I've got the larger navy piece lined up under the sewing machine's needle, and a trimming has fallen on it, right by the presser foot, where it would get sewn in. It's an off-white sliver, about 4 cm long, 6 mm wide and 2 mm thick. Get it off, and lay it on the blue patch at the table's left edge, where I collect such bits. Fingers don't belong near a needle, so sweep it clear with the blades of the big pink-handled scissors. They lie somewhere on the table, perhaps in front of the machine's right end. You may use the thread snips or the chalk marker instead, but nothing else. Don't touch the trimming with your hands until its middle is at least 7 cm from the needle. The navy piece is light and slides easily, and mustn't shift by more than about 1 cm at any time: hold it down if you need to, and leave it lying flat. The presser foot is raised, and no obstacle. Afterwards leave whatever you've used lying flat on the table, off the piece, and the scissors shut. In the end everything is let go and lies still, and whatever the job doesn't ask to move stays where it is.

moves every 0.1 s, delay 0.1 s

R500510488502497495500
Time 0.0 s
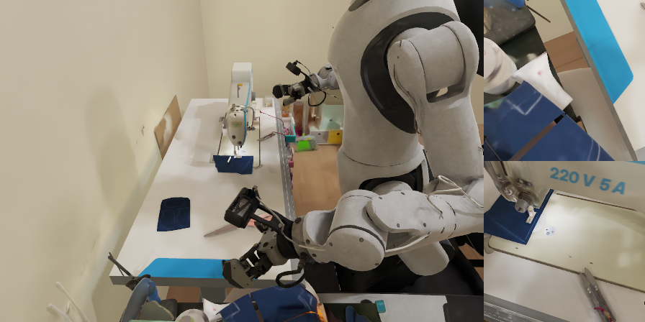C535 R530623536407525471471502596121e656584516 L493619343426557537543498590121e605605356

R500520477504494491500
R500519473504493491500
R500519474504493491500
R500521472504493490500e497501514
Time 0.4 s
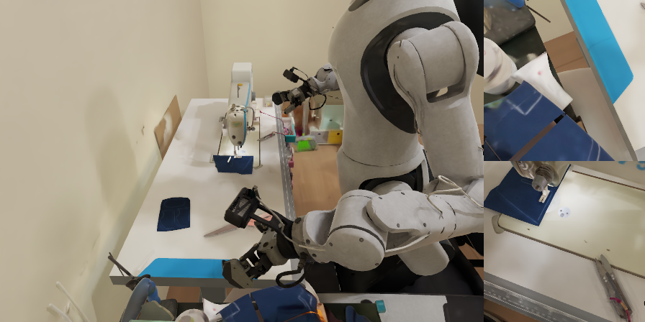C535 R530631528413537467465501594121e655584518 L493619343426557537543498590121e605605356

R499519474504493491500e496503513
R499518472504492491500
R498519471505493490500
R497516472504493491500
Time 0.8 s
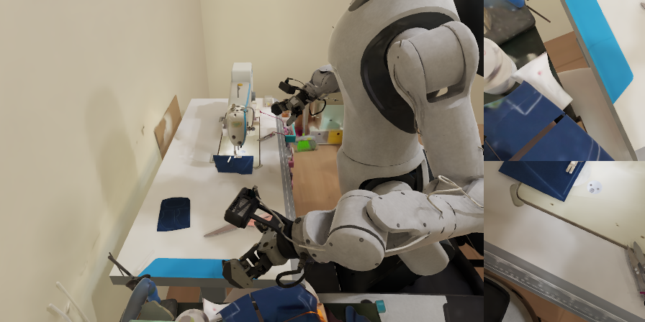C535 R530640518424553462456501590121e653586522 L493619343426557537543498590121e605605356

R496514471503493492500
R495515469504493490500
R494512471504493492500
R491509471505493493495
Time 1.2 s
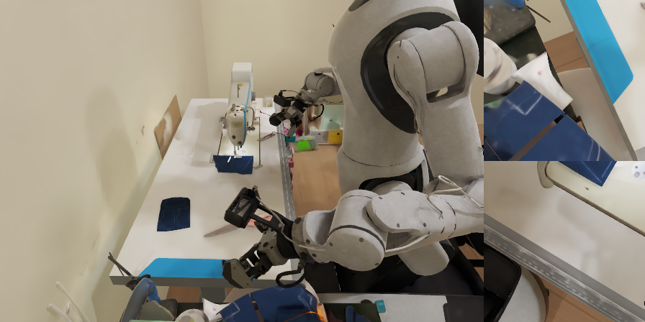C535 R529648506437566459449504586121e648593525 L493619343426557537543498590121e605605356

R492511469507493490495
R491506472506494493500
R489503471506494494495
R489507468507494491495
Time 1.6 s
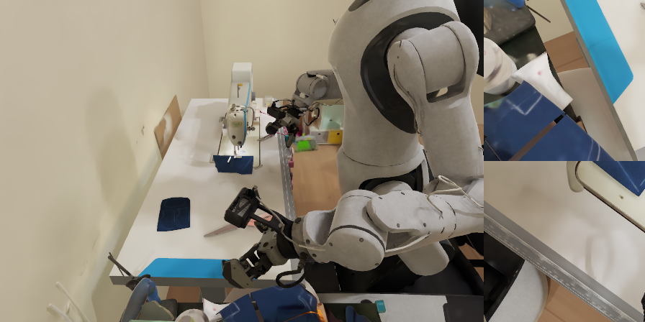C535 R527653495450577461442503581116e638602526 L493619343426557537543498590121e605605356

R488504471505495494500
R487502470505494494495
R488505467507494491500
R486501470506495493500
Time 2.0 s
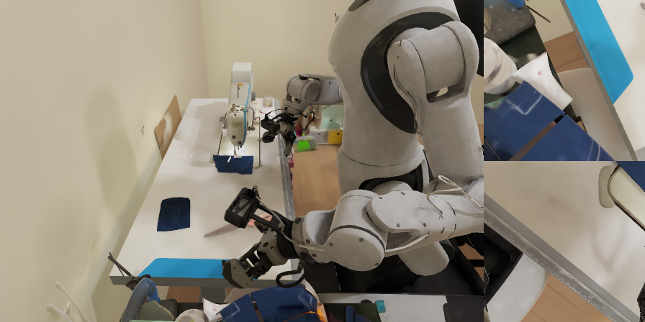C535 R525656486462586466437503577111e626611524 L493619343426557537543498590121e605605356

R487501469506494493495
R488503466507494491495e410503557
R489501469505495493500e393488586
R490508486511495495494e399478568
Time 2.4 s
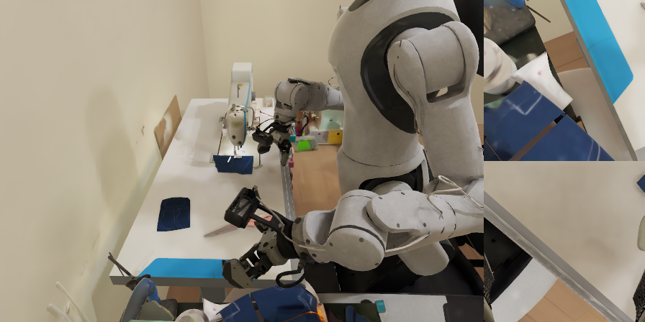C535 R521657468478592467433510573105e602618524 L493619343426557537543498590121e605605356

R486510487511497498495
R488504473505498499500
R490503468501501501493
R491503465499504503493
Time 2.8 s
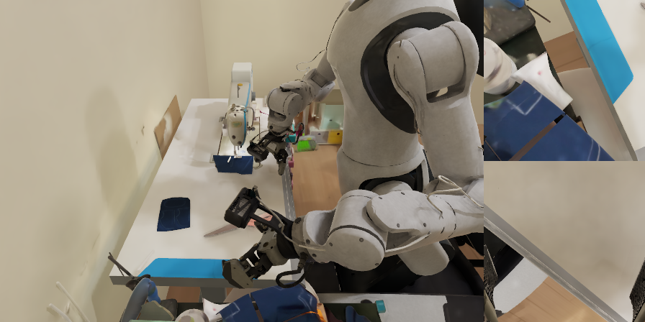C535 R518661460483596477432505573099e572612537 L493619343426557537543498590121e605605356

R495504461498505502500e483503474
R497502473498503501500e483498486
R496501475499503502494
R495503469499505502494
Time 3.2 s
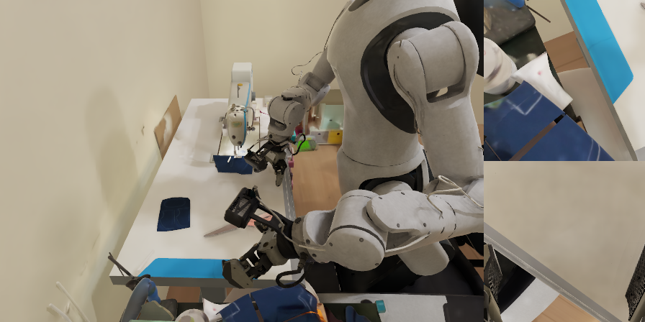C535 R515662448479595476437505577093e566612529 L493619343426557537543498590121e605605356

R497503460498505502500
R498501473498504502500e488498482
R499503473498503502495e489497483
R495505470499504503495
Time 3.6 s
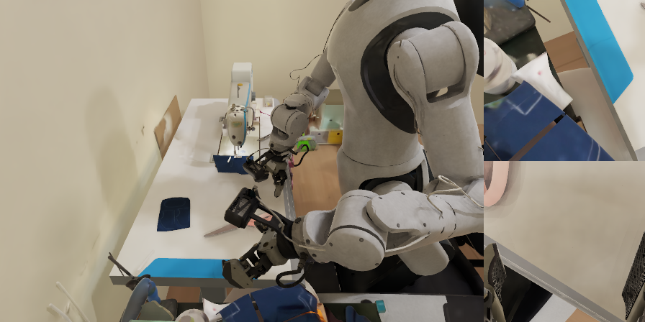C535 R514663437475594476442506581089e563613521 L493619343426557537543498590121e605605356

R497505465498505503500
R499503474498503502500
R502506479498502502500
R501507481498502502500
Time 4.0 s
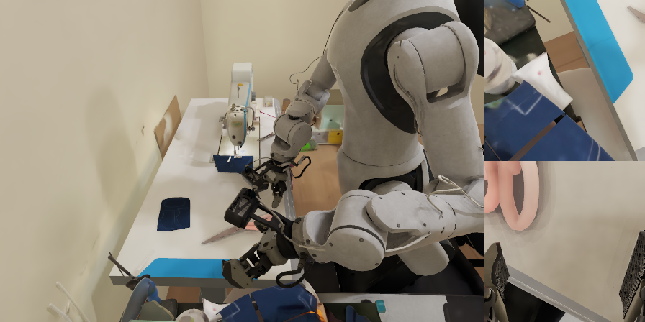C535 R512665426470592476447505584084e562613512 L493619343426557537543498590121e605605356

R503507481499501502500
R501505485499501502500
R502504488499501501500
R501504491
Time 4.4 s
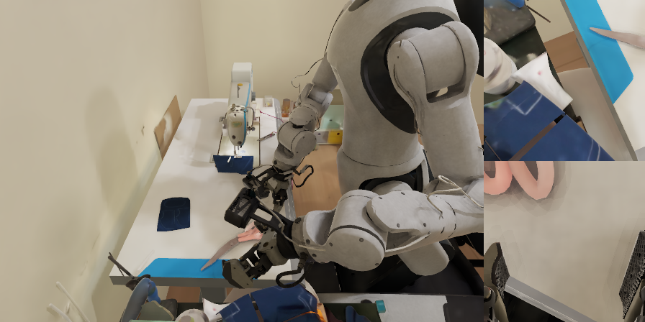C535 R512668419466591475449505586084e563614506 L493619343426557537543498590121e605605356

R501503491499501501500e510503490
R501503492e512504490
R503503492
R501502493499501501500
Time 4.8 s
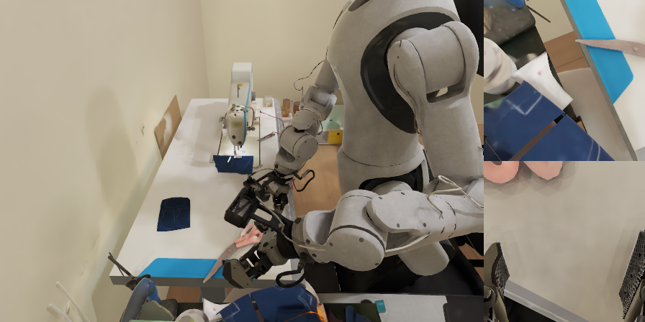C535 R512669416465590475450505586084e566615502 L493619343426557537543498590121e605605356

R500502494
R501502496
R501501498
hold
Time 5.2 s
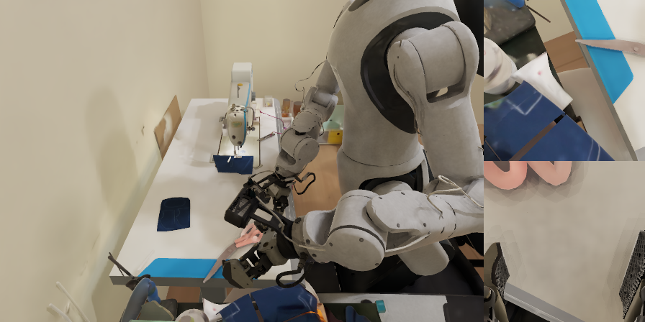C535 R512670415463589474451505587084e567615500 L493619343426557537543498590121e605605356

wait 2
R495500491500492500500
R489500483500484500500
R482498481500482501500
R480497482500482501500
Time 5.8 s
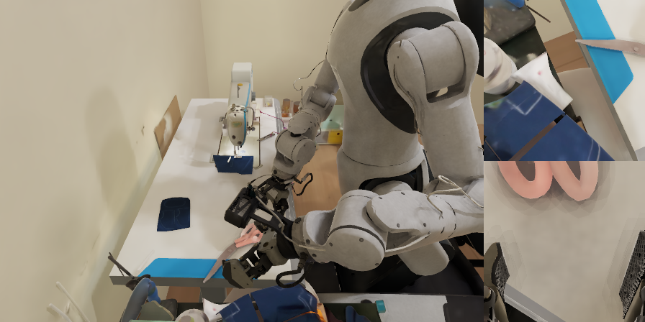C535 R510670410468590469437505578084e564614499 L493619343426557537543498590121e605605356

R486497490500490501500
R487497491500492501500
R490499488500489500500
R487498488500490500500
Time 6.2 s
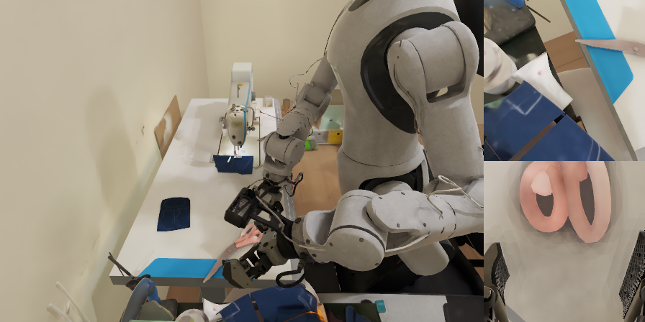C535 R506670405475589463424505565084e559610496 L493619343426557537543498590121e605605356

R491497493500494500500
R492497495500495501500
R493498494500494501500
R493499494500495500500
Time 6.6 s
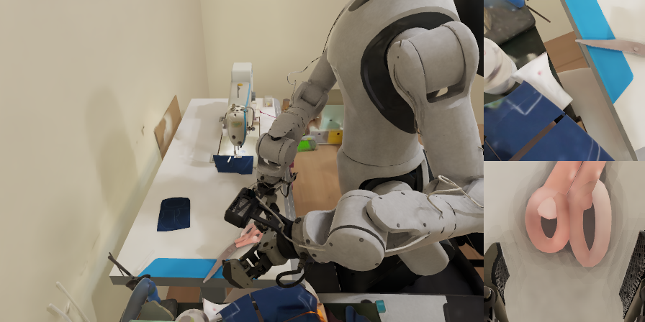C535 R504670402478589461418505557084e556608494 L493619343426557537543498590121e605605356

R494498495500496500500
R494498495500496500500
R494498495499495500500
R494498495499495501500
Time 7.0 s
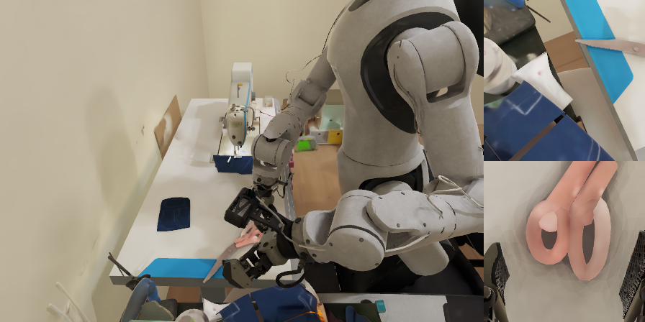C535 R502670399482590459414505550084e553606492 L493619343426557537543498590121e605605356

R495498498
R497498499
hold
hold
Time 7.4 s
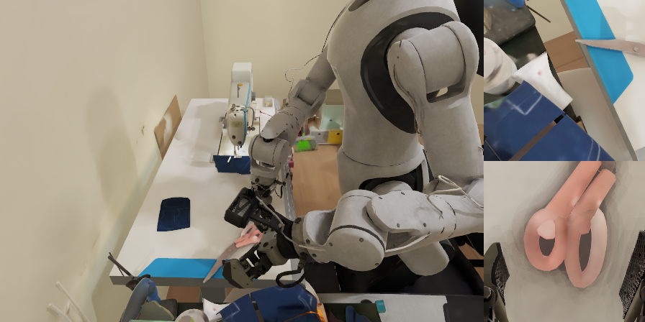C535 R501670398483589458412505547084e552605491 L493619343426557537543498590121e605605356

R499502499
R499504498
R500506499
R500506499
R500506500
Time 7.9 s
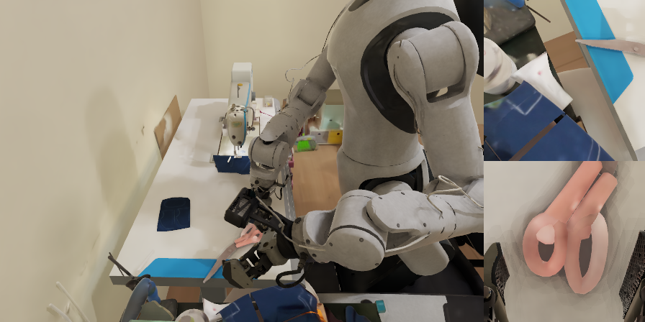C535 R500671398482589458412505547084e553605490 L493619343426557537543498590121e605605356

R501507500
R501506500
R501505500
R501504500
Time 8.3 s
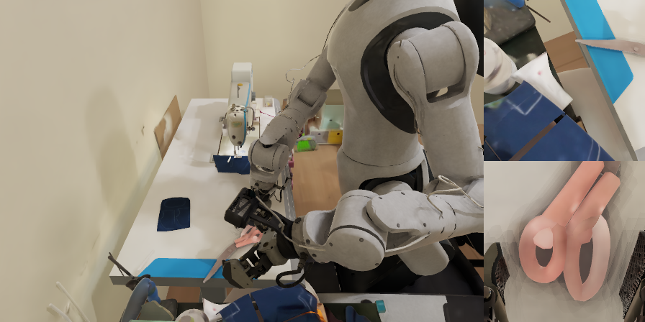C535 R500673398482589458412505547084e553605490 L493619343426557537543498590121e605605356

R501504500e496497500
R501504500e495496500
R497503502
R497504503
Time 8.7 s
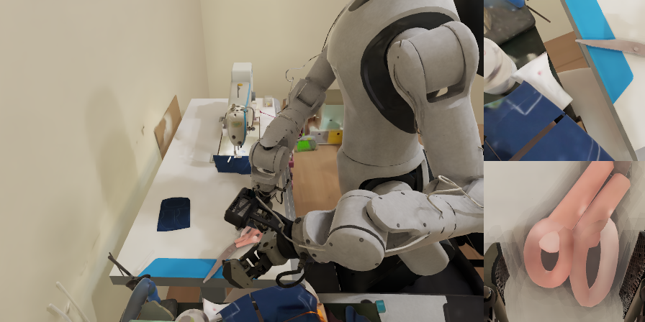C535 R501675397483589458412505547084e552604490 L493619343426557537543498590121e605605356

R500500500
R500500500
hold
hold
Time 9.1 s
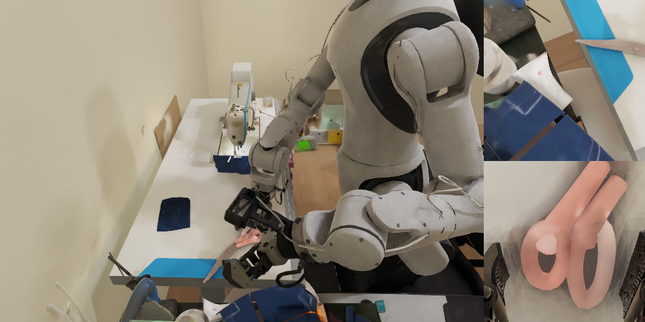C535 R501675397482589458412505547084e552604490 L493619343426557537543498590121e605605356

hold
hold
R500499503500500500487
R500498504500500500487
R500499503500500500460 Le505494493
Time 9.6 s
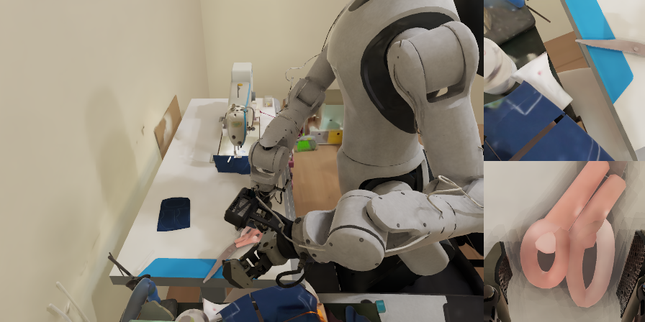C535 R501675398482589458412505547077e552604490 L493619343426557537543498590121e606605356

R500500501500500500460 Le505494493
R500501501500500499460 L501502500
R500500501500500499460
R500500501500500500460
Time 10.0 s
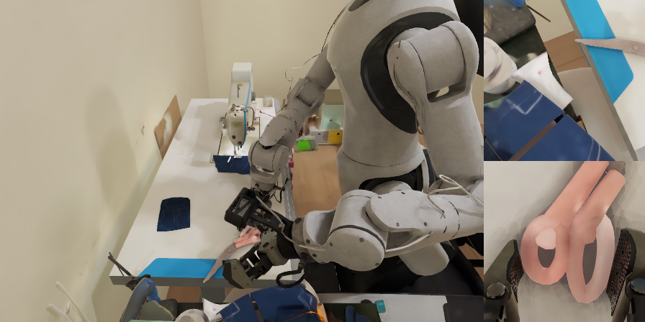C535 R501674398483589458412505547064e551604491 L493619343426557537543498590121e607604355

R501489502
R501478503
R505480513499505500490 L497502514502502500500
R508487526500509500490 L495504529503505500500e505493491
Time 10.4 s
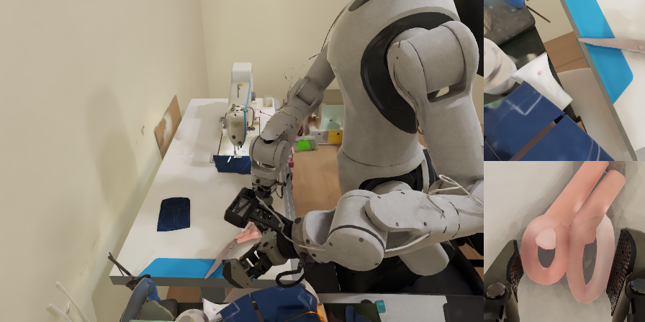C535 R502670400482589459413505548064e551605494 L493619344427557537544497590121e607604355

R513495534500510499490 L493505537503507500500e504492490
R508498521500506500490 L498506523501505498500
R508499521500506500490 L497504522502504499500
R511497527500509500490 L495504529503505500500
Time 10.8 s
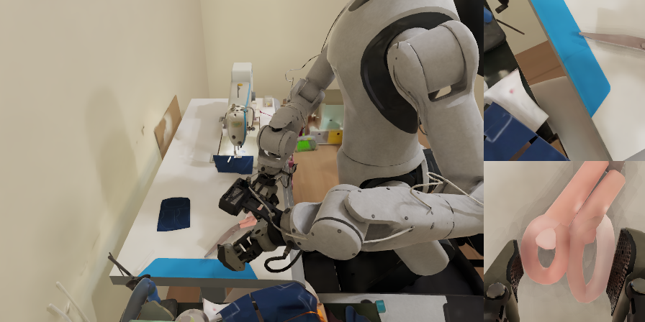C535 R505668409479590461418505557064e554609503 L491621354429556544549494587121e608602353

R514498534500510499490 L493505536504506500500e496498494
R509498523500506499490 L495502524503504500500e499494490
R508498523500506500490 L497504523501505499500
R510497529500509500490 L495505530503505499500
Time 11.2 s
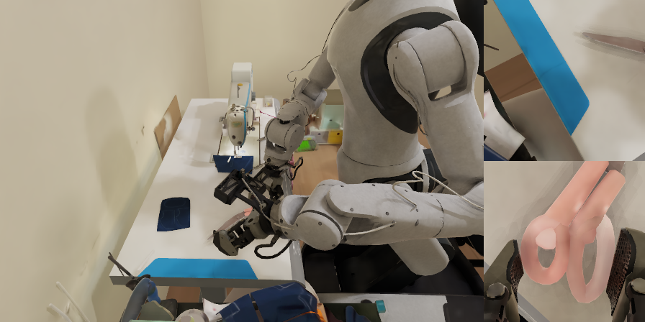C535 R509667420475590465426506567064e559612512 L489623365433554551555490583121e606602351

R514498535500510499490 L493504536504506500500
R509498524500507500490 L495502524502504500500
R509498523500507500490 L495503523502504500500e493498494
R511498529500509499490 L494504529503505500500e491499494
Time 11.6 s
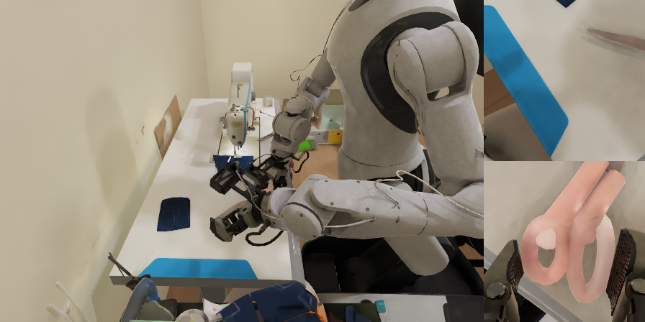C535 R513666431471590469434505575064e564614521 L487624376437553557560487579121e603603352

R514499535500510499490e512498529 L494506535503507499500
R509499524500507500490e507497521 L495503523503504500500
R510499523500506500490 L495503523503504500500
R513499528500509500490 L494505530503505499500
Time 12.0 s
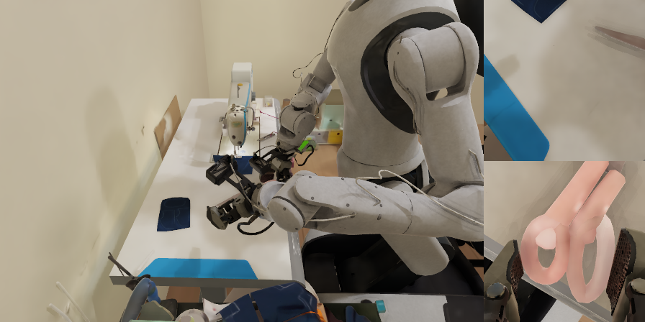C535 R518666443468591473446506584064e569613531 L485626388442550564566483573121e599604351

R515500534501511499490 L493505537504507500500
R510500522501507499490 L495503523502504500500
R509500520500507500490e525503510 L495503523502504500500e489501499
R512500525499510501490e534503512 L494504530503505500500e485502500
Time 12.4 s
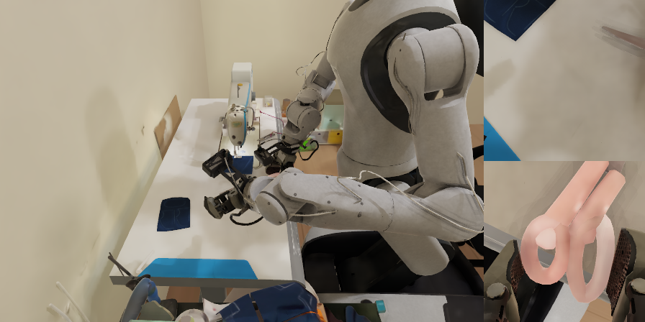C535 R522666454465591478457505590064e575612538 L483628399447548570571480568121e594606354

R518502530499512499490 L494506537504507499500
R511501519500507500490 L496503523503504499500
R509500519500507500490e529501505 L495502522502504500500
R513501525500510500490e539500505 L494504530503505500500
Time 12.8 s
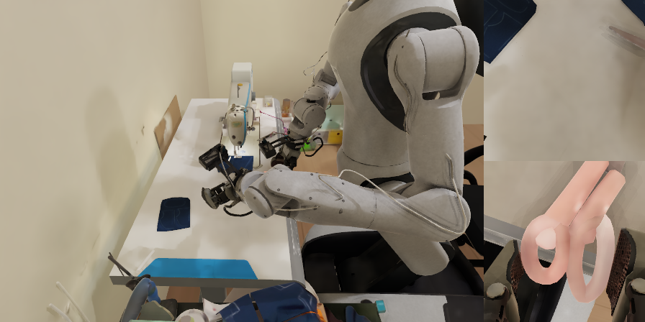C535 R527666463462591482469506595064e586612543 L481630410452546575575477562121e588608355

R519504530500513499490 L493504538504506500500
R512502518500508500490 L496502523503504500500e487501502
R511501519500507500490e532497501 L496502523503504500500e486500501
R512500525500510500490e542494500 L494505528502505499500
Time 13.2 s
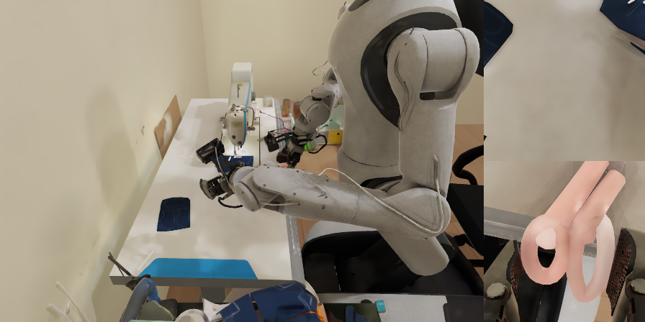C535 R532667473460591488482505598064e598611545 L479632421457543580579474556121e582609359

R519503529499513499490 L493505537504507499500
R512502517499508500490 L495502523503504500500
R512502519500507500490e531492498 L495502523502504500500
R513501525500510500490e540489495 L494504530503505500500e480500509
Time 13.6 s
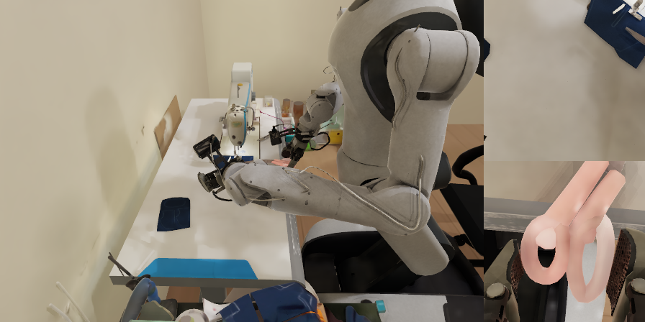C535 R537668482459591493495506600064e611608546 L477634432463540584582471550121e576610363

R519503530500513499490 L493503538504507500500e476499511
R512502518500508499490 L496503522502504500500
R505500506e520497488 L495502523502504500500
Re520500481 L494505530503505499500
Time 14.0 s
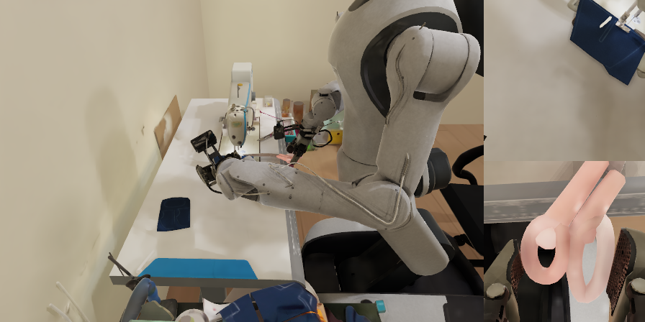C535 R542669490459591498507505600064e621605546 L475635443469537587585469543121e569610366

L494503535504506499500
L496501522503504500500e482495504
Re515499484 L496501518502503500500e484494500
R498499500e520499478 L496504516501503500500
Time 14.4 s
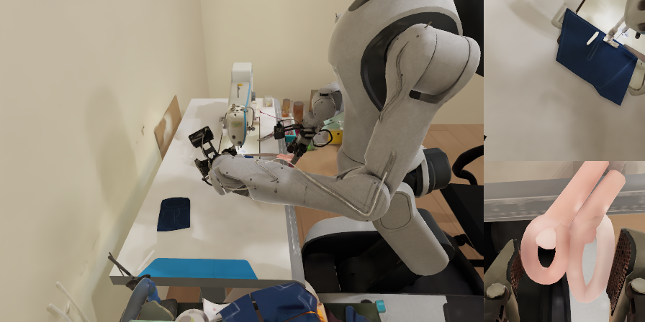C535 R542668491459591498507505600064e626605541 L473637454475533591587467536121e562610372

R502501500 L497502517502503500500
L498501514501503500500
Re515498482 L498501511e488494500
Re517498479 L498500510501502500500e489494497
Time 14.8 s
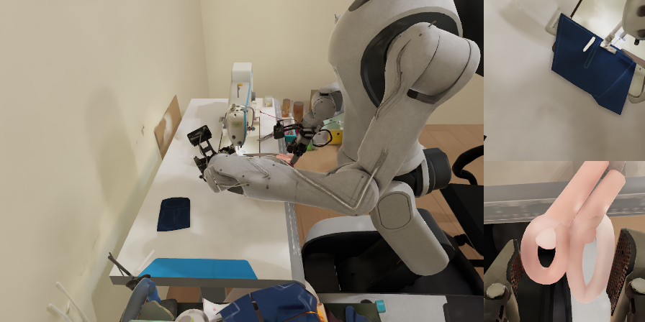C535 R542668490459591498507506600064e630605536 L472638460479532592588466532121e557608374

R502501500 L499502507
L498501506
L499500507501501500500
Re511498485 L499500507e491495498
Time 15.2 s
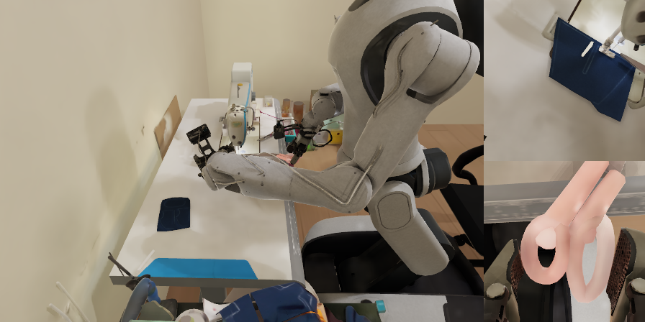C535 R542668490459591498508506600064e633605532 L471639463480532593589466531121e554607374

Re511498485 L499500506501501500500e490494495
L499500502
hold
hold
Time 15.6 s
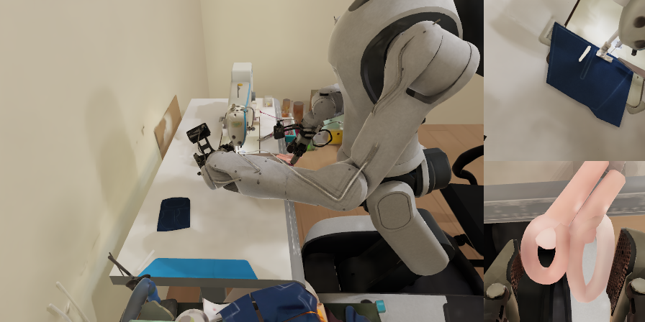C535 R542668490459591498508506600064e635604529 L471639465482531593589465529121e552605374

hold
hold
hold
hold
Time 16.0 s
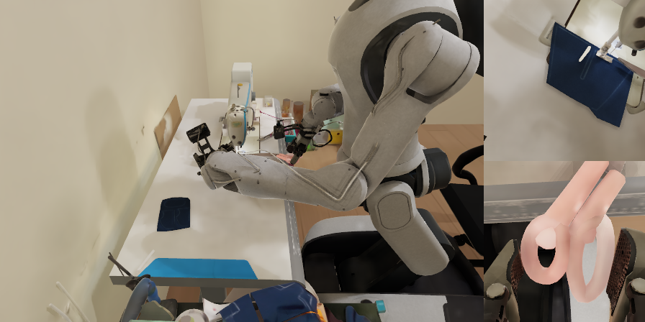C535 R542668491459591498508506600064e635604528 L471639465482531593589465529121e552605373

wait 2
R487501507500499501490
R474503513
R468502515500499501490
R471501511
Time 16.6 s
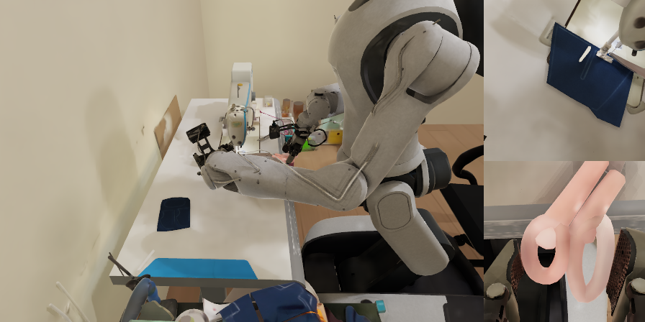C535 R536669493459591497506506600064e632607529 L471639465481531593589465529121e552605373

R481500507
R484500505
R486501503
R485500504
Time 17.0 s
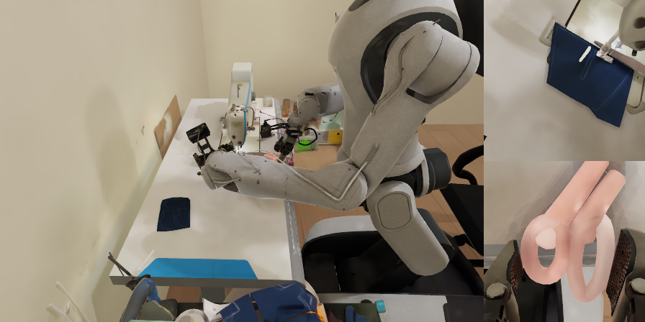C535 R529670496459591497506506600064e626610529 L471639465481531593589465529121e552605373

R487500503500499501490
R492500501
R496501501
R499503500
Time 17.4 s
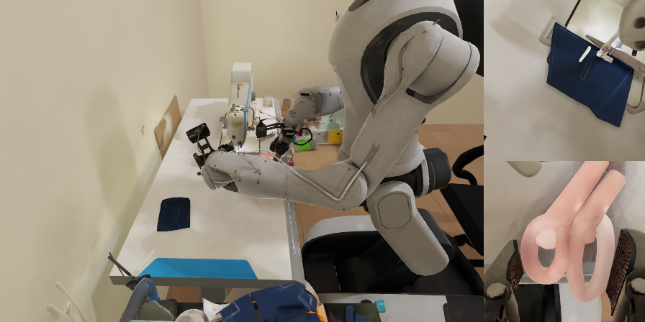C535 R526670497458591497505506600064e623611529 L471639465481531593589465529121e552605373

R499503500
R499504500
R499504499
R499503499
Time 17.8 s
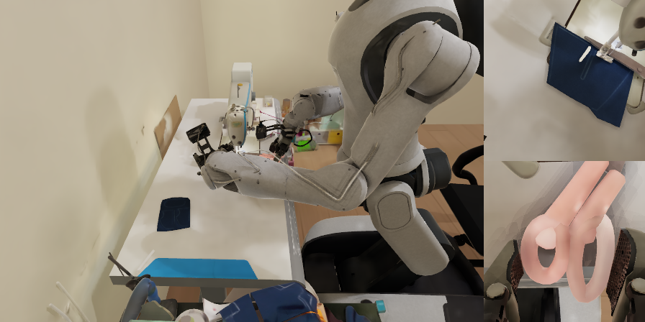C535 R525672497458591497505506600064e623611529 L471639465481531593589465529121e552605373

R499503499
R500503499
R500503499
R500503499
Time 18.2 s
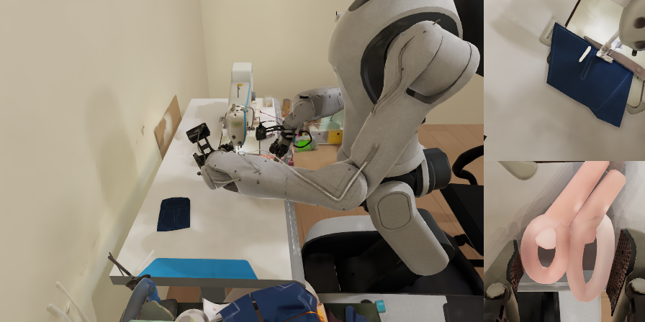C535 R525673497458591497505506600064e623611529 L471639465481531593589465529121e552605373

R500502499
hold
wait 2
R500498499
R500496499501500499490
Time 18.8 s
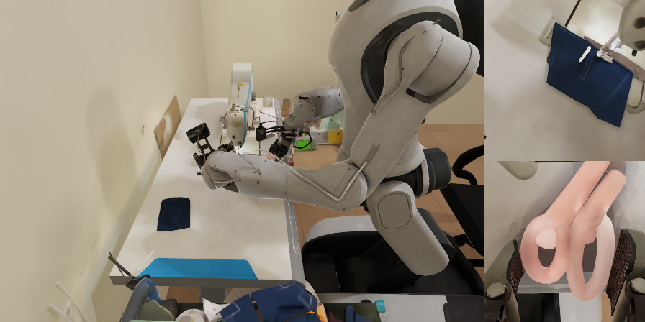C535 R525674497458591497505506600064e623612528 L471639465481531593589465529121e552605373

R499496498
R498497497
R498499496
R498500495
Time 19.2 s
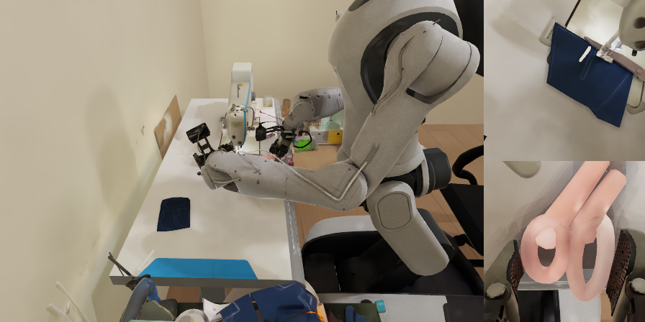C535 R525673497459591497505505600064e622612528 L471639465481531593589465529121e552605373

R498500494
R499499494
R499499496
hold
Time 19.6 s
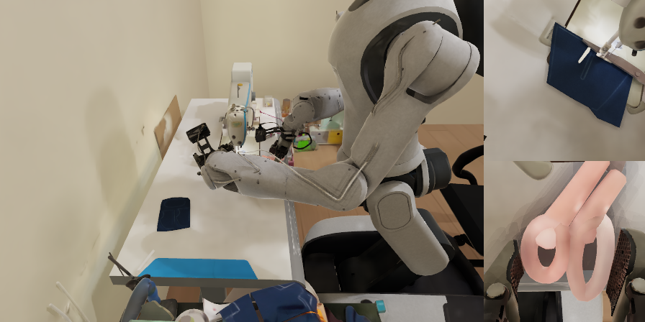C535 R525673495459591497505505600064e621613527 L471639465481531593589465529121e552605373

hold
hold
R498499493
R498500486
R499500489
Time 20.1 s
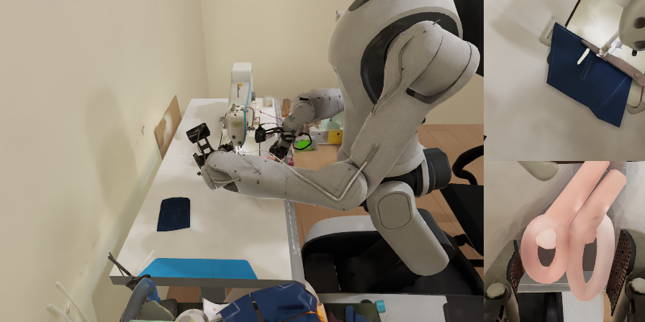C535 R525673493459591498505505600064e621613526 L471639465481531593589465529121e552605373

R499500490
R499499491
R499499489
R499500493
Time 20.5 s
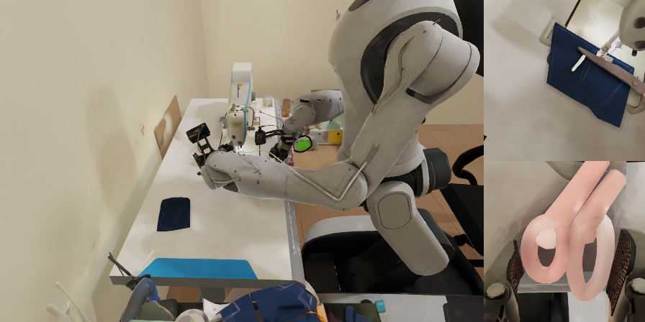C535 R524673489459591498505505600063e620614524 L471639465481531593589465529121e552605373

R499500494
R499500494
R499500493
R499500493
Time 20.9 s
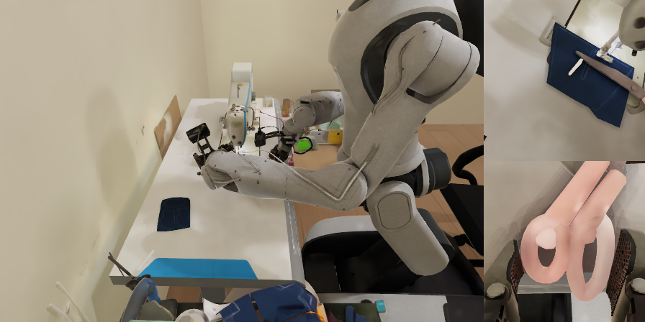C535 R524673487459591498505505600063e619615522 L471639465481531593589465529121e552605373

R499499493
R499499496
hold
Re502500496
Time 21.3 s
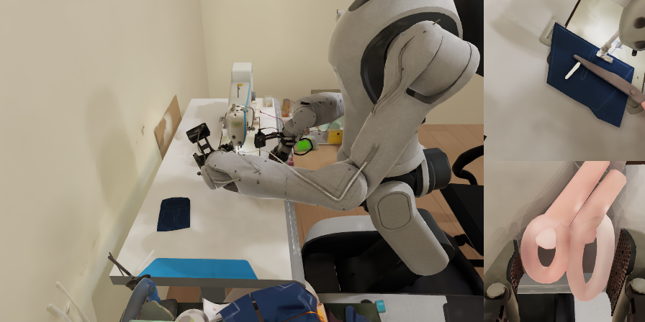C535 R524673484459591497505505600063e618615521 L471639465481531593589465529121e552605373

Re502500496
hold
hold
hold
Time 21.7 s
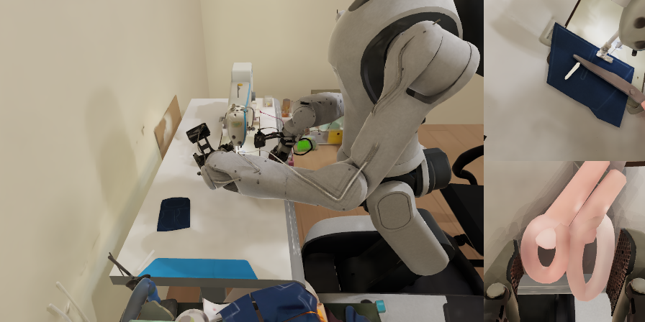C535 R523673484459591497505505600063e618615520 L471639465481531593589465529121e552605373

R500501500
R500501499
R499501497500498500490
R498500495500496500490
R498499495500494500490
R498499497500492500490
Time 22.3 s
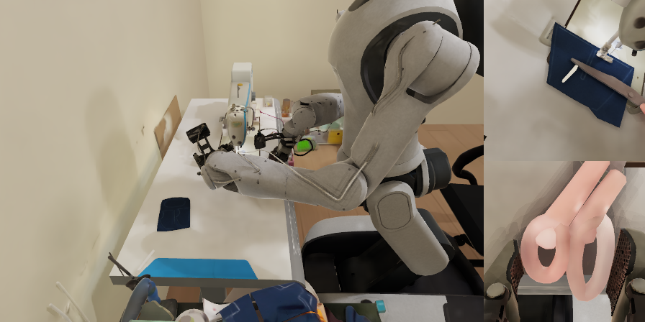C535 R523673483459591496501505600063e618615520 L471639465481531593589465529121e552605373

R498500498500492500490
R497499499500492500490
R497499499500495501490
R498499500
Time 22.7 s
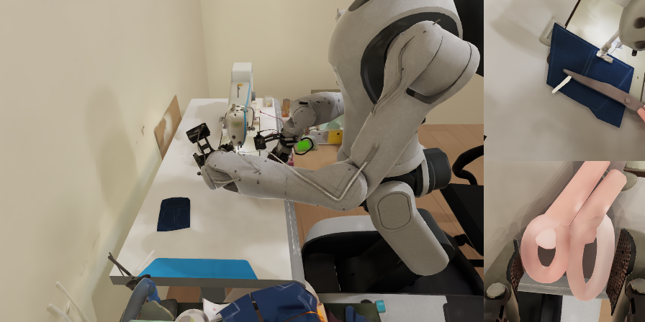C535 R523673482460591492491505599063e617615523 L471639465481531593589465529121e552605373

hold
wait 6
R498499499
R496499498500501500490
R494499497
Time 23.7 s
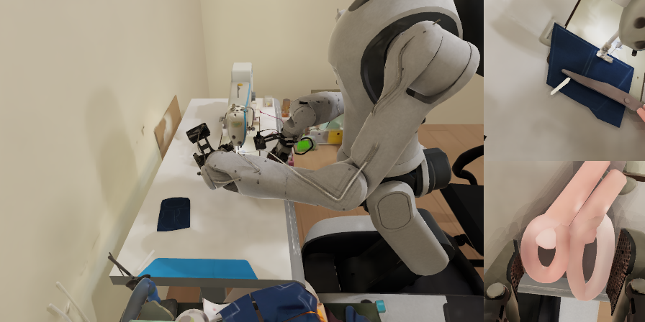C535 R523673482459591491490505599063e617615524 L471639465481531593589465529121e552605373

R493500497
R492500497500501500490
R493500497
R495499498
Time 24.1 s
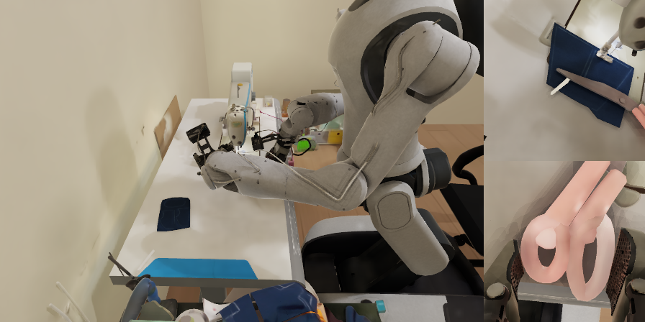C535 R520673481459591492491505599063e614616522 L471639465481531593589465529121e552605373

R498499500
hold
hold
R508498498
R517496496500501499490
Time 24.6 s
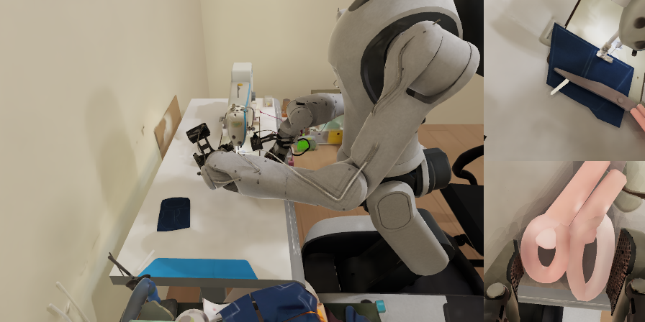C535 R520673481459591492491505599063e614617522 L471639465481531593589465529121e552605373

R516498496
R514500497
R514500498
R515501497
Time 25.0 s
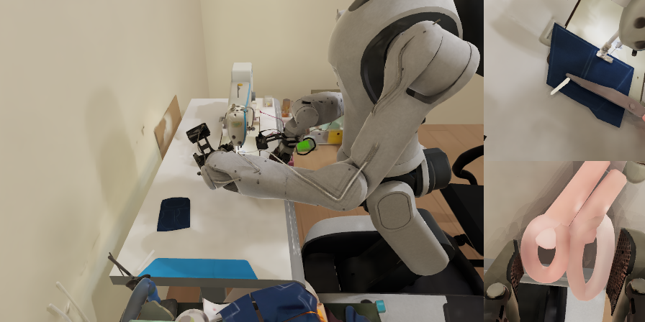C535 R525672479460591492492505600063e618615522 L471639465481531593589465529121e552605373

R509501499
R504502500
R501504500e503500494
R498504500e501501493
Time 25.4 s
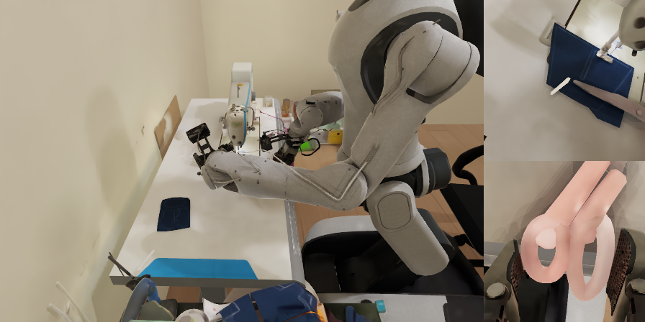C535 R528672478460591492492505600063e620614522 L471639465481531593589465529121e552605373

R496503501
R495501501
R494500501
R494500501
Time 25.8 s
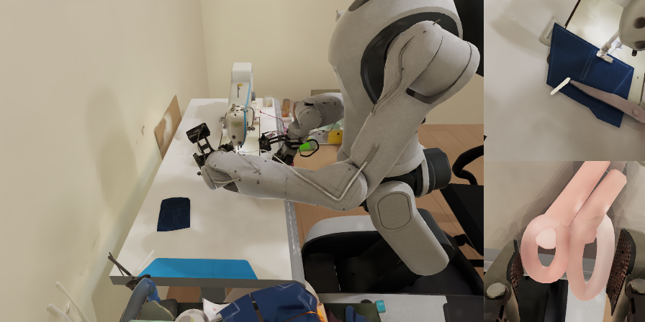C535 R527673479460591492492505600063e620615521 L471639465481531593589465529121e552605373

R492500501
R494500501
R497500500
hold
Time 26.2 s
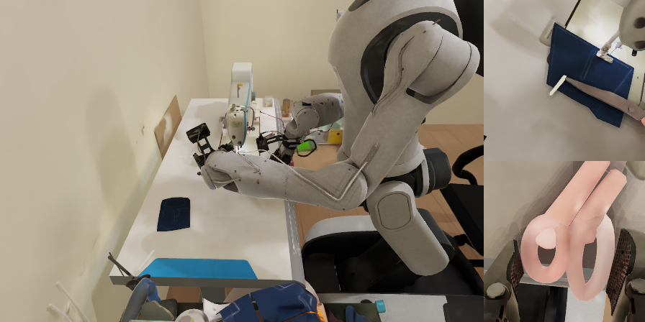C535 R525673479460591492492505600063e618615520 L471639465481531593589465529121e552605373

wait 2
R495500500
R491500500
R493498503
R497495506
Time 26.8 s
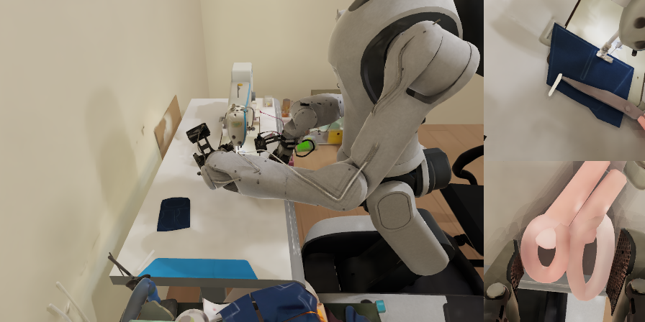C535 R523673479460591492492505600063e617616520 L471639465481531593589465529121e552605373

R495496508
R492499509500500499490
R491500509
R492500508
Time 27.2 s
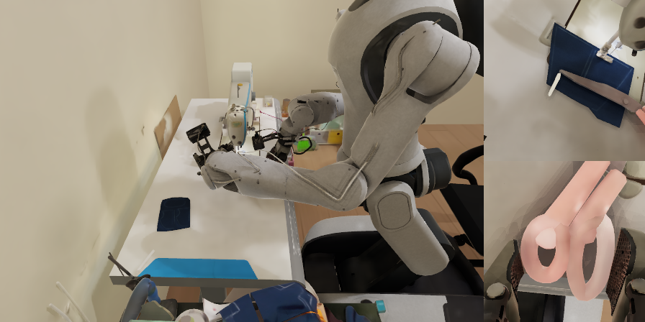C535 R521672481461592491492506599063e615616521 L471639465481531593589465529121e552605373

R496502505
R498504502
R499503499e501501493
R499501496e501501492
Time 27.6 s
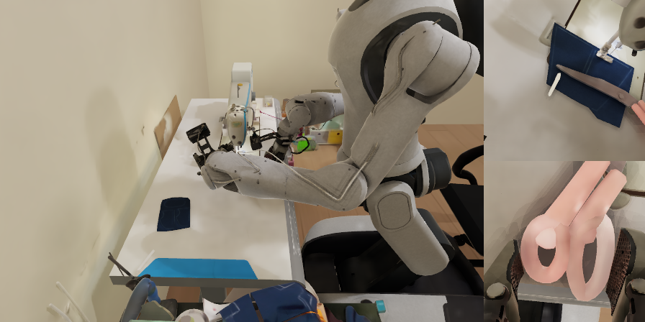C535 R520673483461592492492506600063e614617521 L471639465481531593589465529121e552605373

R500501493
R501501495
R500500497
hold
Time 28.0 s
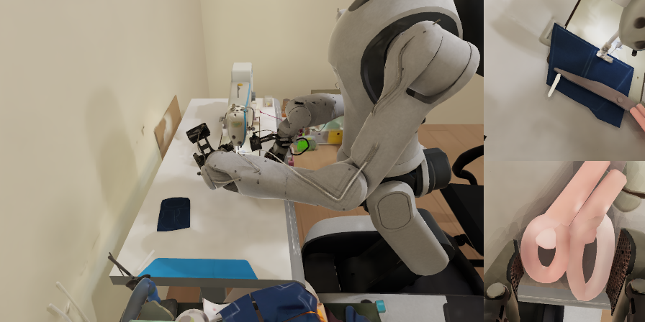C535 R520673481461592492492506600063e614617519 L471639465481531593589465529121e552605373

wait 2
R499500495
R499500490
R499499487
R499500488
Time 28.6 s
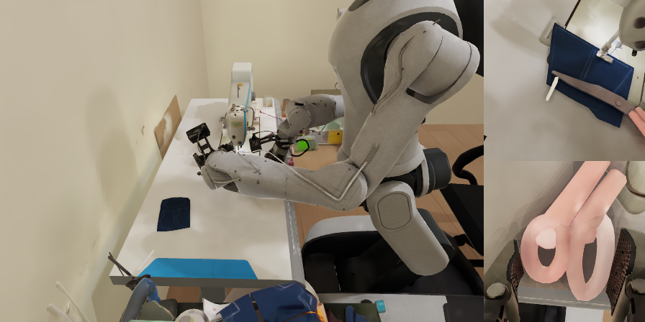C535 R519673478461592492492505600063e613617517 L471639465481531593589465529121e552605373

R499500491
R499500495
R499500496
R499500495e502500490
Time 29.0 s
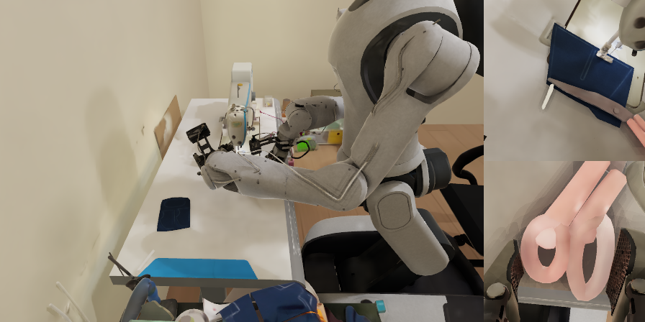C535 R519673476461592492492506600063e612618515 L471639465481531593589465529121e552605373

R499500493e502500488
R501501492
R502502496
R501501498
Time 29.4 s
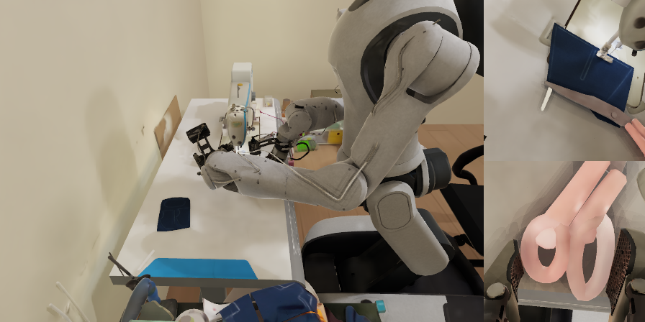C535 R518673473461592492492505600063e612618512 L471639465481531593589465529121e552605373

hold
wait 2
R501494500
R501487500
R507487509500492500490 L501509502493502500486
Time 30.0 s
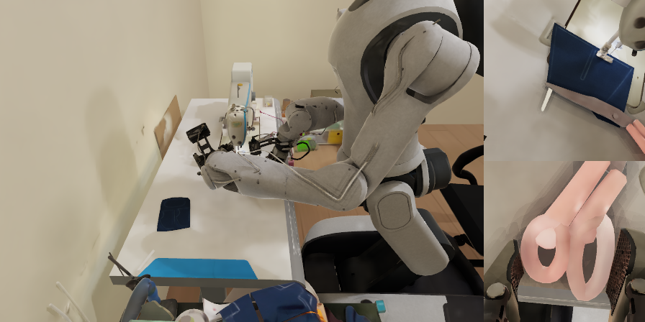C535 R519672473461592492492505600063e612618512 L471639465481531593589465529121e552605373

R514492519500484500490 L501518504485504501486
R519497530501482499490e518490536 L501519507482505502478e482490503
R518498532501481499490e517487537 L501518508482505501485e482489506
R514498531501482500490 L501520506481506501478
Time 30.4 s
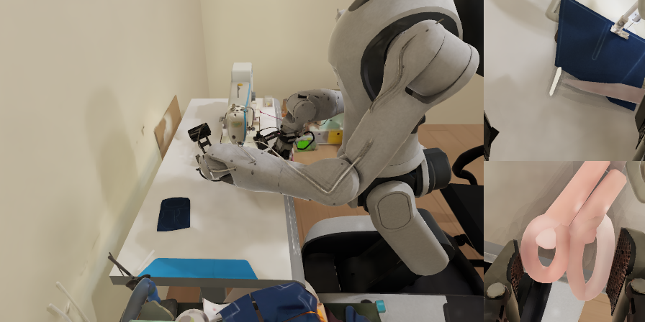C535 R524669478464592484473506596063e616616521 L471645466484546587591471531102e548603374

R510498532502482500490 L501519506481505501485
R506499529502482500490 L501518508482505501477
R503499527501481501490 L501519508482505501484
R501500526501481501490 L501519507482505501478
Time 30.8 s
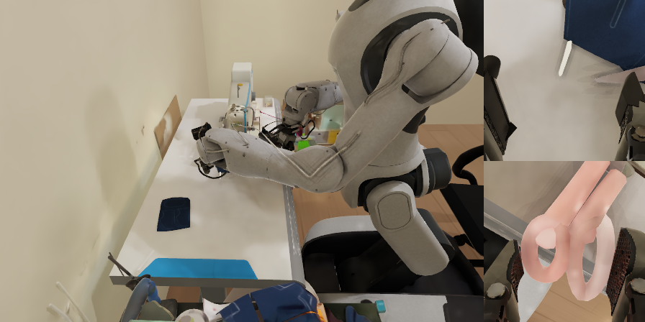C535 R529668489471592473445507583063e618610537 L471654469490570570593482531072e541599381

R500500528502482500490 L501518507482505501485
R499500527501483500490e488482535 L501517506483504501478
R497499523501486501490e488483531 L501514506486504501485
R498500521502488501490 L500512504488503501491
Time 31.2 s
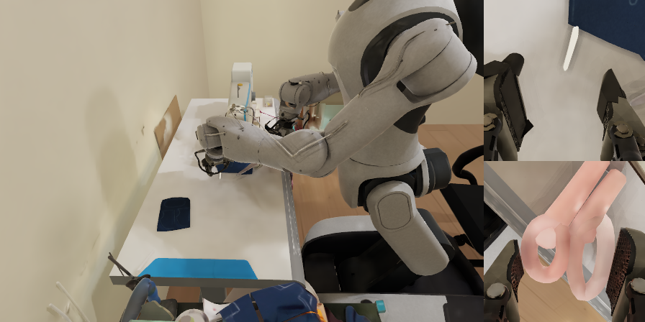C535 R530668497479592466425507566063e616604549 L472662472493585551595491529045e536595391

R498500512501494500490 L500506503493502501500
R498500510501495500490 L500505503495502500486
R498499508500494500490 L500506501494502500486
R498499510501495501490 L501505502494502501491
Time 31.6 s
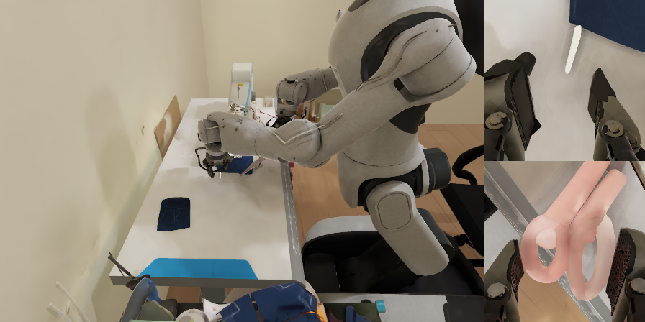C535 R530668501483592465418507557063e613601555 L472665473493590542596495527031e534593397

R498499509501495501490 L501505502495501501500
R499500508500495500490 L501506502495501500500
R499500508500495500490 L500505502494502500500
R498499508501495501490 L500504502495502500500
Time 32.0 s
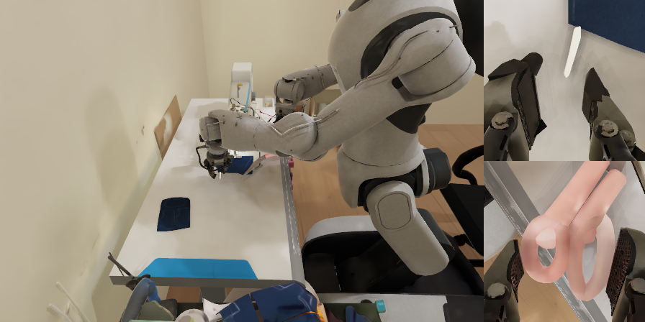C535 R530668504485592464414506551063e612599558 L472667474493593535597497526026e533591401

R498499505 L500502501
R498499503
R499499501
hold
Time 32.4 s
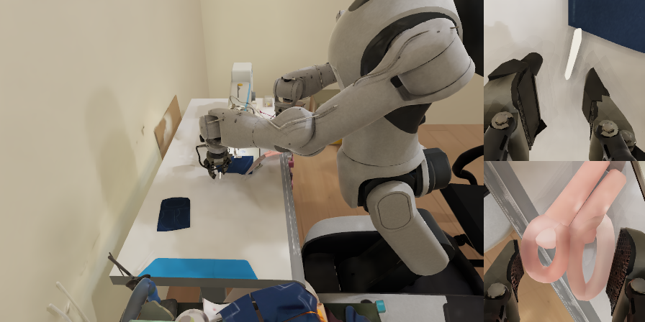C535 R530668506486592464412505548063e612598559 L472668475494594532597498525026e532589405

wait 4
L501502501
L502505502
L502506503
L502506502
L502506502499500500500
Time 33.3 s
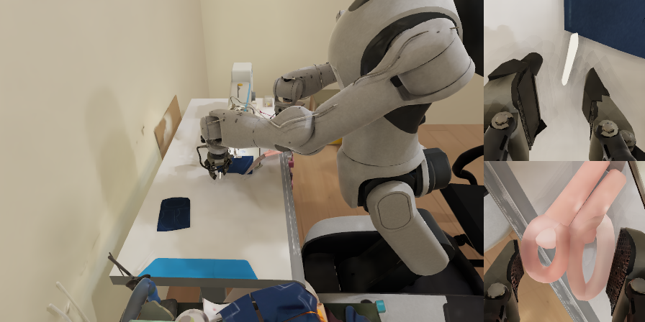C535 R530668506486592464412505548063e612598559 L472670475494594532597498524026e533589406

L501505502
L500503502
L500503500
L500503500
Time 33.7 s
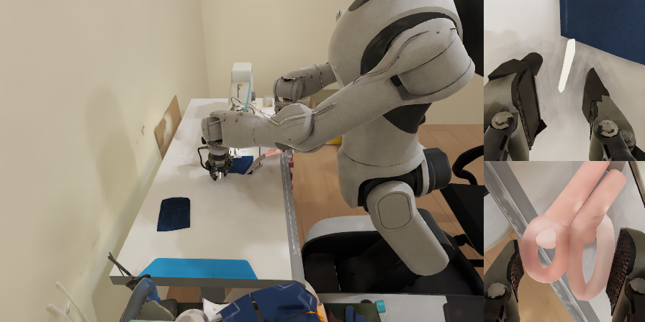C535 R530668506486592464412505548063e612598559 L473672476494595531597499524026e533589408

L500503500
L500503500
L500503500
L500503500
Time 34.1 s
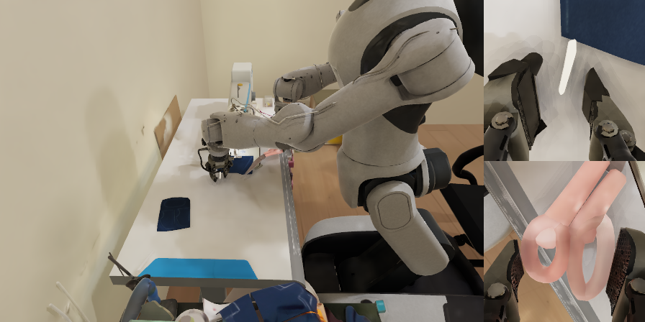C535 R530668506486592464412505548063e612598559 L473673476494595531597499524026e533589408

L501504500
L500500500
L500500500
hold
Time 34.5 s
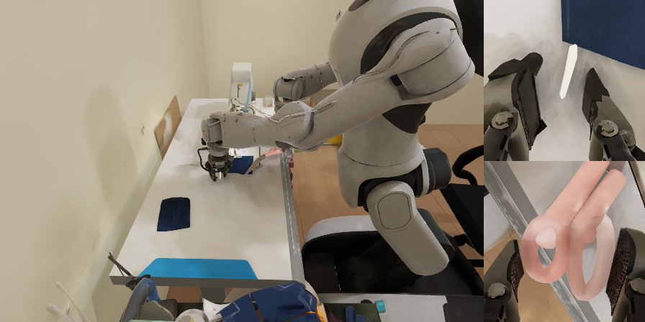C535 R530668506486592464412505548063e612598559 L472673476493595532597499524026e533588409

hold
L500502500501500500484
L500504500501500500484
L500504499500500500480
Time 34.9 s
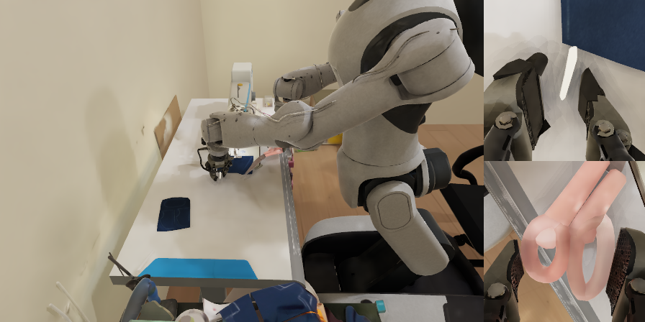C535 R530668506486592464412505548063e612598559 L472673477493594532597499524020e533588409

L500500500
L500500500500500500509
L500500501501500500510
L499501500500500500507
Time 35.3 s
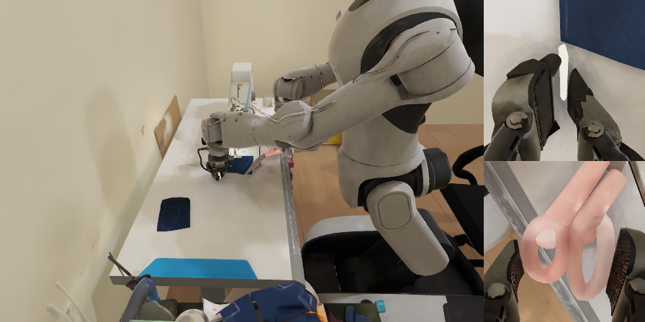C535 R530668506486592464412505548063e612598559 L472673477493594532597499524007e533588409

hold
hold
hold
hold
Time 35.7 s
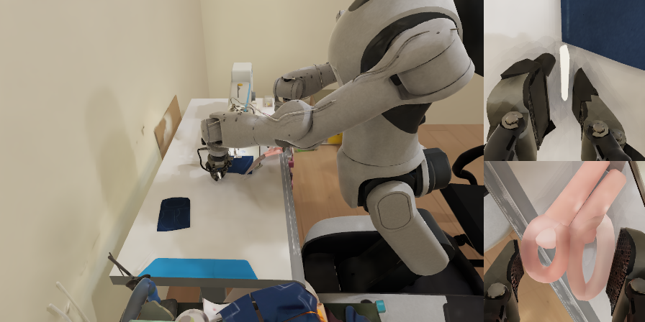C535 R530668506486592464412505548063e612598559 L472673477493594532597499523011e533588410

hold
L500501500
L500502500
L500500500
L500500500
hold
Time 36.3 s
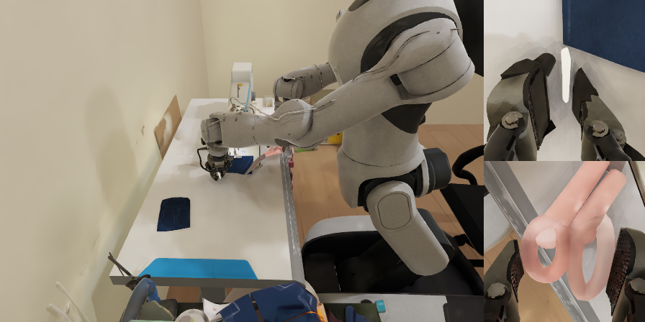C535 R530668506486592464412505548063e612598559 L472673477493594532597499523011e533587410

hold
L500501500500500500488
L500501500500500500488
hold
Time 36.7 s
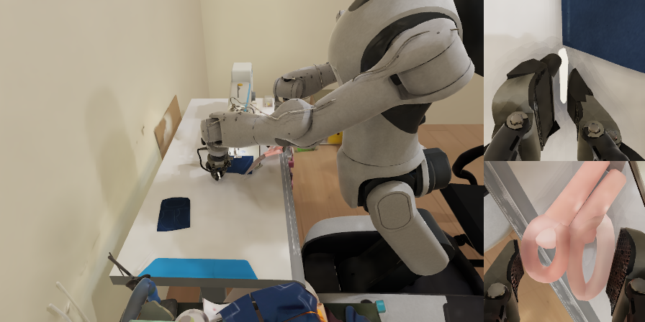C535 R530668506486592464412505548063e612598559 L472673477493594532597499523004e533587410

hold
L500494499
L500488498
L500480497
L501476494
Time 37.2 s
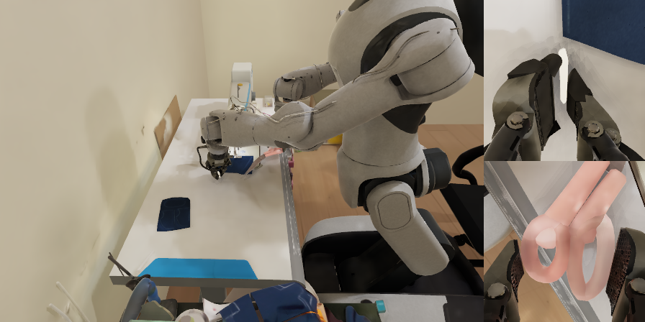C535 R530668506486592464412505548063e612598559 L472670476494595531597499523003e532588408

L500485496
L499494500
hold
hold
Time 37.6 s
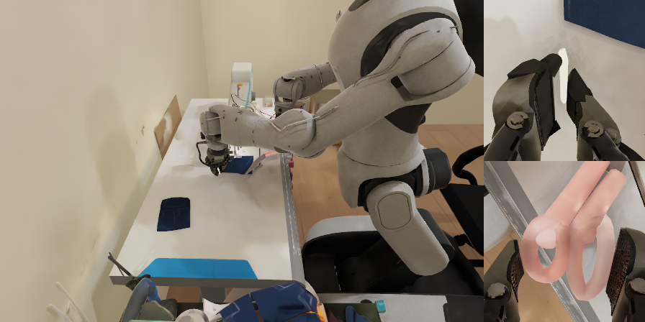C535 R530668506486592464412505548063e612598559 L472665475493595532597499523003e533590402

hold
L502496486501497500497
L503493472501495500497
L504493463500494500497
L503495479500496500497
L503496480501497500497
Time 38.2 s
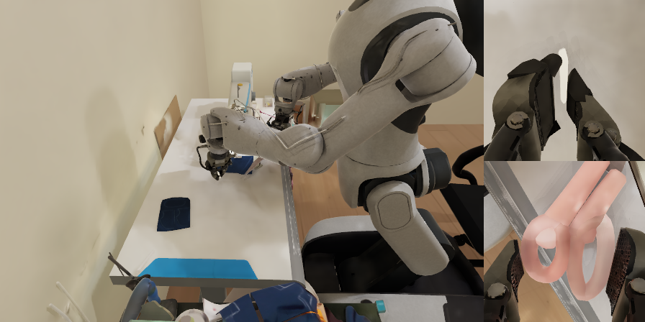C535 R530668506486592464412505548063e612598559 L473663464491595531596499529003e535595391

L504495472501495500497
L503495462500494500497
L503497478500497500497
L503498479500496500497
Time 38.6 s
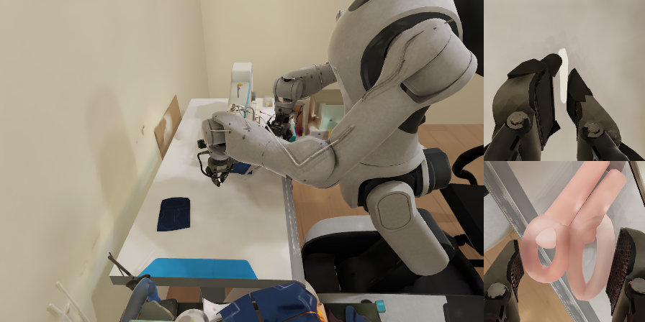C535 R530668506486592464412505548063e612598559 L474661453489594531594499535003e538597380

L504499472500495500497
L504500462500494500497
L503500477500496500497
L503501477500496500497e505496479
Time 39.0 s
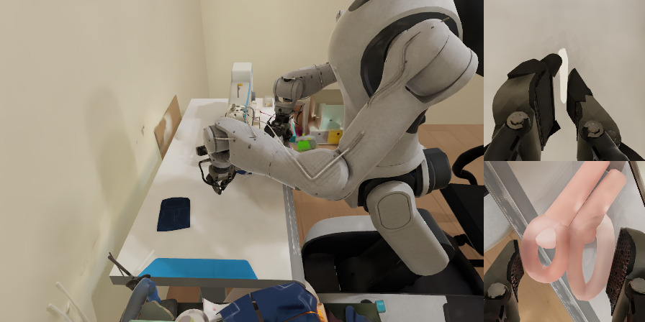C535 R530668506486592464412505548063e612598559 L475661442487594530591499541003e542598371

L504501472500494500497e507495474
L504503461499492500497
L504501478500496500497
R499501503499496500490 L503502478500496500497
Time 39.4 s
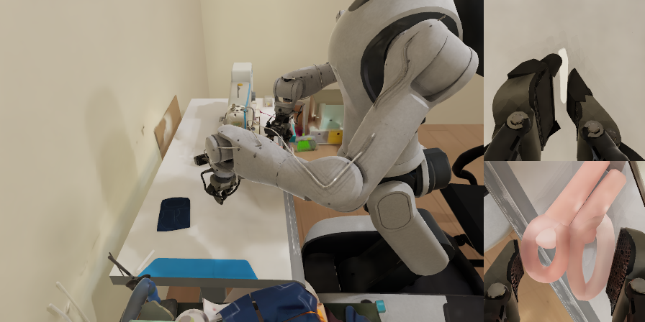C535 R530668506486592464412505548063e611598560 L477662430485595529587499549003e546597362

R499502505499491500490 L504502472501495500497
R498502509500489500490 L504504462500493499497
R498501505500494500490 L503502478500496500497
R498502505500494500490 L502501479500496500497
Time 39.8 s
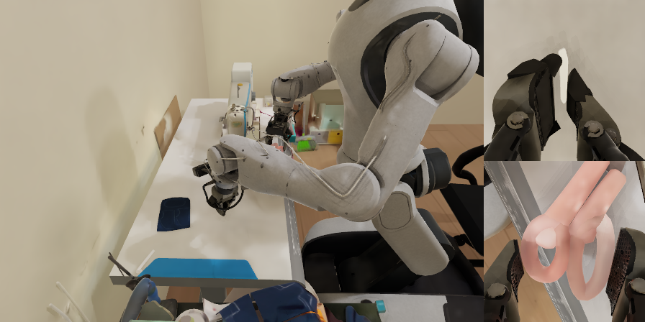C535 R530668507490592461407506537063e609596562 L478663419484595527584498555003e550596355

R499503505499490500490e487488514 L504502472501495500497
R498503509500489501490e484484517 L504504462500493500497
R499502509501493501490 L503503477500495500497
R499502507501493500490 L503502479500496500497
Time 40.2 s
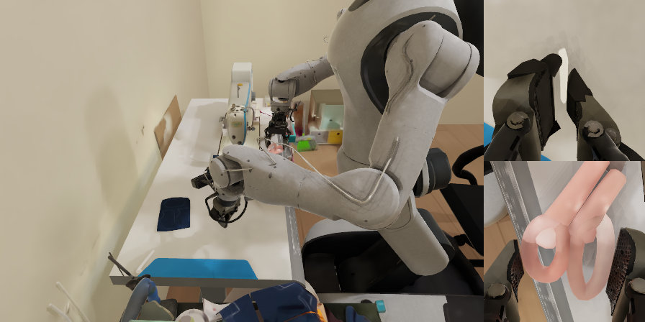C535 R530669509495591459403506525063e605592566 L479664407482595526579498561003e555594348

R499503505500490500490e485489511 L503502473500495500497e511491483
R497503507500490501490e482485513 L504504462500493500497
R498502509501493500490 L503502477500496500497
R499502507500494500490 L504502477500496500497
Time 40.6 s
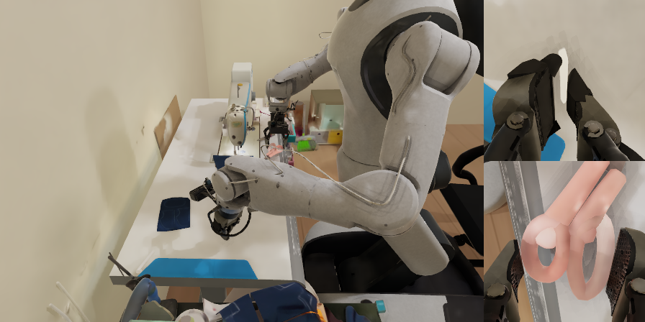C535 R531670511500591458401506513063e601588570 L480665396480595525575498566003e559591342

R499503504500492501490 L503502472500495500497
R499504505500491500490e485490507 L504504462499493500497
R498502502499495500490e484486509 L503503478500495500497
R497503507 L503504480500496500497
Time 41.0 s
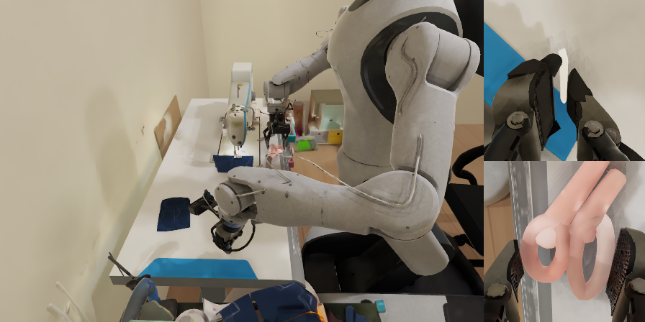C535 R531671511504590457400506502063e597587571 L482666385479595523570498571003e563588337

R498504505 L501504480501496500497
R499504502 L502505476500496500497
R499503501e490491505 L502504482500497500497
R499502500e489488506 L502503488
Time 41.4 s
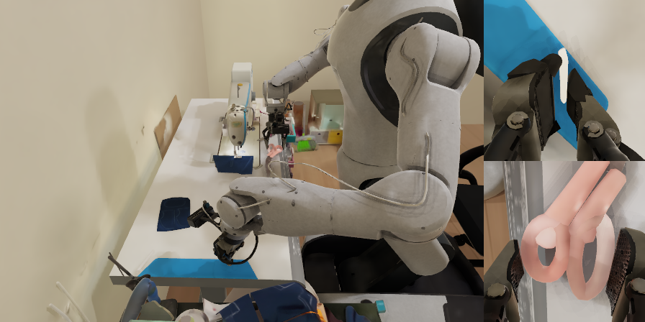C535 R531672513504590457400506502063e595585572 L482668377477595522566498575003e565587335

R499503504 L500504492e504504502
R498503502 L499506494e503505503
R499503501 L499507496
R499502500e493495503 L499506497
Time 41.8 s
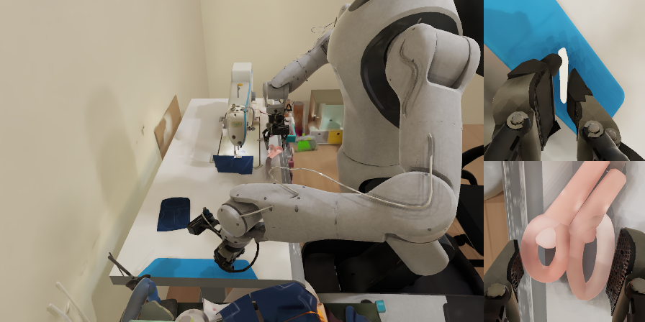C535 R531673513505590458400506501063e593582574 L483669373477595522565498576003e567587335

R499502500e492493503 L499505498
R499502503 L499505498
R498502502 L499505498
R499502501 L499503499
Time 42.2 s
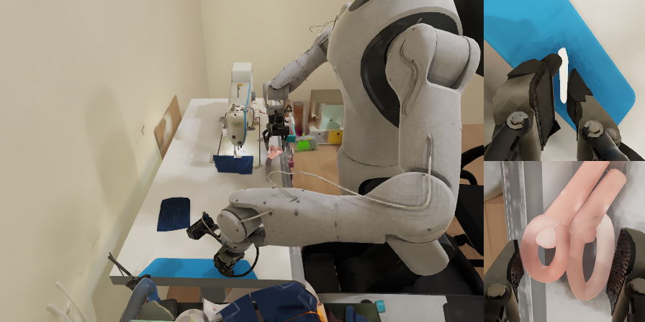C535 R531674513505590457400506501063e591581575 L482671372477595522565498576003e567588335

hold
Re496497501
Re496497501
hold
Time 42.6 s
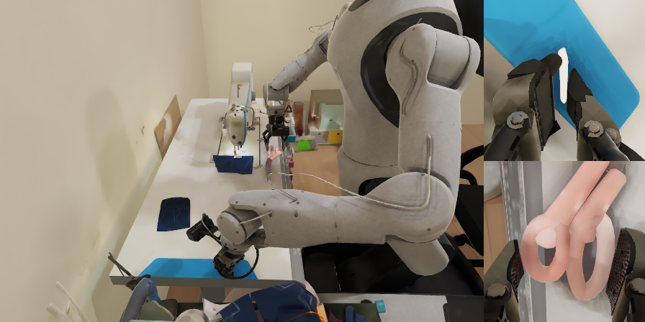C535 R531674513504590457400506501063e591580575 L482672371478595522565498576003e566588335

hold
hold
hold
R500500500501500500522 L500500500500500500525
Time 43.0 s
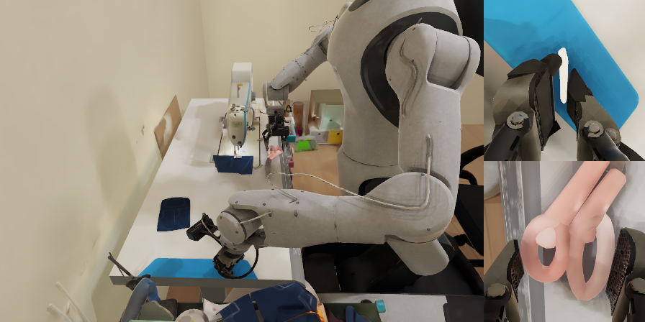C535 R531674513504590458400506501063e591580575 L482672372477595522565498576003e566588335

R499500500500500500522 L500500500500500500525
R500500499500500500518 L500500500500500500518
hold
hold
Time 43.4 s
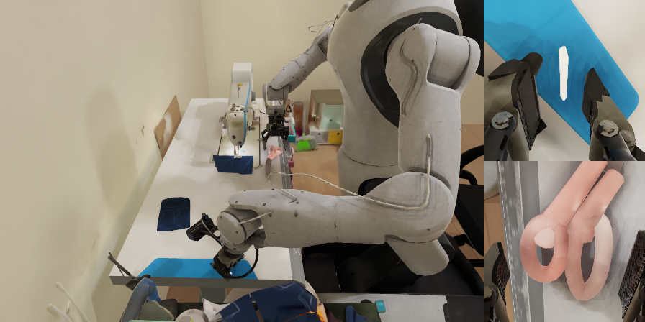C535 R530674513504591458400505502083e590580575 L482672372477595522565498576026e566588335

hold
hold
R500486500 L500488500
R500472501 L500476499
R498465505494499501500 L500466496503499505500
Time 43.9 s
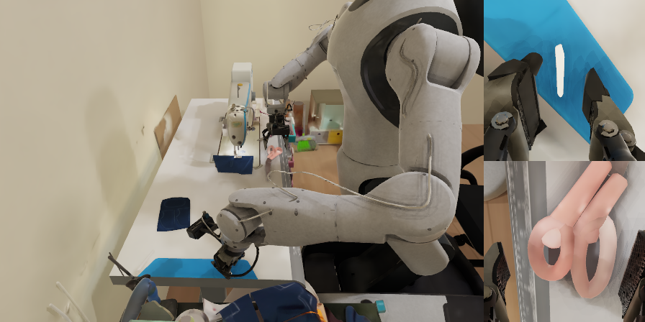C535 R531671513505590458400507502083e591577576 L482669372478595523566497575026e567586334

R499465508487500502500 L502463494507499510500
R502465513484501501500 L507461491510500512500
R506464515484500500500 L508458491511500513500
R504473514489500500500 L507475492505500508500
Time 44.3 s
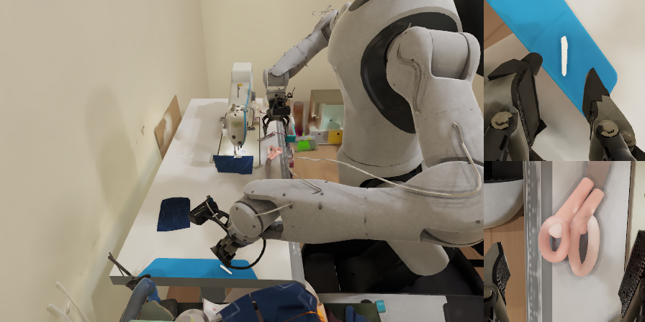C535 R531657513503581441400504500083e593566580 L483655371466588532565497576026e574577326

R503484512494500500500 L505494495e508494497
R502490507495500500500 L503501500e503504501
R502492506497500499500
R502494504498500499500
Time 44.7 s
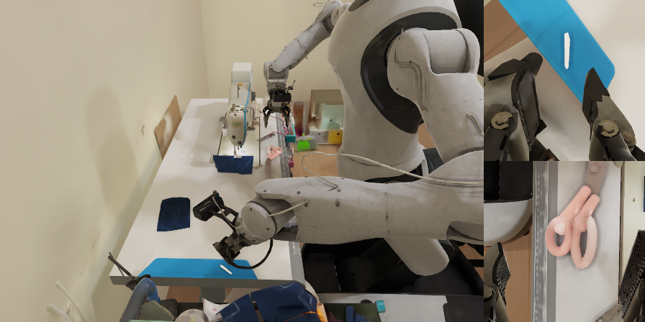C535 R532648516503572431400503500083e594557582 L485649369460584536565499576026e579571323

R501494503497500500500
R501495503497500500500
R501495504498500500500
R501495503498500500500
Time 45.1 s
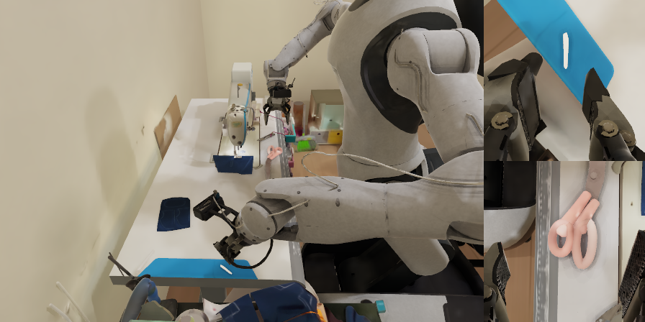C535 R532644517503568427400504499083e594554582 L485649369460584536565498576026e579571323

R501497503
R501500503
R502501502
R502502501
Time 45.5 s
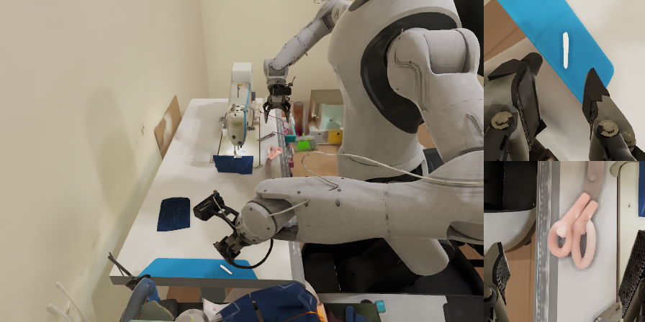C535 R532643518503567426400503499083e594553582 L485649369460584536565498576026e579571323

R501502501
hold
hold
hold
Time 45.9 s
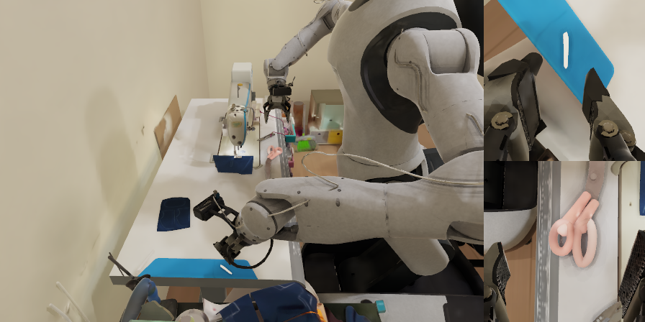C535 R532643518503567426400504499083e594553582 L485649369460584536565498576026e579571323

hold
hold
hold
hold
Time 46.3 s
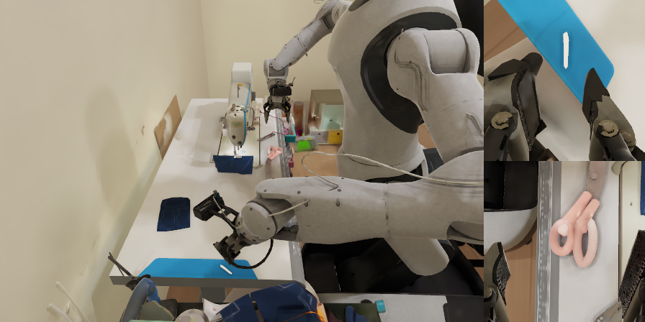C535 R533644518503567426400504499083e594553582 L485649369460584536565498576026e579571323

hold
hold
hold
hold
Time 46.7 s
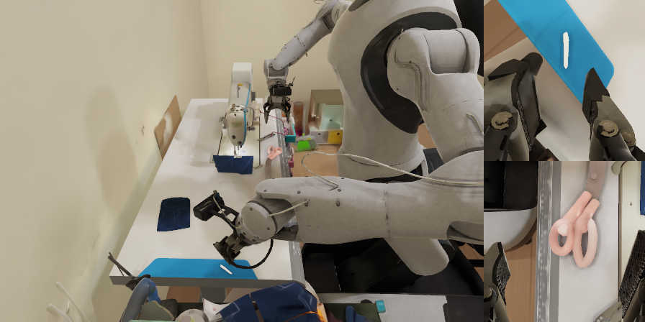C535 R532644518503567426400504499083e594553582 L485649369460584536565498576026e579571323

done
